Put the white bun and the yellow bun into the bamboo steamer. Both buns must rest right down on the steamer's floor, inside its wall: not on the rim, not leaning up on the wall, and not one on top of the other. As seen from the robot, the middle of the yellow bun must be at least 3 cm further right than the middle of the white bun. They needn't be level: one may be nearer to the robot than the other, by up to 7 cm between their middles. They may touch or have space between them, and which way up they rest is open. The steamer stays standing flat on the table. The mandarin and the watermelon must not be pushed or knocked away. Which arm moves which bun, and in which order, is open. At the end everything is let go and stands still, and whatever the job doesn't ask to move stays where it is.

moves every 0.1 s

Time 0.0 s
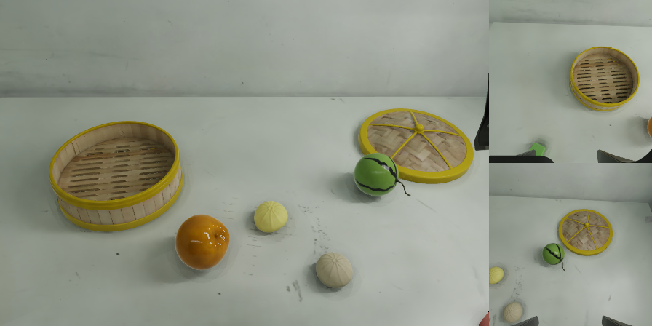C542 R574571337496567574600498507075 L421575328493570571600502508073

L511505503500502500500
L522509506499505500500
L533515510499507500500
L538522512497507500500
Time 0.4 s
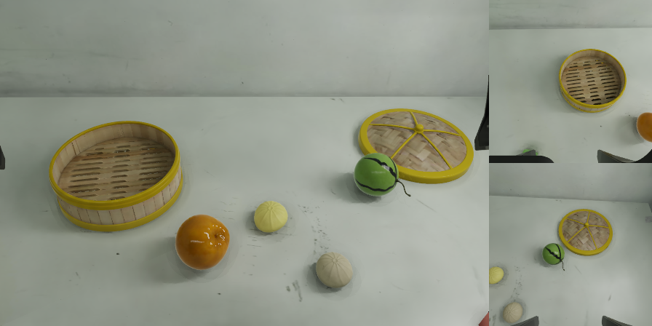C542 R574571337496567574600498507075 L429574330499568574600501500073

L533527511496505500500
L532535512493504501500
L532539512492504501500
L534540512492504502500
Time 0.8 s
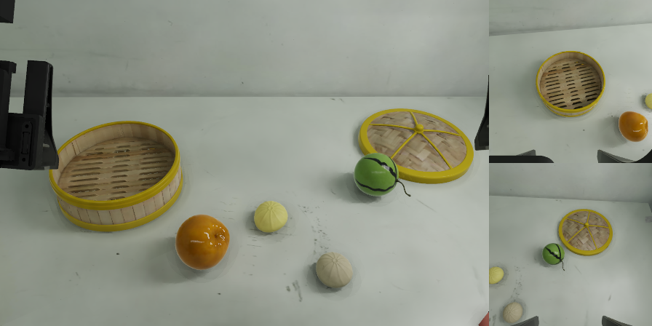C542 R574571337496567574600498507075 L442577334506568573600501490073

L535540512493505502500
L536539511493505502500
L535539511494505502500
L536539512494505502500
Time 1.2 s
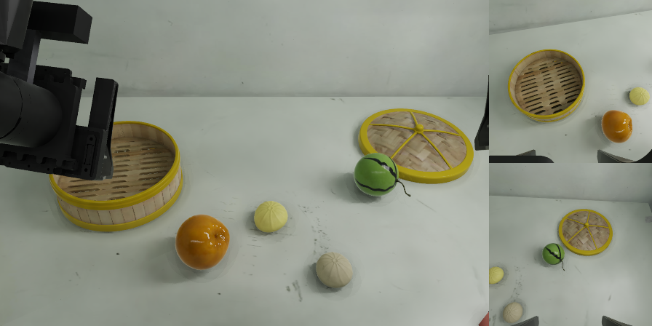C542 R574571337496567574600498507075 L455584338513570570598501480073

L536538512494505502500
L536537513494505502500
L537533513495505502500
L538528515497506501500
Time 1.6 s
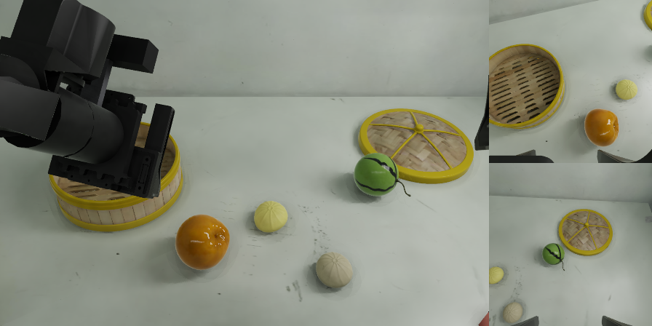C542 R575571337496567574600498507075 L467593340518574565596501471073

L539523517498506501500
L540523517498506501500
L541525516498507501500
L540528514497507501500
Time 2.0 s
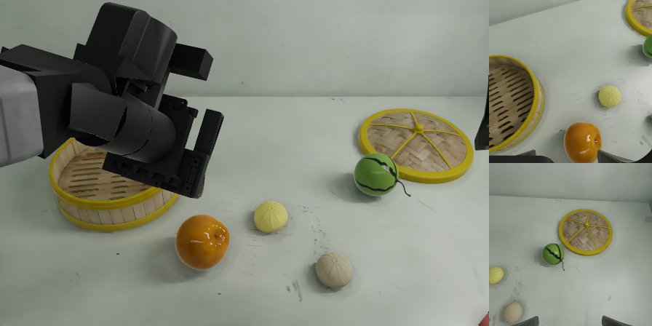C542 R575570337496567574600498507075 L480597345524574563593501463073

L540529513496507501500
L541530513496508501500
L541530513496509501500
L539533510496509501500
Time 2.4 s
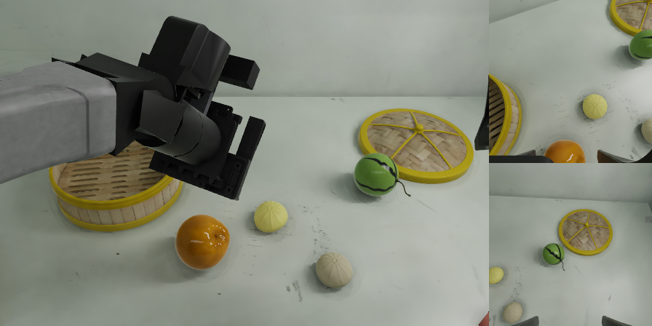C542 R575570337496567574600498507075 L492602350528575560590501457073

L535534508496509501500
L530533506496508502500
L525531504496508502500
L516524502497506502500
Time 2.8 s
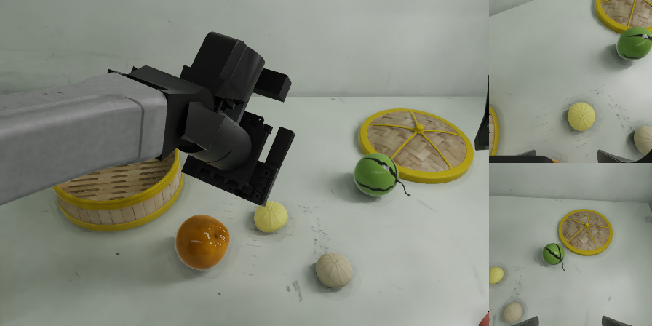C542 R575570337496567574600498507075 L500608353532575558587500452073

L511525500497505502500
L509526500497505502500
L509529500497505502500
L509530499496505502500
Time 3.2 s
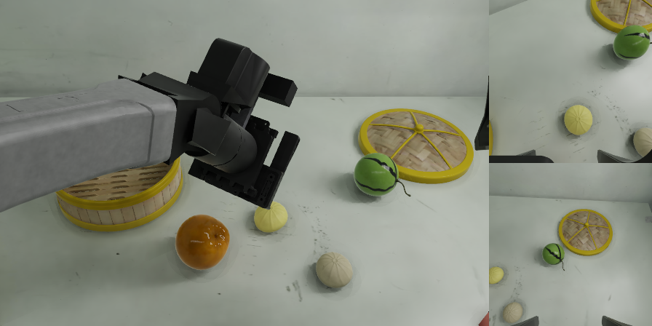C542 R575570337496567574600498507075 L502610354534575557586500449073

L508529498496505502500
L508529498496505502500
L508529498497505502500
L507529497496505502500
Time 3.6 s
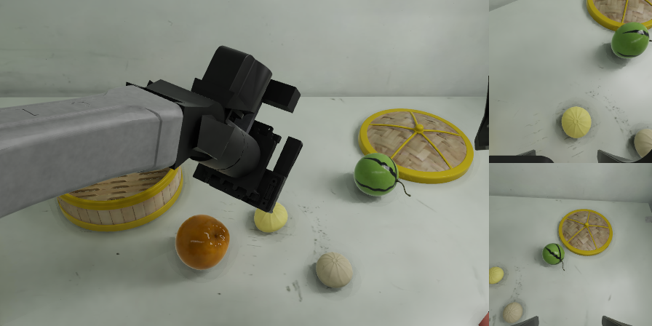C542 R575570337496567574600498507075 L504612355535575556585500447073

L506527496496504503500
L504525495496503503500
L503524495496503503500
L503523495496503503500
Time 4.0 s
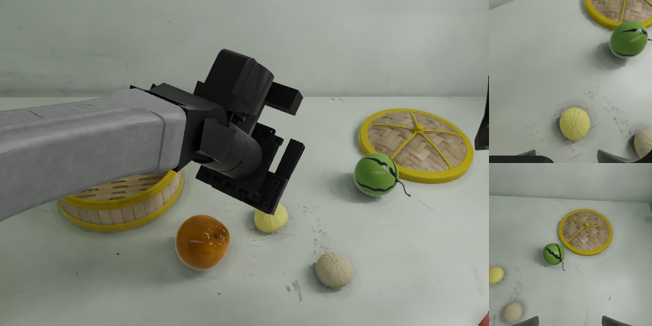C542 R575570337496567574600498507075 L504613355536575555584500446073

L503523495496502503500
L502520495496502503500
L501513496497501502500
L499505498
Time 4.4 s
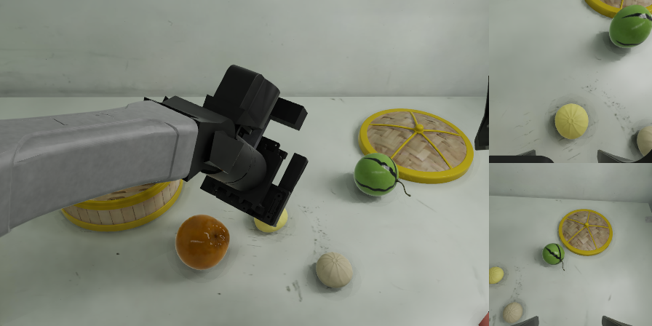C542 R575570337496567574600498507075 L505619354535578552583500444073

hold
L498500499
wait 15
L509506509502500499500
L518511520503500498500
L519511522504500497500
L523514524505500497500
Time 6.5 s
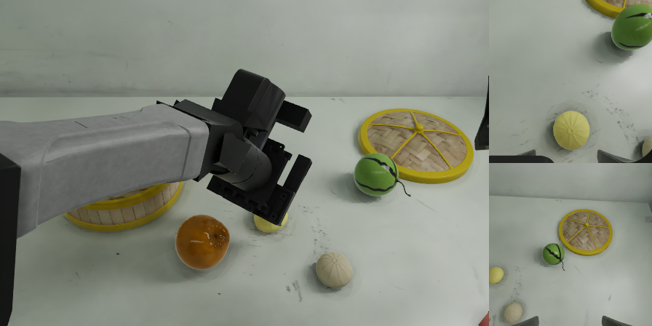C542 R575570337496567574600498507075 L507623356535578552583500444073

L523513523506500496500
L524510523506500495500
L521508520506500496500
L516507516505500496500
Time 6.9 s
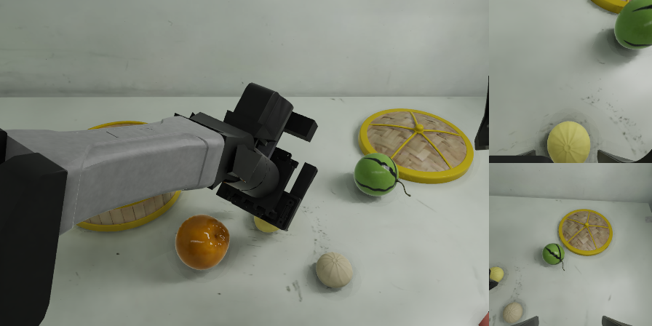C542 R575570337496567574600498507075 L510628359536578552583500444073

L514506514504500497500
L511505510503500497500
L509505508502500498500
L508503506501500499500
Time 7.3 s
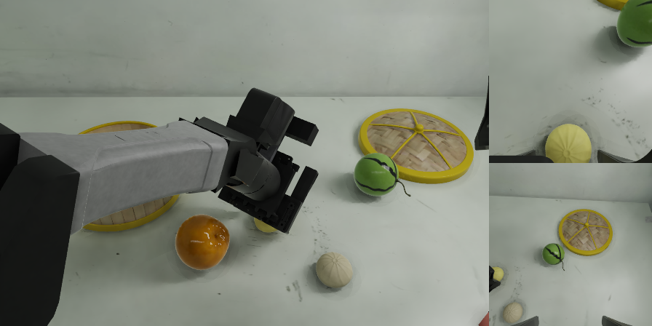C542 R575570337496567574600498507075 L511630360535578551583500444073

L506503504
L506503504
L505503503
L505503503501499500495
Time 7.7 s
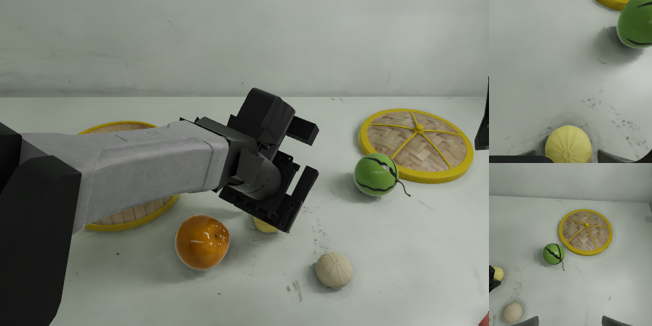C542 R575570337496567574600498507075 L511630360535578551583500444073

L505503503501499500495
L505503503501500499490
L506503503501500499490
L505501503501500499495
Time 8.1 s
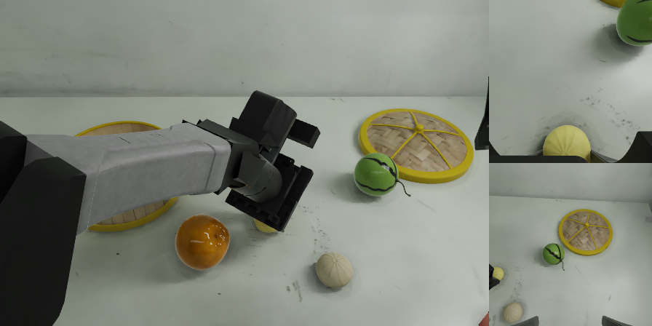C542 R575570337496567574600498507075 L511631360535579551582500443054

L504499504501499499490
L503498503501499499490
L502497503501499499490
L501498502501500499490
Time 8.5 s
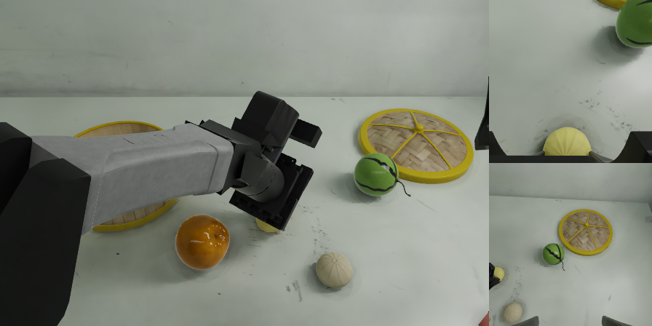C542 R575570337496567574600498507075 L512632360535578551583499444045

L501498502501500499495
L501498502501500499490
L501498502501500499495
L501498502501500499495
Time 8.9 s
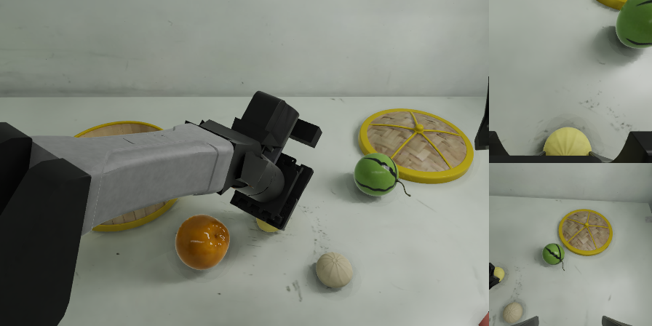C542 R575570337496567574600498507075 L512632360536578551583499444043

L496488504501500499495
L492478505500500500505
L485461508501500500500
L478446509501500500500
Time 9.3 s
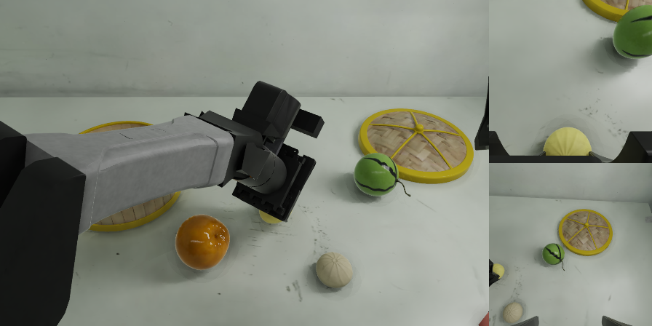C542 R575570337496567574600498507075 L513627363537576553583499444039

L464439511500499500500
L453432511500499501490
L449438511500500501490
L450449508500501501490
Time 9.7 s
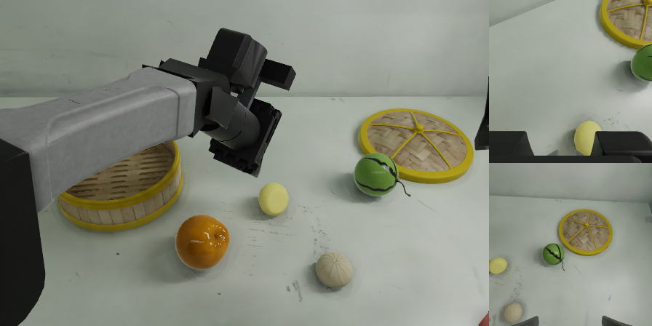C542 R575570337496567574600498507075 L502612372536574557585499448022

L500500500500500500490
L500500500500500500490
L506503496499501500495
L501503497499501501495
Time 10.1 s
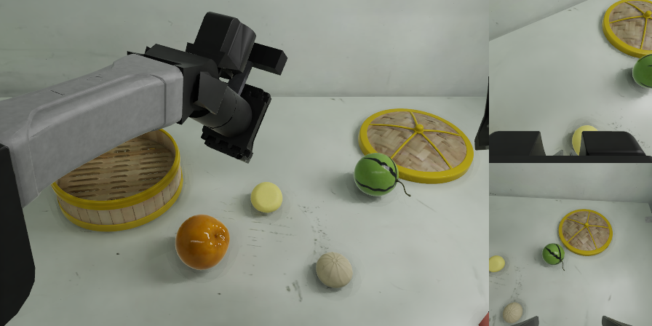C542 R575570337496567574600498507075 L501609373537572559585499448008

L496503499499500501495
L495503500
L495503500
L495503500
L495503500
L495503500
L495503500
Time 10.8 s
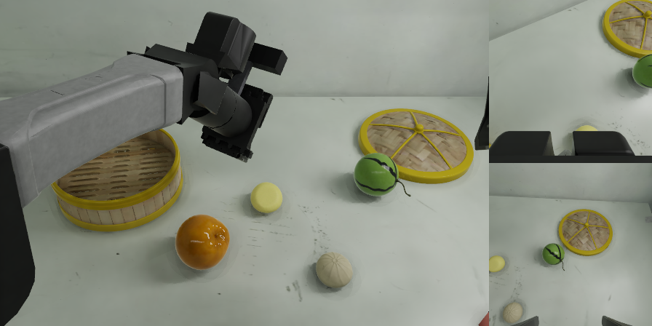C542 R575570337496567574600498507075 L501609373537572559585499448000

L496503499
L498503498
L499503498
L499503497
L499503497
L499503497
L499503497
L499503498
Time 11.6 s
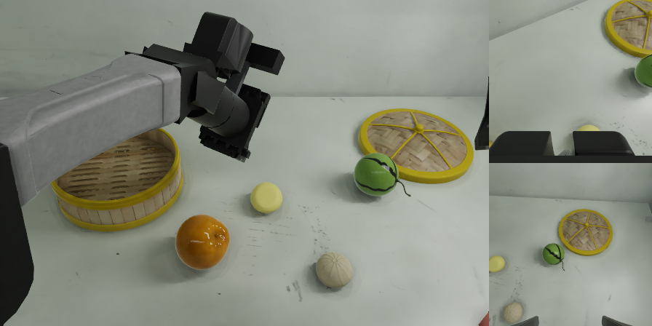C542 R575570337496567574600498507075 L501610373536573559586499449000

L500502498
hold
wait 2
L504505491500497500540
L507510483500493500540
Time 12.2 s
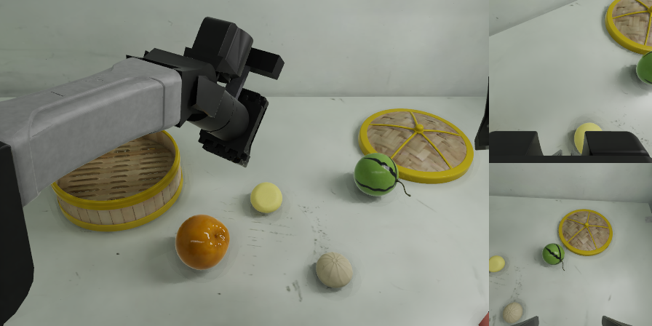C542 R575570337496567574600498507075 L500614371534575557586499449021

L510510478501490499540
L516493481505488497540
L520473491510488494527
L518461502513489492513
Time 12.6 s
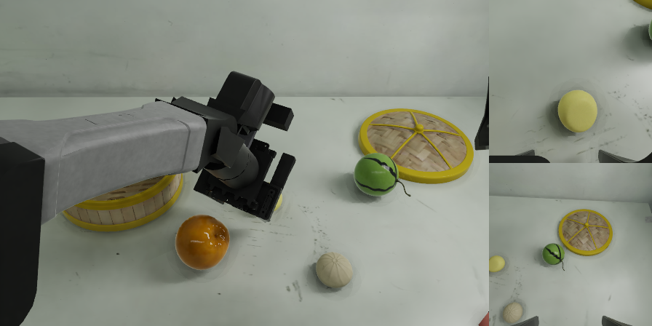C542 R575570337496567574600498507075 L502626360526581553589501454075

L513461506513489492500
L510467505512490493500
L509473503510490494500
L510476501509492494500
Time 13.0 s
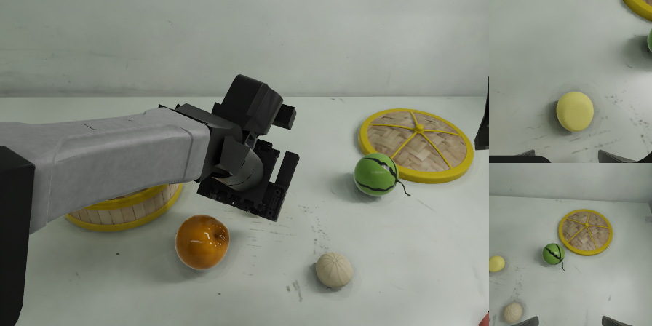C542 R575570337496567574600498507075 L503625359523578558592502460075

L512475501508493494500
L511473502508493493500
L511471503509493493500
L510470505509494493500
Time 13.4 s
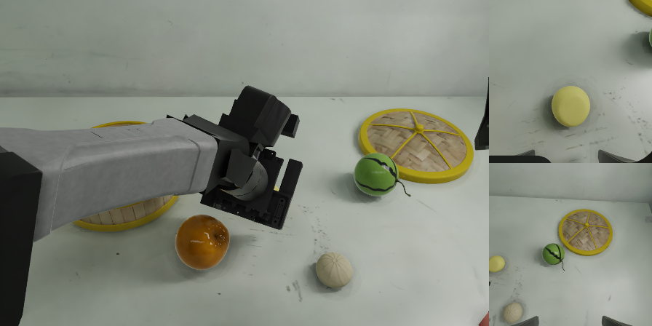C542 R575570337496567574600498507075 L504626357521578559593503464075

L509470506508495494500
L509469508508496494500
L508469508508496494500
L508469508508497494500
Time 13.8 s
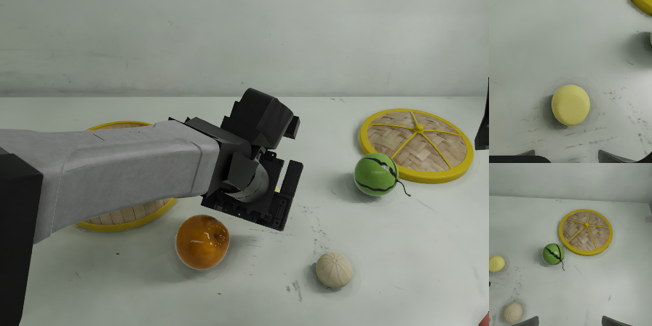C542 R575570337496567574600498507075 L504626357520578560594503465075

L509469508508497493500
L509471507507498494500
L507480505505498495500
L503492503502499498500
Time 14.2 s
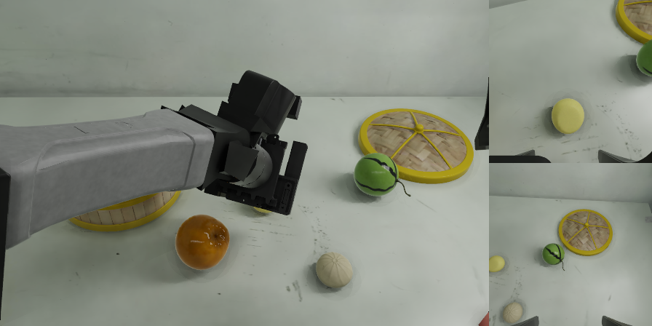C542 R575570337496567574600498507075 L506618359523572565595500467075

hold
L499504500
L499504500
L499504500
L499503500
L499503500
L499503500
L499503500
L499503500
L499504500
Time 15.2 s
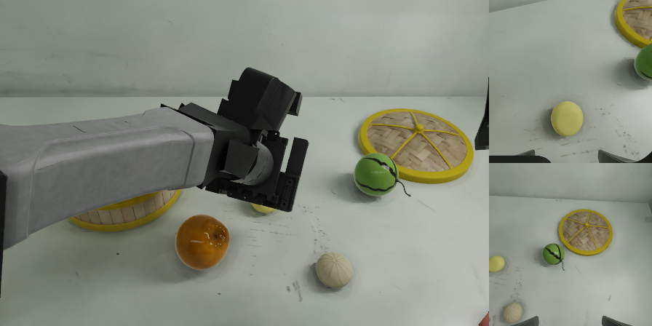C542 R575570337496567574600498507075 L507617359523571566595499468075

L499505499
L499506498
L499506498
L499506498
L499506498
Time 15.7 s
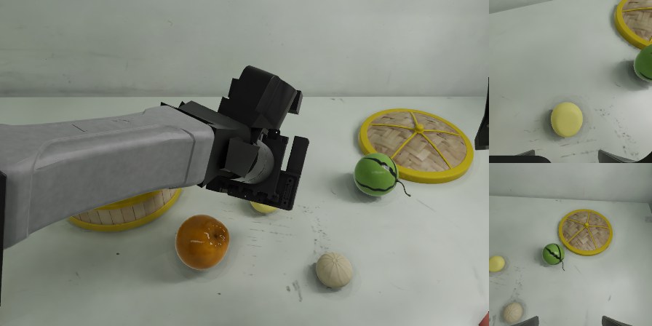C542 R575570337496567574600498507075 L507617359523571566595499468075

L499506498
L499505498
L499503499
hold
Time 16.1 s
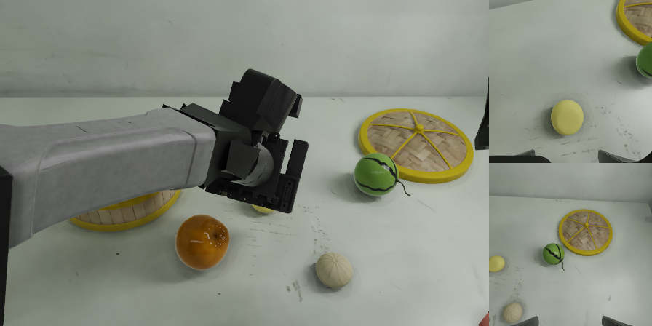C542 R575570337496567574600498507075 L506618359522572565595500468075

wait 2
L506506513502500499500
L511511526503500498500
L514512531504500498500
L514512532505501497500
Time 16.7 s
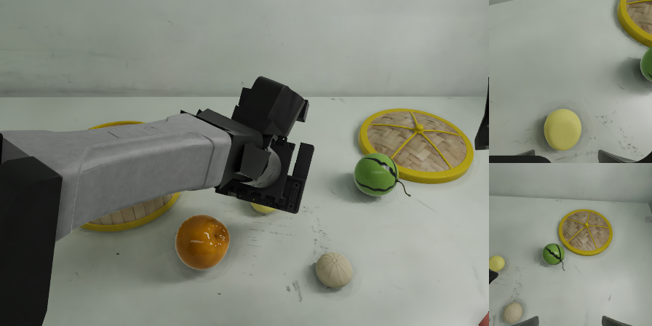C542 R575570337496567574600498507075 L510624363522573565595500468075

L511509532507501496500
L509506529506501496500
L508505525506501496500
L507504518505501497500
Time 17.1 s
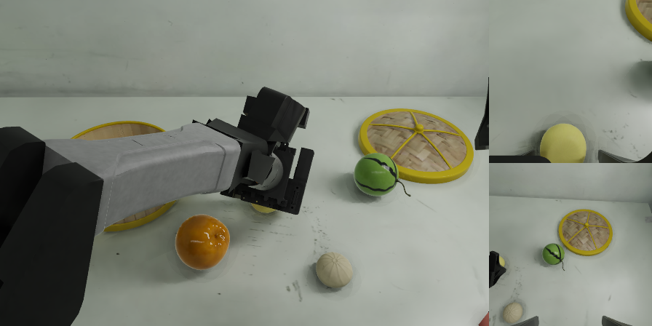C542 R575570337496567574600498507075 L510630369521573565595501468075

L507502514504501497500
L505501511503501498500
L504500508502501498500
L502498506
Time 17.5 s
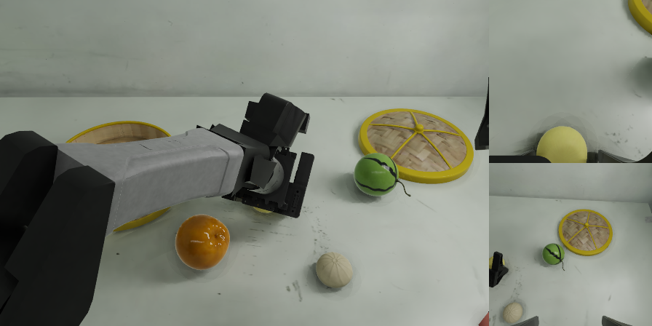C542 R575570337496567574600498507075 L511633369521573565595501468075

L500498504501501499500
L500498504
L500498504
L500498504501501499495
L500498504501501499495
L501498504501501499490
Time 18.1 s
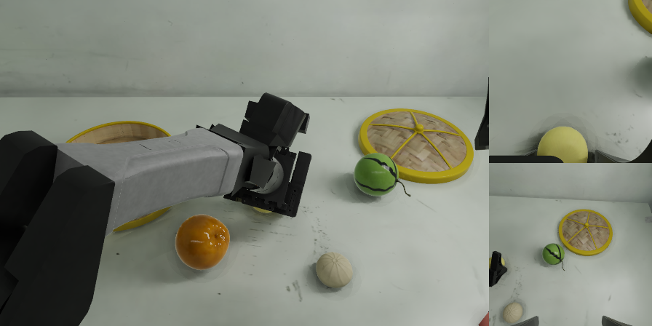C542 R575570337496567574600498507075 L510633369521573565595501468067

L501498504501501499490
L501498503501501499495
L502498502501501499490
L503499502501501499490
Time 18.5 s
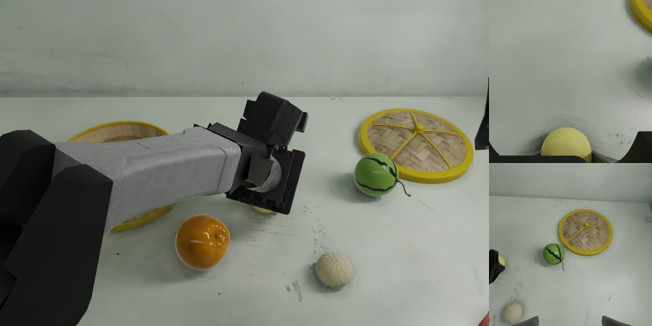C542 R575570337496567574600498507075 L510633370521573565595502467049

L503498502501500499490
L503498502501500499490
L502498502501500499490
L502499501501500499490
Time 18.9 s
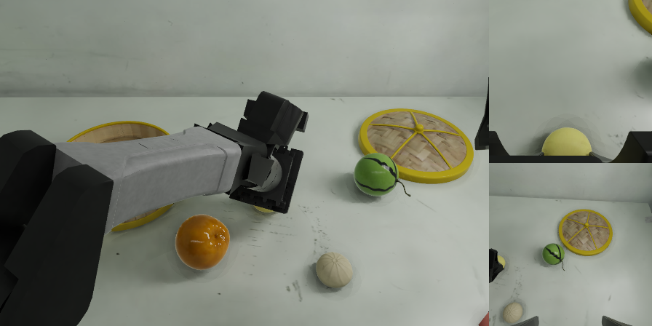C542 R575570337496567574600498507075 L510633370521573565594501467043

L502499501501500499495
L502499501501500499495
L496488502500500500495
L490477503500500500505
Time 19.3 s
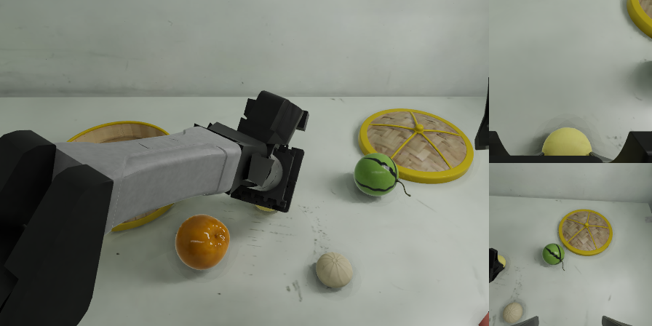C542 R575570337496567574600498507075 L511632371522572566594501467042

L482458505500501500500
L473442506499503501500
L460430507499504501500
L467437503500504501500
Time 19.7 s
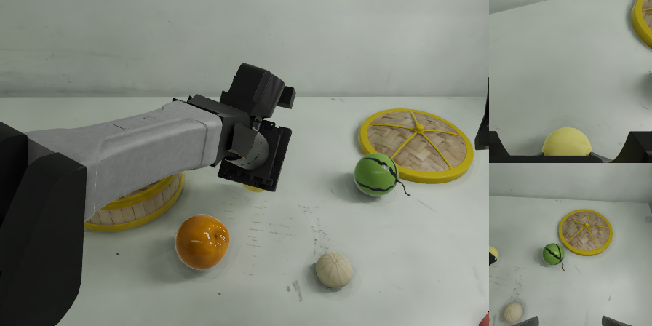C542 R575570337496567574600498507075 L504624376524572565594500466042

L462432501500505501500
L462445499500507501500
L458456499499508501500
L454464499498507501500
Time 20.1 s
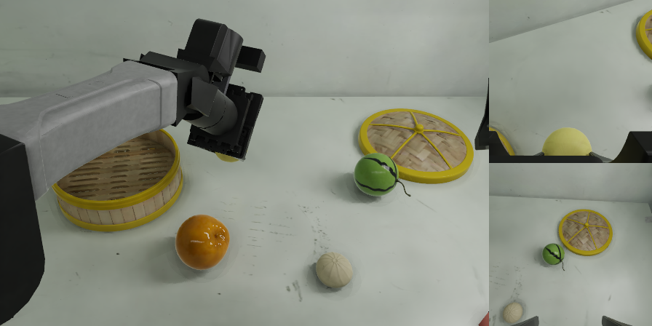C542 R575570337496567574600498507075 L495613380527571565593500462042

L462471497498505501500
L464475496499506501500
L466475497500507501500
L462475499500508500500
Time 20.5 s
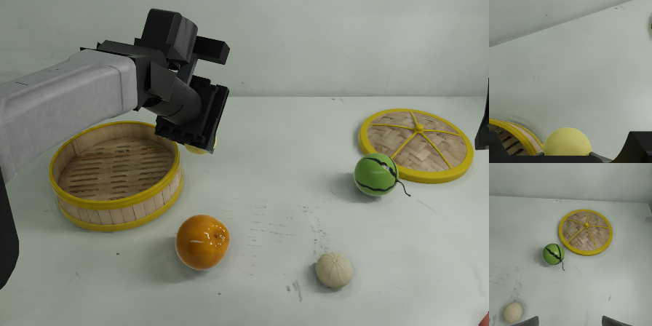C542 R575570337496567574600498507075 L481613384529573562591500459042

L468476496500506500500
L464477498500506500500
L465477499501506501500
L469477498501507500500
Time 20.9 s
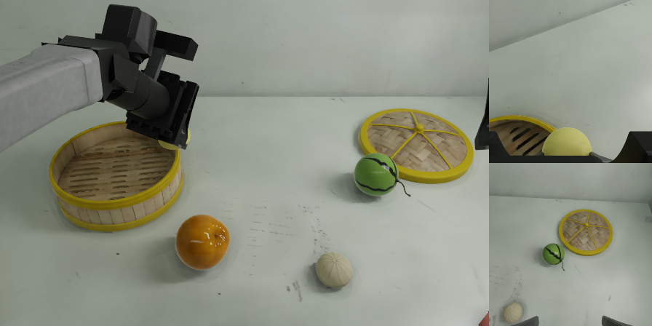C542 R575570337496567574600498507075 L470613387531573561590499456042

L472477498501506500500
L483478495500505500500
L487481494500504500500
L490485493499504501500
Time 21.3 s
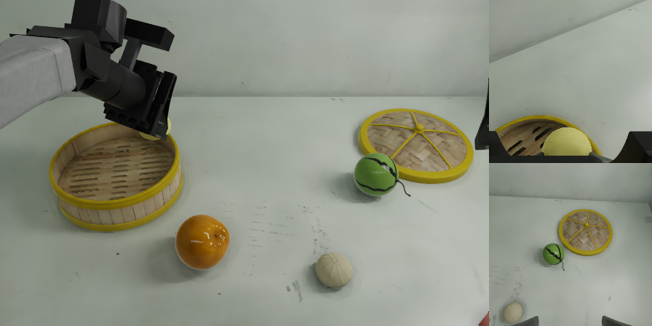C542 R575570337496567574600498507075 L462610390533571562588500453042

L489489492498504501500
L487490493498503501500
L486493494497502501500
L487497493496501501500
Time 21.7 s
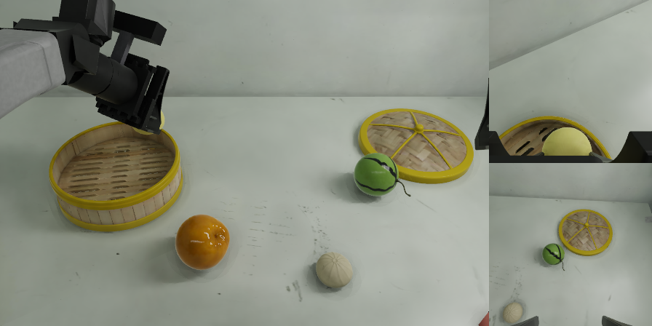C542 R575570337496567574600498507075 L459607391535570563587501451042

L489499493496501501500
L490503492495502501500
L492506490494502501500
L494506490494501501500
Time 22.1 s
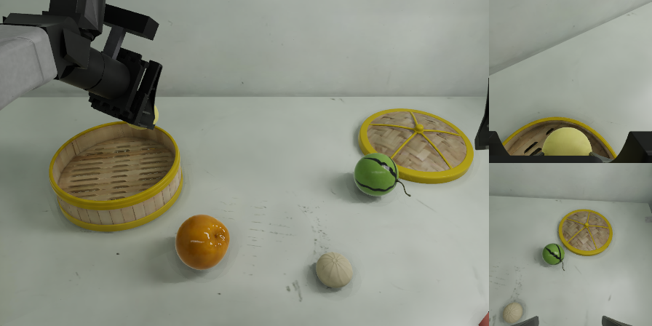C542 R575570337496567574600498507075 L457606392535569563587501450042

L496506489494501501500
L498504489495501501500
L498504490495501500500
L498504490495500500500
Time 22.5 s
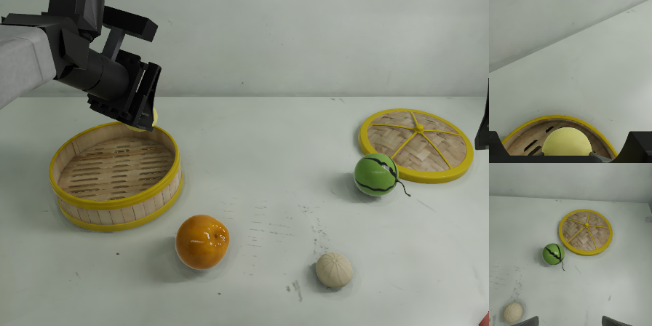C542 R575570337496567574600498507075 L456607391536570561586500449042

L498503491496500500500
L497501494497500501500
L498500496
L499499498
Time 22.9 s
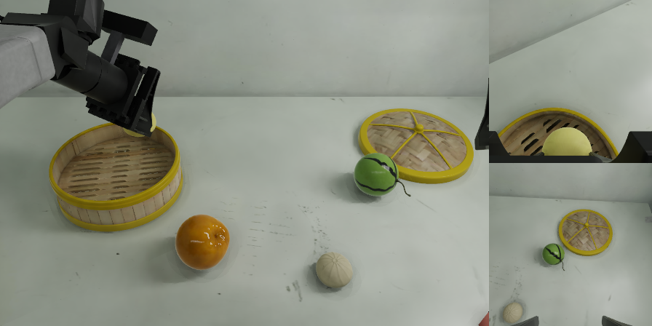C542 R575570337496567574600498507075 L456608389536573559586499449042

L499498500
L500497501
L500497501
L500498501
L500497501
L500497501
L500498501
L500497501
L500498501
L500498501
L500498501
L500498501
L500498501
L500498501
L500498501
L500498501
L498507503504500499500
L497517505507500499500
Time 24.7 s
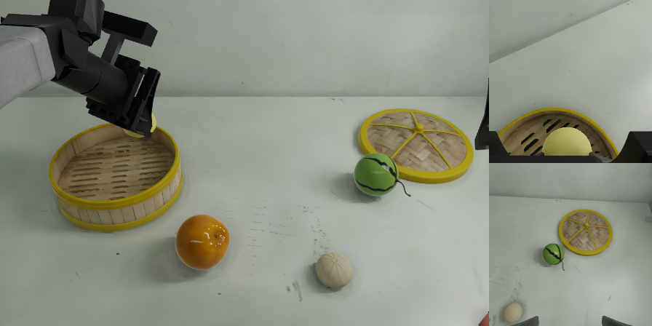C542 R575570337496567574600498507075 L456609389536573559586499449042

L496526505507500499500
L496525506508500499500
L498513510509500499500
L499507511508500499500
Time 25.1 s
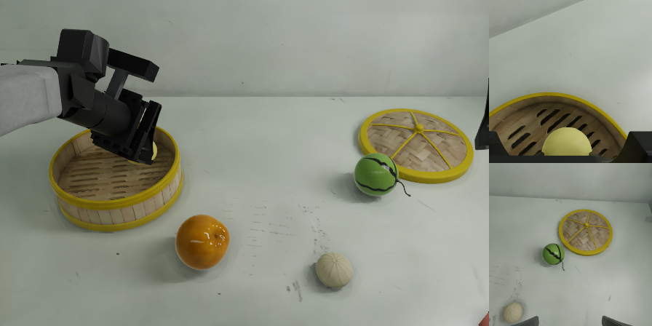C542 R575570337496567574600498507075 L455622387535574558586499449042

L500502508506500499500
L499506504503500499500
L498510497499500499500
L498512493497500500500
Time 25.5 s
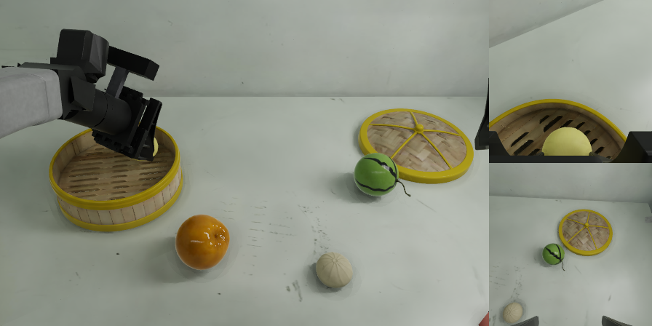C542 R575570337496567574600498507075 L455621389535571561586500449042

L498512493
L499512493
L499512493497500500524
L499512493497500500524
L499510495498500500516
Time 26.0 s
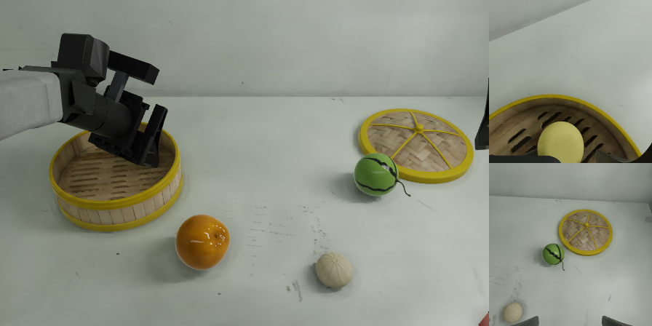C542 R575570337496567574600498507075 L455623388535573559586499449068

L499505497
hold
L500499502
L501497502
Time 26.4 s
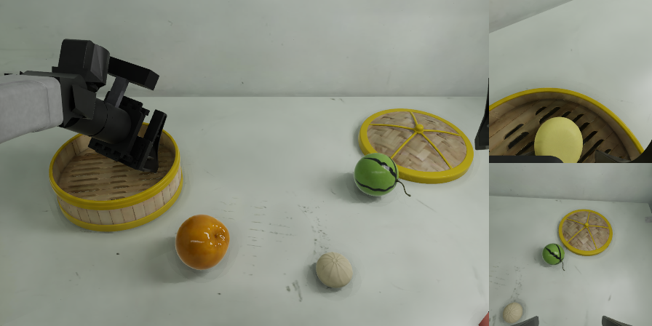C542 R575570337496567574600498507075 L454625387535573558586499449067

L501497502
L500488502
L500480501
L502463499
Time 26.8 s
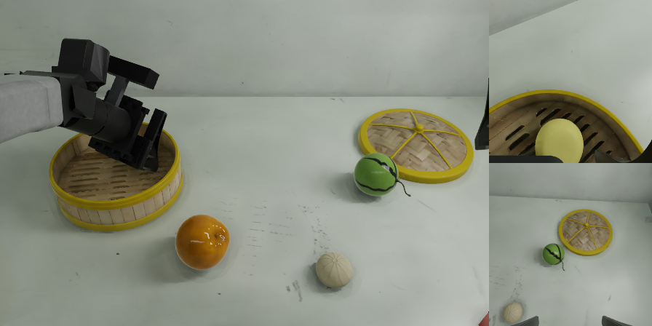C542 R575570337496567574600498507075 L454624387535573559586499449067

L504447498
L517440486
L530441471
L537460460496500501507
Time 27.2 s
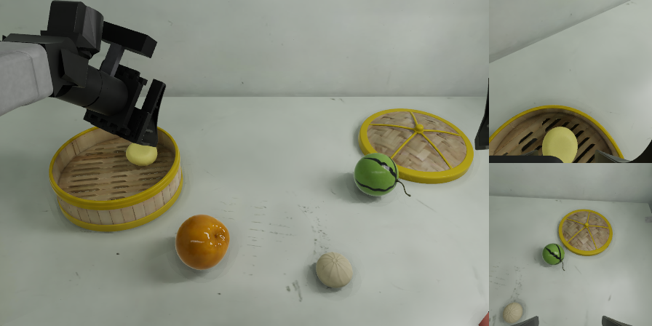C542 R575570337496567574600498507075 L456611388536570562586501449067

L544481456494500501507
L541504455491499502505
L523516466490497502500
L519515472492495502500
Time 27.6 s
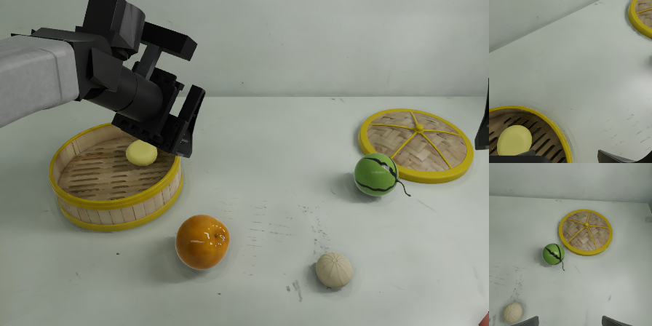C542 R575570337496567574600498507075 L472607376539572557583500444074

L522506473495495502500
L527501470496495502500
L525494478499497501500
L529492479500497500500
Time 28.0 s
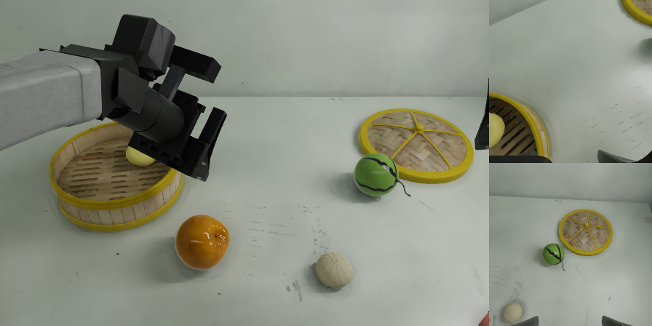C542 R575570337496567574600498507075 L480611367536577553583499445074

L527494478500496501500
L530497474499496501500
L522497481500496501500
L526497480500496500500
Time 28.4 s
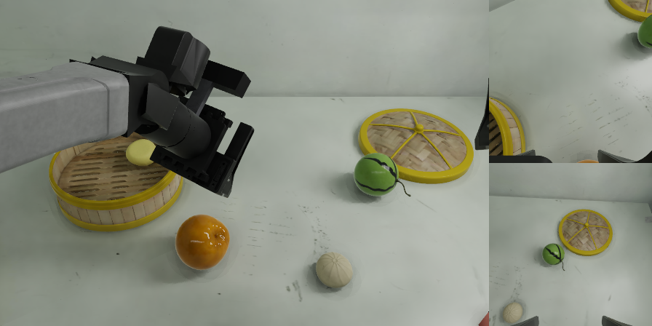C542 R575570337496567574600498507075 L488612360535578551583499444074

L527496479500496500500
L531497475500496501500
L524495480500496500500
L526496478500497500500
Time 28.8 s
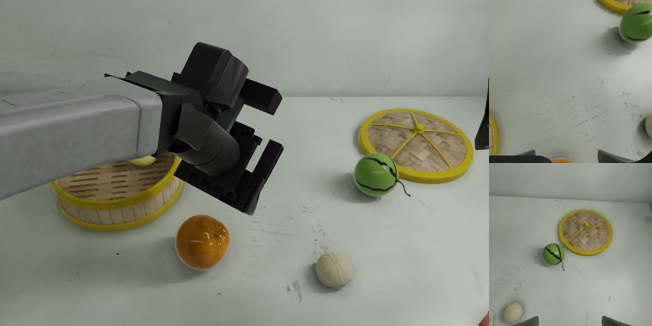C542 R575570337496567574600498507075 L497614353535580550582499443074

L526496478500496500500
L529497475500496501500
L523496481500496500500
L526498477499496501500
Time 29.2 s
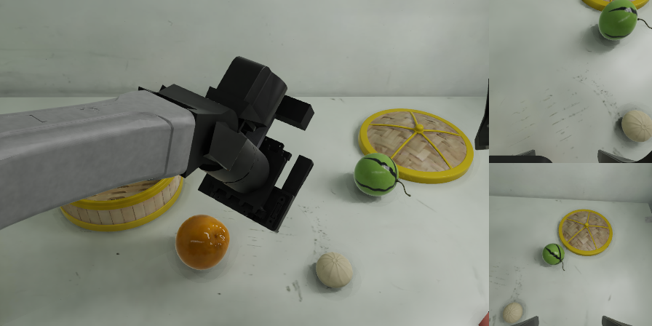C542 R575570337496567574600498507075 L505614347534580549582500443074

L525500476499496501500
L529503473498495502500
L522503479498496502500
L523505477497496502500
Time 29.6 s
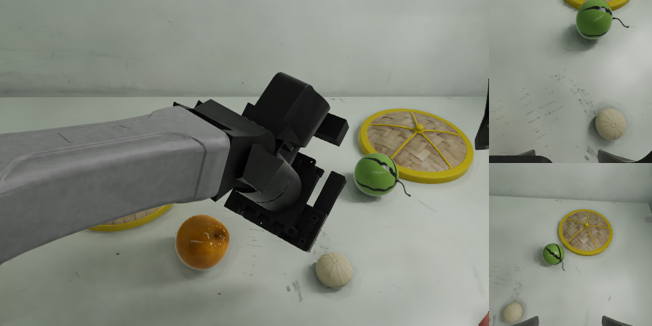C542 R575570337496567574600498507075 L515614339535580549582500443074

L521507479497496503500
L521508480497495503500
L519510481496496504500
L516513482495496505500
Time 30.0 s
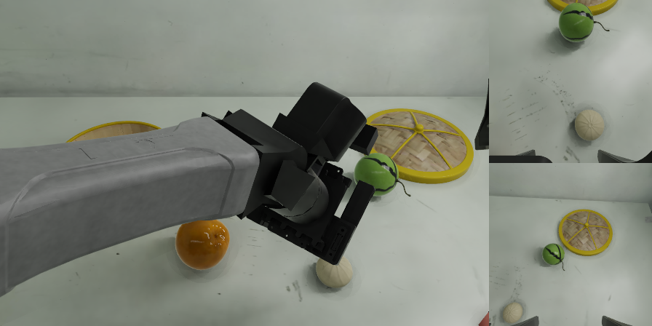C542 R575570337496567574600498507075 L523613334536579550582499443074

L511515484495496505500
L507515487495496506500
L505514488495496506500
L505513489496497505500
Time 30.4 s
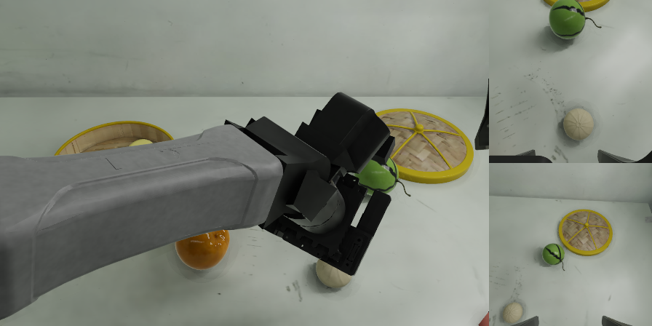C542 R575570337496567574600498507075 L526614332535580549583499444074

L504513488496497505500
L504513488496497505500
L505513488496497505500
L503512490496498505500
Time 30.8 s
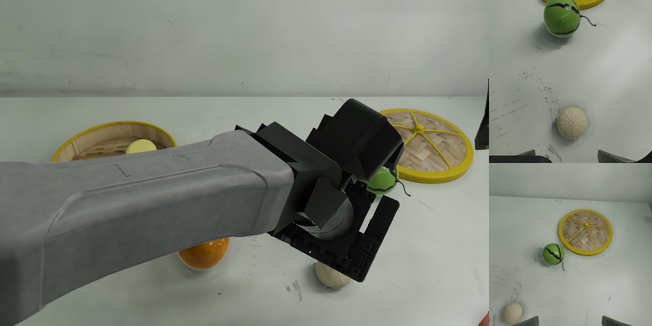C542 R575570337496567574600498507075 L528615330534580549583498444074

L501512493496498505500
L499511494497497505500
L499511495497497505500
L498511495497497505500
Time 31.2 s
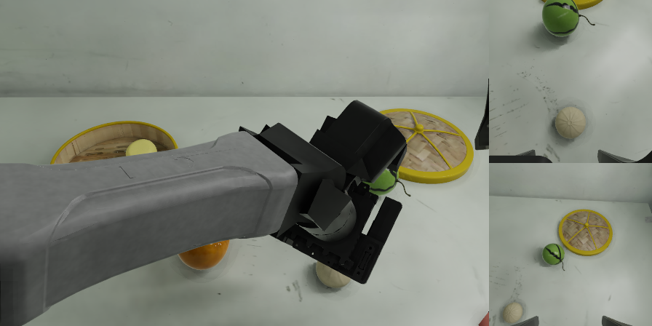C542 R575570337496567574600498507075 L528615330534581549583499444074

L499511494497498505500
L498510494497498504500
L498507495498499503500
L498502498
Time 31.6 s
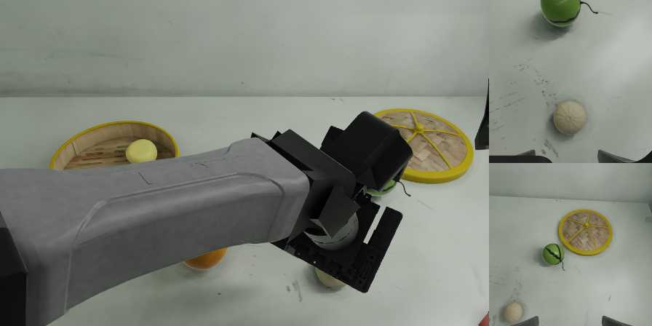C542 R575570337496567574600498507075 L528618328530583547584501445074

hold
L501498502
L501499502
hold
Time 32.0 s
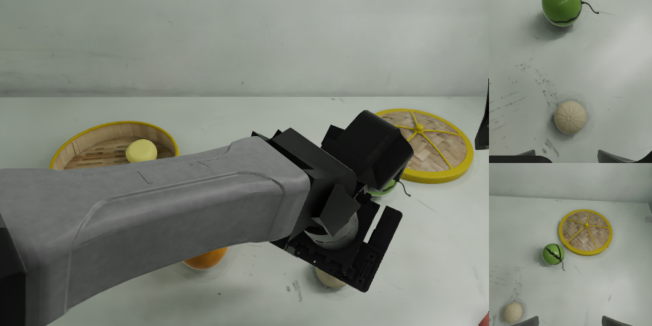C542 R575570337496567574600498507075 L528617328530583547584501446074

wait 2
L510506511501500498500
L520512521503500496500
L521513522503500495500
L521515521504500494500
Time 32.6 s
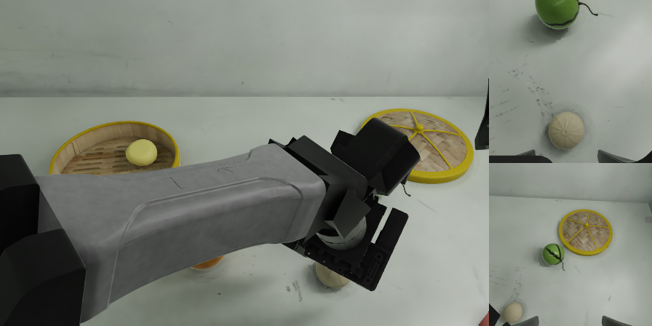C542 R575570337496567574600498507075 L532623331530583547584501446074

L522513523505501493500
L521510522505501493500
L518509520504501494500
L511508515503500496500
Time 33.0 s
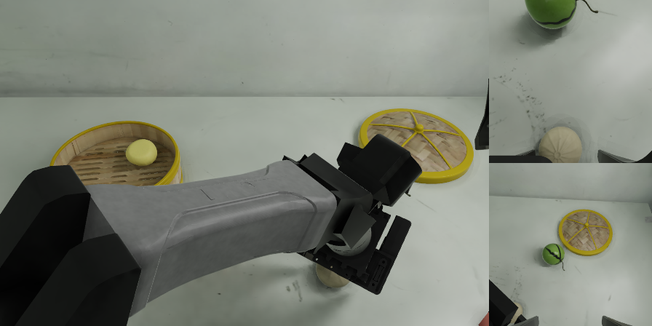C542 R575570337496567574600498507075 L536629334531582548584500446074

L508507513502500496500
L504506509501500498500
L501505507500501499500
L500502506
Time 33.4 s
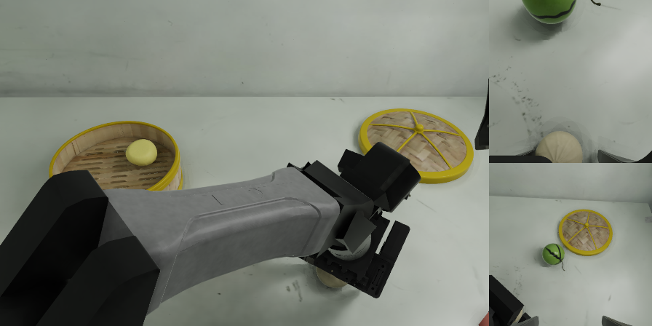C542 R575570337496567574600498507075 L536632334530583547584501446074

L498501504500501499500
L498500504
L499500503
L499500503500501499495
L498500503500501499495
L499500503500501499490
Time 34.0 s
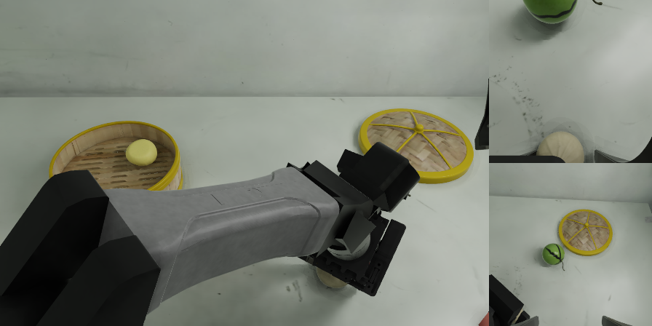C542 R575570337496567574600498507075 L536632335530583547584501446066

L499500503500501499490
L499500503500501499495
L500500501500501499490
L501500500500501499490
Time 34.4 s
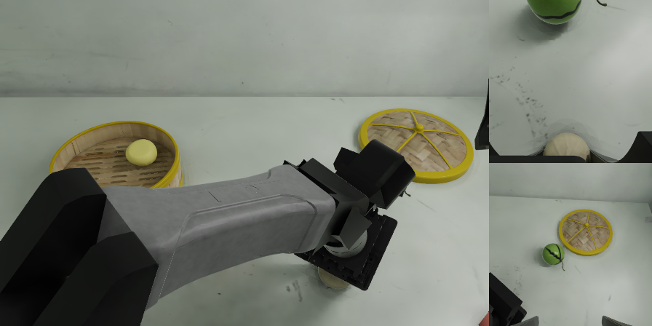C542 R575570337496567574600498507075 L535632336530583547584500446048

L502500500500501499490
L501500500500501500490
L501500500500500500490
L501500500500500500490
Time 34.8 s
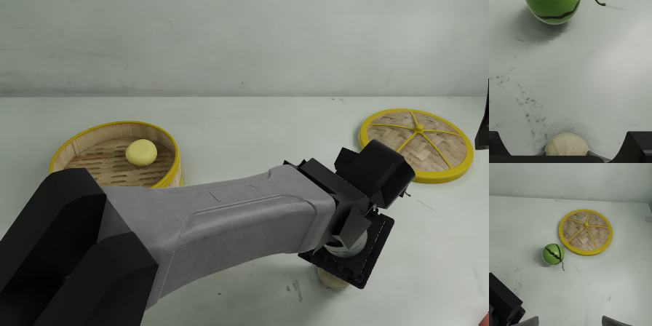C542 R575570337496567574600498507075 L535632336530583547584501446041

L501500500500500500495
L501500500500500500495
L497490502500500500495
L492480504500500500505
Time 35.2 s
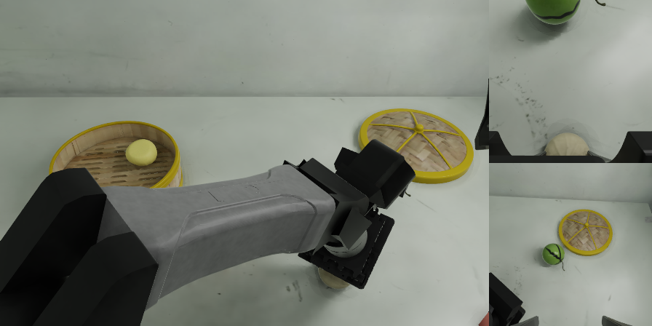C542 R575570337496567574600498507075 L535632336530583547584500446041

L485462508500498500500
L478444510500496500500
L468428515501494500500
L474434510502495499500
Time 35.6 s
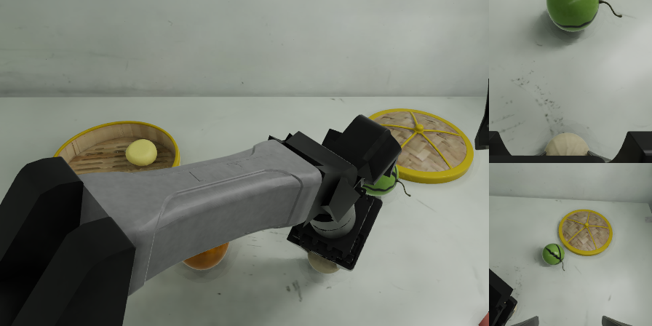C542 R575570337496567574600498507075 L530625340528584547586500449041

L470428509502494498500
L466439508501494499500
L460448509500494500500
L454455511500494500500
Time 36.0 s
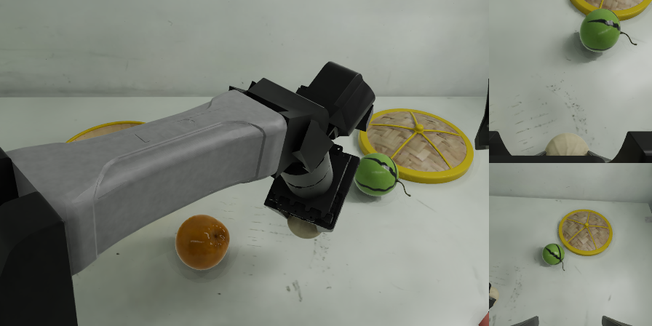C542 R575570337496567574600498507075 L521614345525583549589500455041

L452463513500494500500
L452470512501495500500
L453477509500495501500
L467483501
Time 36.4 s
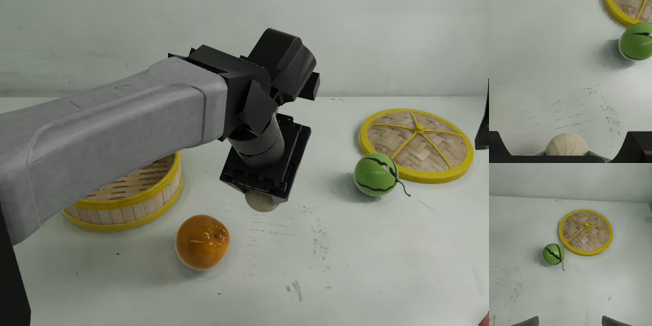C542 R575570337496567574600498507075 L508609351521583551592500462041

L470484504500498500500
L467483505501497499500
L461481509502496499500
L470477509503497498500
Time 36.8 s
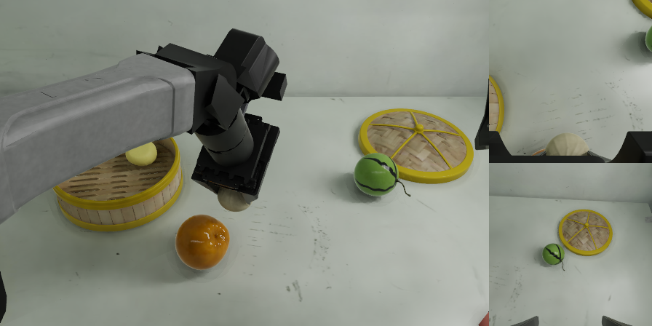C542 R575570337496567574600498507075 L496611354517586549594501466041

L470475514505497497500
L470476514505497497500
L465477516505496497500
L474477512505497498500
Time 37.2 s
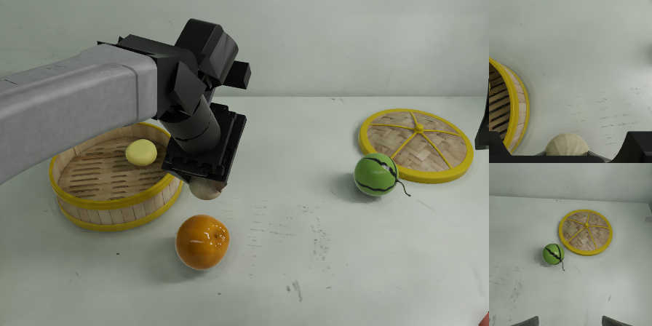C542 R575570337496567574600498507075 L485611359514585550596501472041

L472478514505497498500
L471478513505497498500
L466478516504496498500
L474478512504497498500
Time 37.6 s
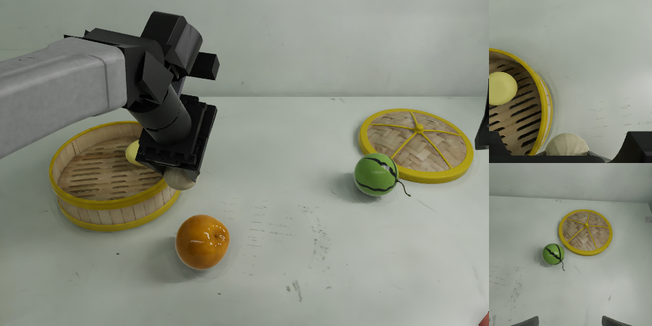C542 R575570337496567574600498507075 L475611364512585551597500477041

L471478513504497498500
L471478515505497498500
L467479518505497498500
L475478515505497499500
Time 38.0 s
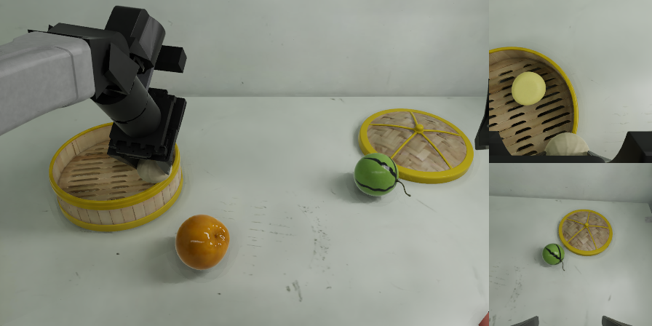C542 R575570337496567574600498507075 L464611367510585551598500482041

L473479518505497499500
L473481519504497499500
L467486520503496499500
L474493513
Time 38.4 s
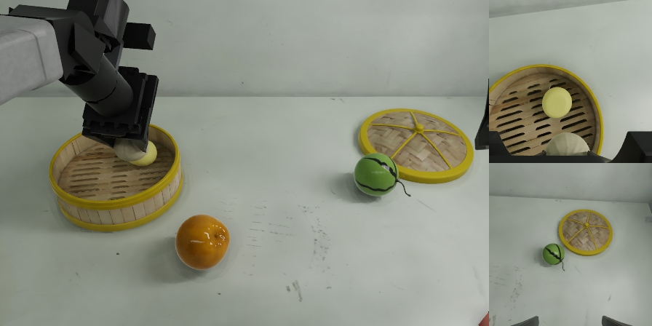C542 R575570337496567574600498507075 L454606374508582557599499487041

L471500510498497500500
L475501509497498500500
L476499510498498500500
L477498506498498501500
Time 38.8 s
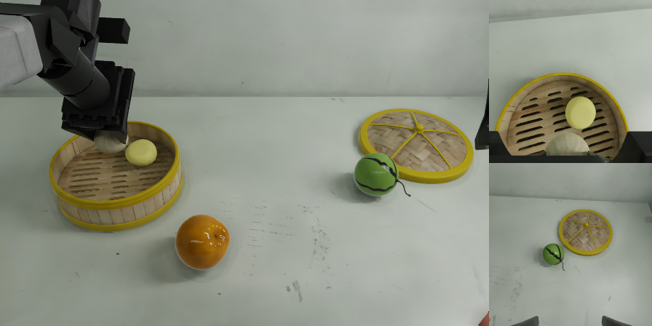C542 R575570337496567574600498507075 L445606379506581558600499491041

L479498502497498501500
L484499501496498501500
L488499500496499500500
L490500498496499500500
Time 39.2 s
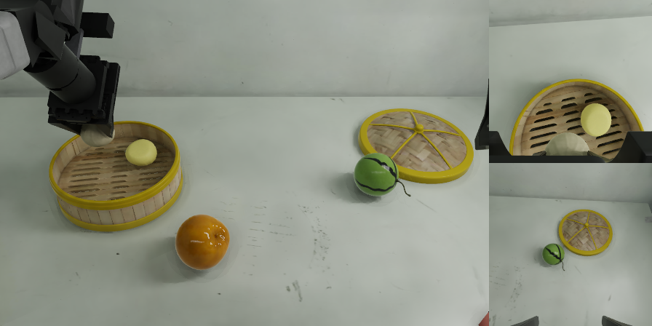C542 R575570337496567574600498507075 L440606382504581559600500493041

L491501496496499500500
L491500496496499500500
L491500497497499500500
L491499497497499500500
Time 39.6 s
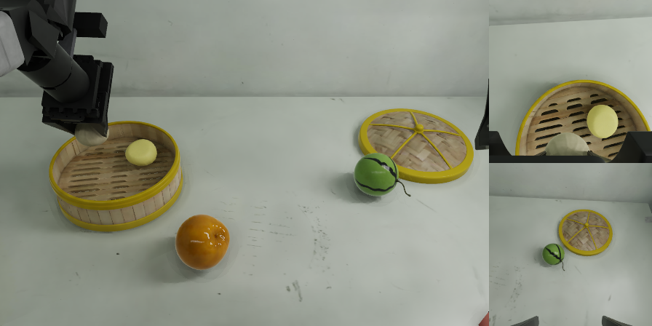C542 R575570337496567574600498507075 L437606383504581558600499495041

L493499496497500500500
L496499496497500500500
L499499495497501500500
L500500494497501500500
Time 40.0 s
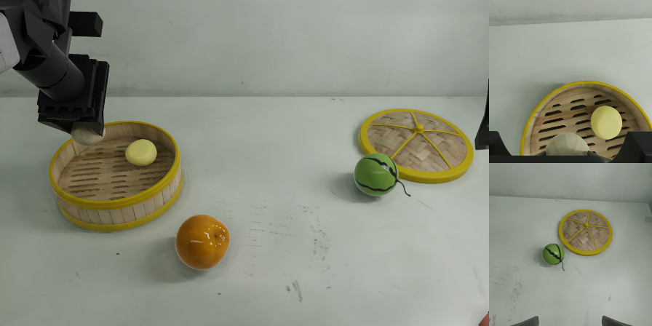C542 R575570337496567574600498507075 L436606383504581558600499495041

L500500494497500500500
L500500494497500500500
L500499495497500500500
L500499497
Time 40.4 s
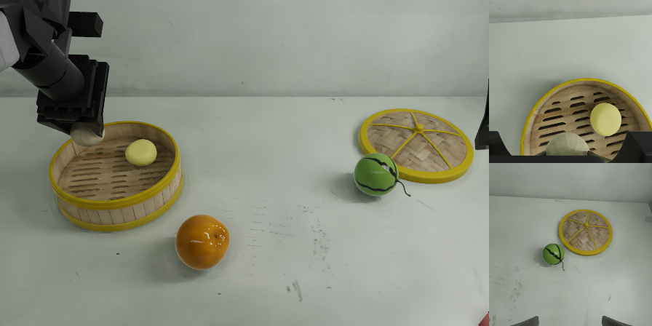C542 R575570337496567574600498507075 L436606382504582557600499495041

hold
L500501498
L500502499
hold
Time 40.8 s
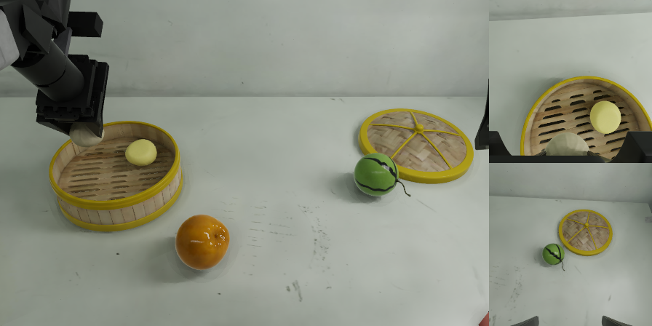C542 R575570337496567574600498507075 L436606382504583556600499495041

hold
hold
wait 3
L500509505504500500500
L501519509507500500500
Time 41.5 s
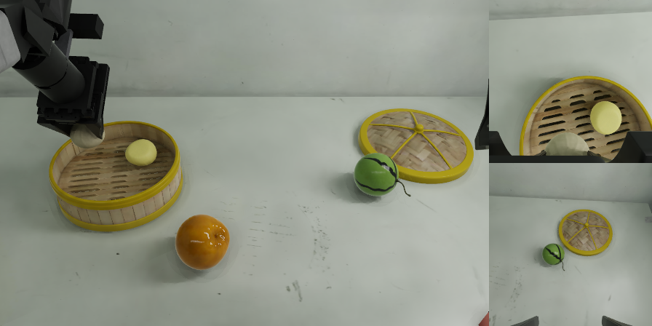C542 R575570337496567574600498507075 L436609382504583555600499495041

L501528509508500500500
L502520511510500500500
L502501517513500500500
L502490521514500500500
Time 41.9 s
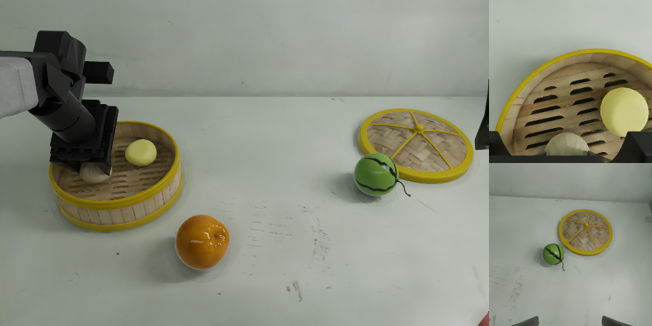C542 R575570337496567574600498507075 L436624380504586552600499495041

L502489517511500500500
L501494509507500500500
L501498502503500500500
L501500497501500500500
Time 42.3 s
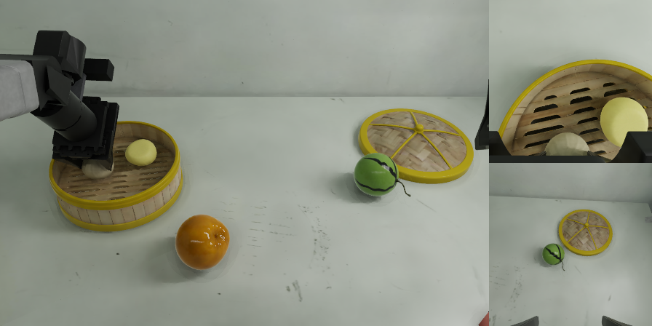C542 R575570337496567574600498507075 L436624382504584555600499495041

L501498498
L501498498
L501497499502500500526
L501497499502500500526
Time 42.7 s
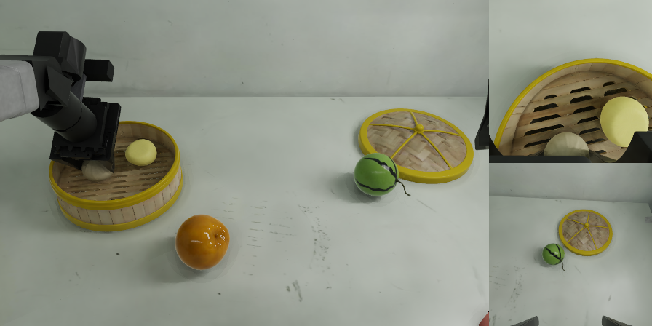C542 R575570337496567574600498507075 L436625382504584554600499495059

L501497499502500500517
L501495500
L501490503503500500500
L500490503503500500500
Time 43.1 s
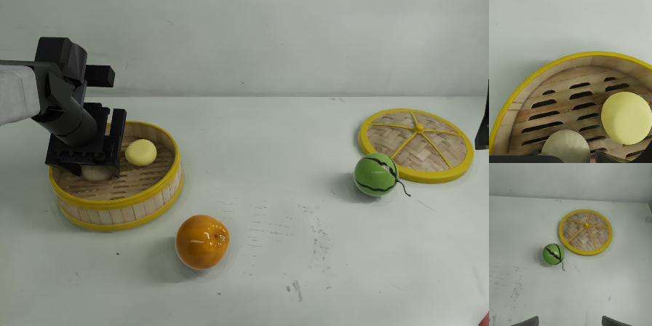C542 R575570337496567574600498507075 L436627381504584553600499494067

L500490503503500501500
L500490502
L500484502
L499480501
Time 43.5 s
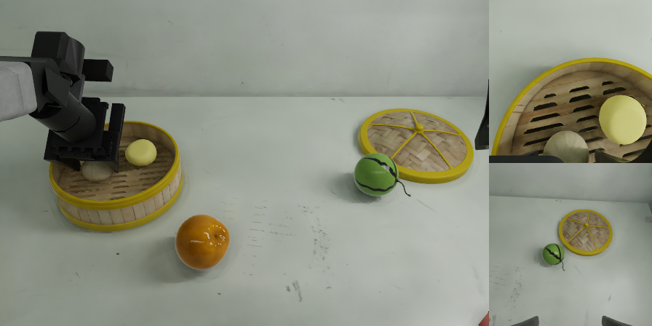C542 R575570337496567574600498507075 L436624381504583555600499494067

L499470498
L499458495
L498445485
L498438475
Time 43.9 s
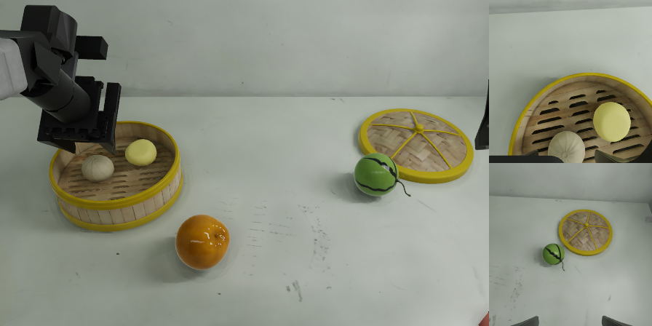C542 R575570337496567574600498507075 L436612382504581559600499494067

L497443465496500500500
L497451462495500500500
L498474469493500501500
L499493478492500501500
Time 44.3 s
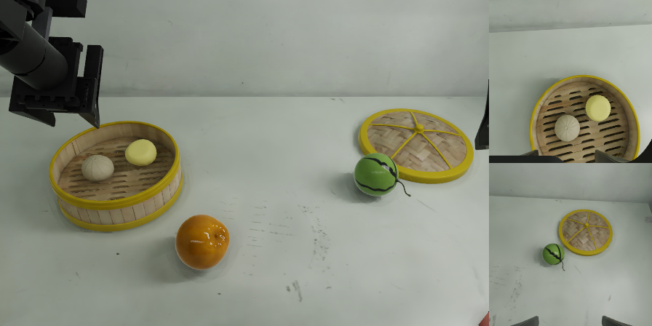C542 R575570337496567574600498507075 L436595375504579561600499494067

L499506486492500501500
L498510488492500501500
L499509490493500501500
L499509491494500500500
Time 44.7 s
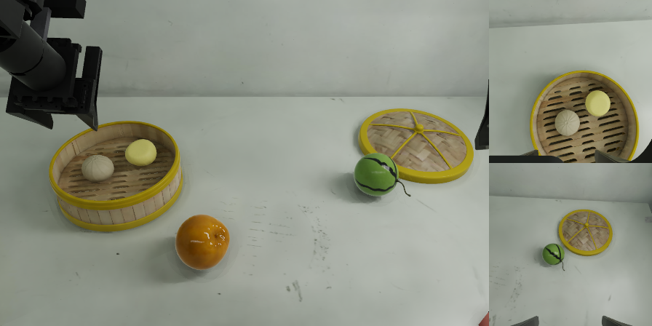C542 R575570337496567574600498507075 L436595373504581559600499494067

L499507493495500500500
L499506496496500500500
L501505498
L501505501
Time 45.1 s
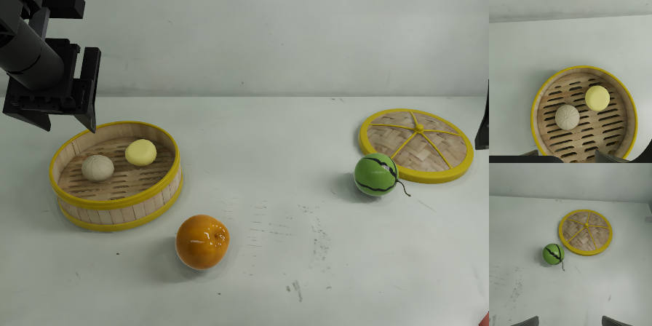C542 R575570337496567574600498507075 L436595372504582557600499494067

L500508501
L500509501
L500508501
L500505501
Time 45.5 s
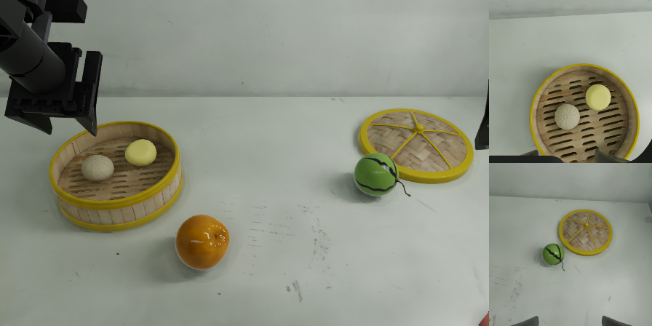C542 R575570337496567574600498507075 L436596372504583556600499494067

L500502501
hold
hold
hold
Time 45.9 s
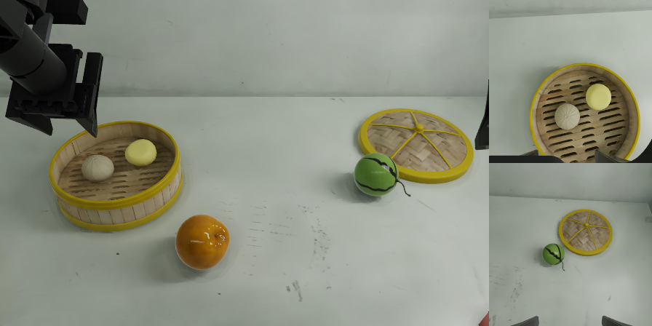C542 R575570337496567574600498507075 L436597372504583555600499494067

hold
hold
hold
hold
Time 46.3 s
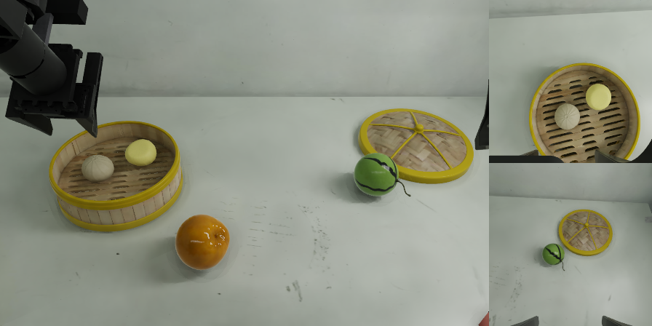C542 R575570337496567574600498507075 L436597372504583555600499494067

hold
hold
hold
hold
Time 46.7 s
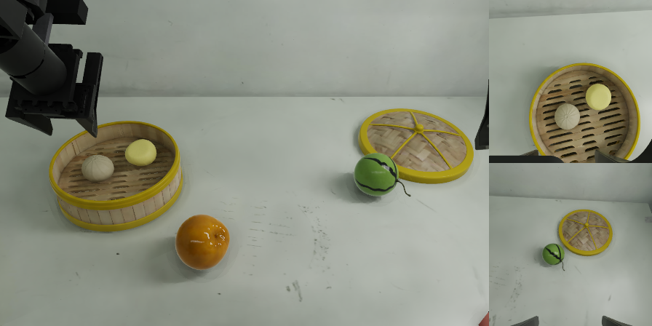C542 R575570337496567574600498507075 L436597372504583555600499494067

done
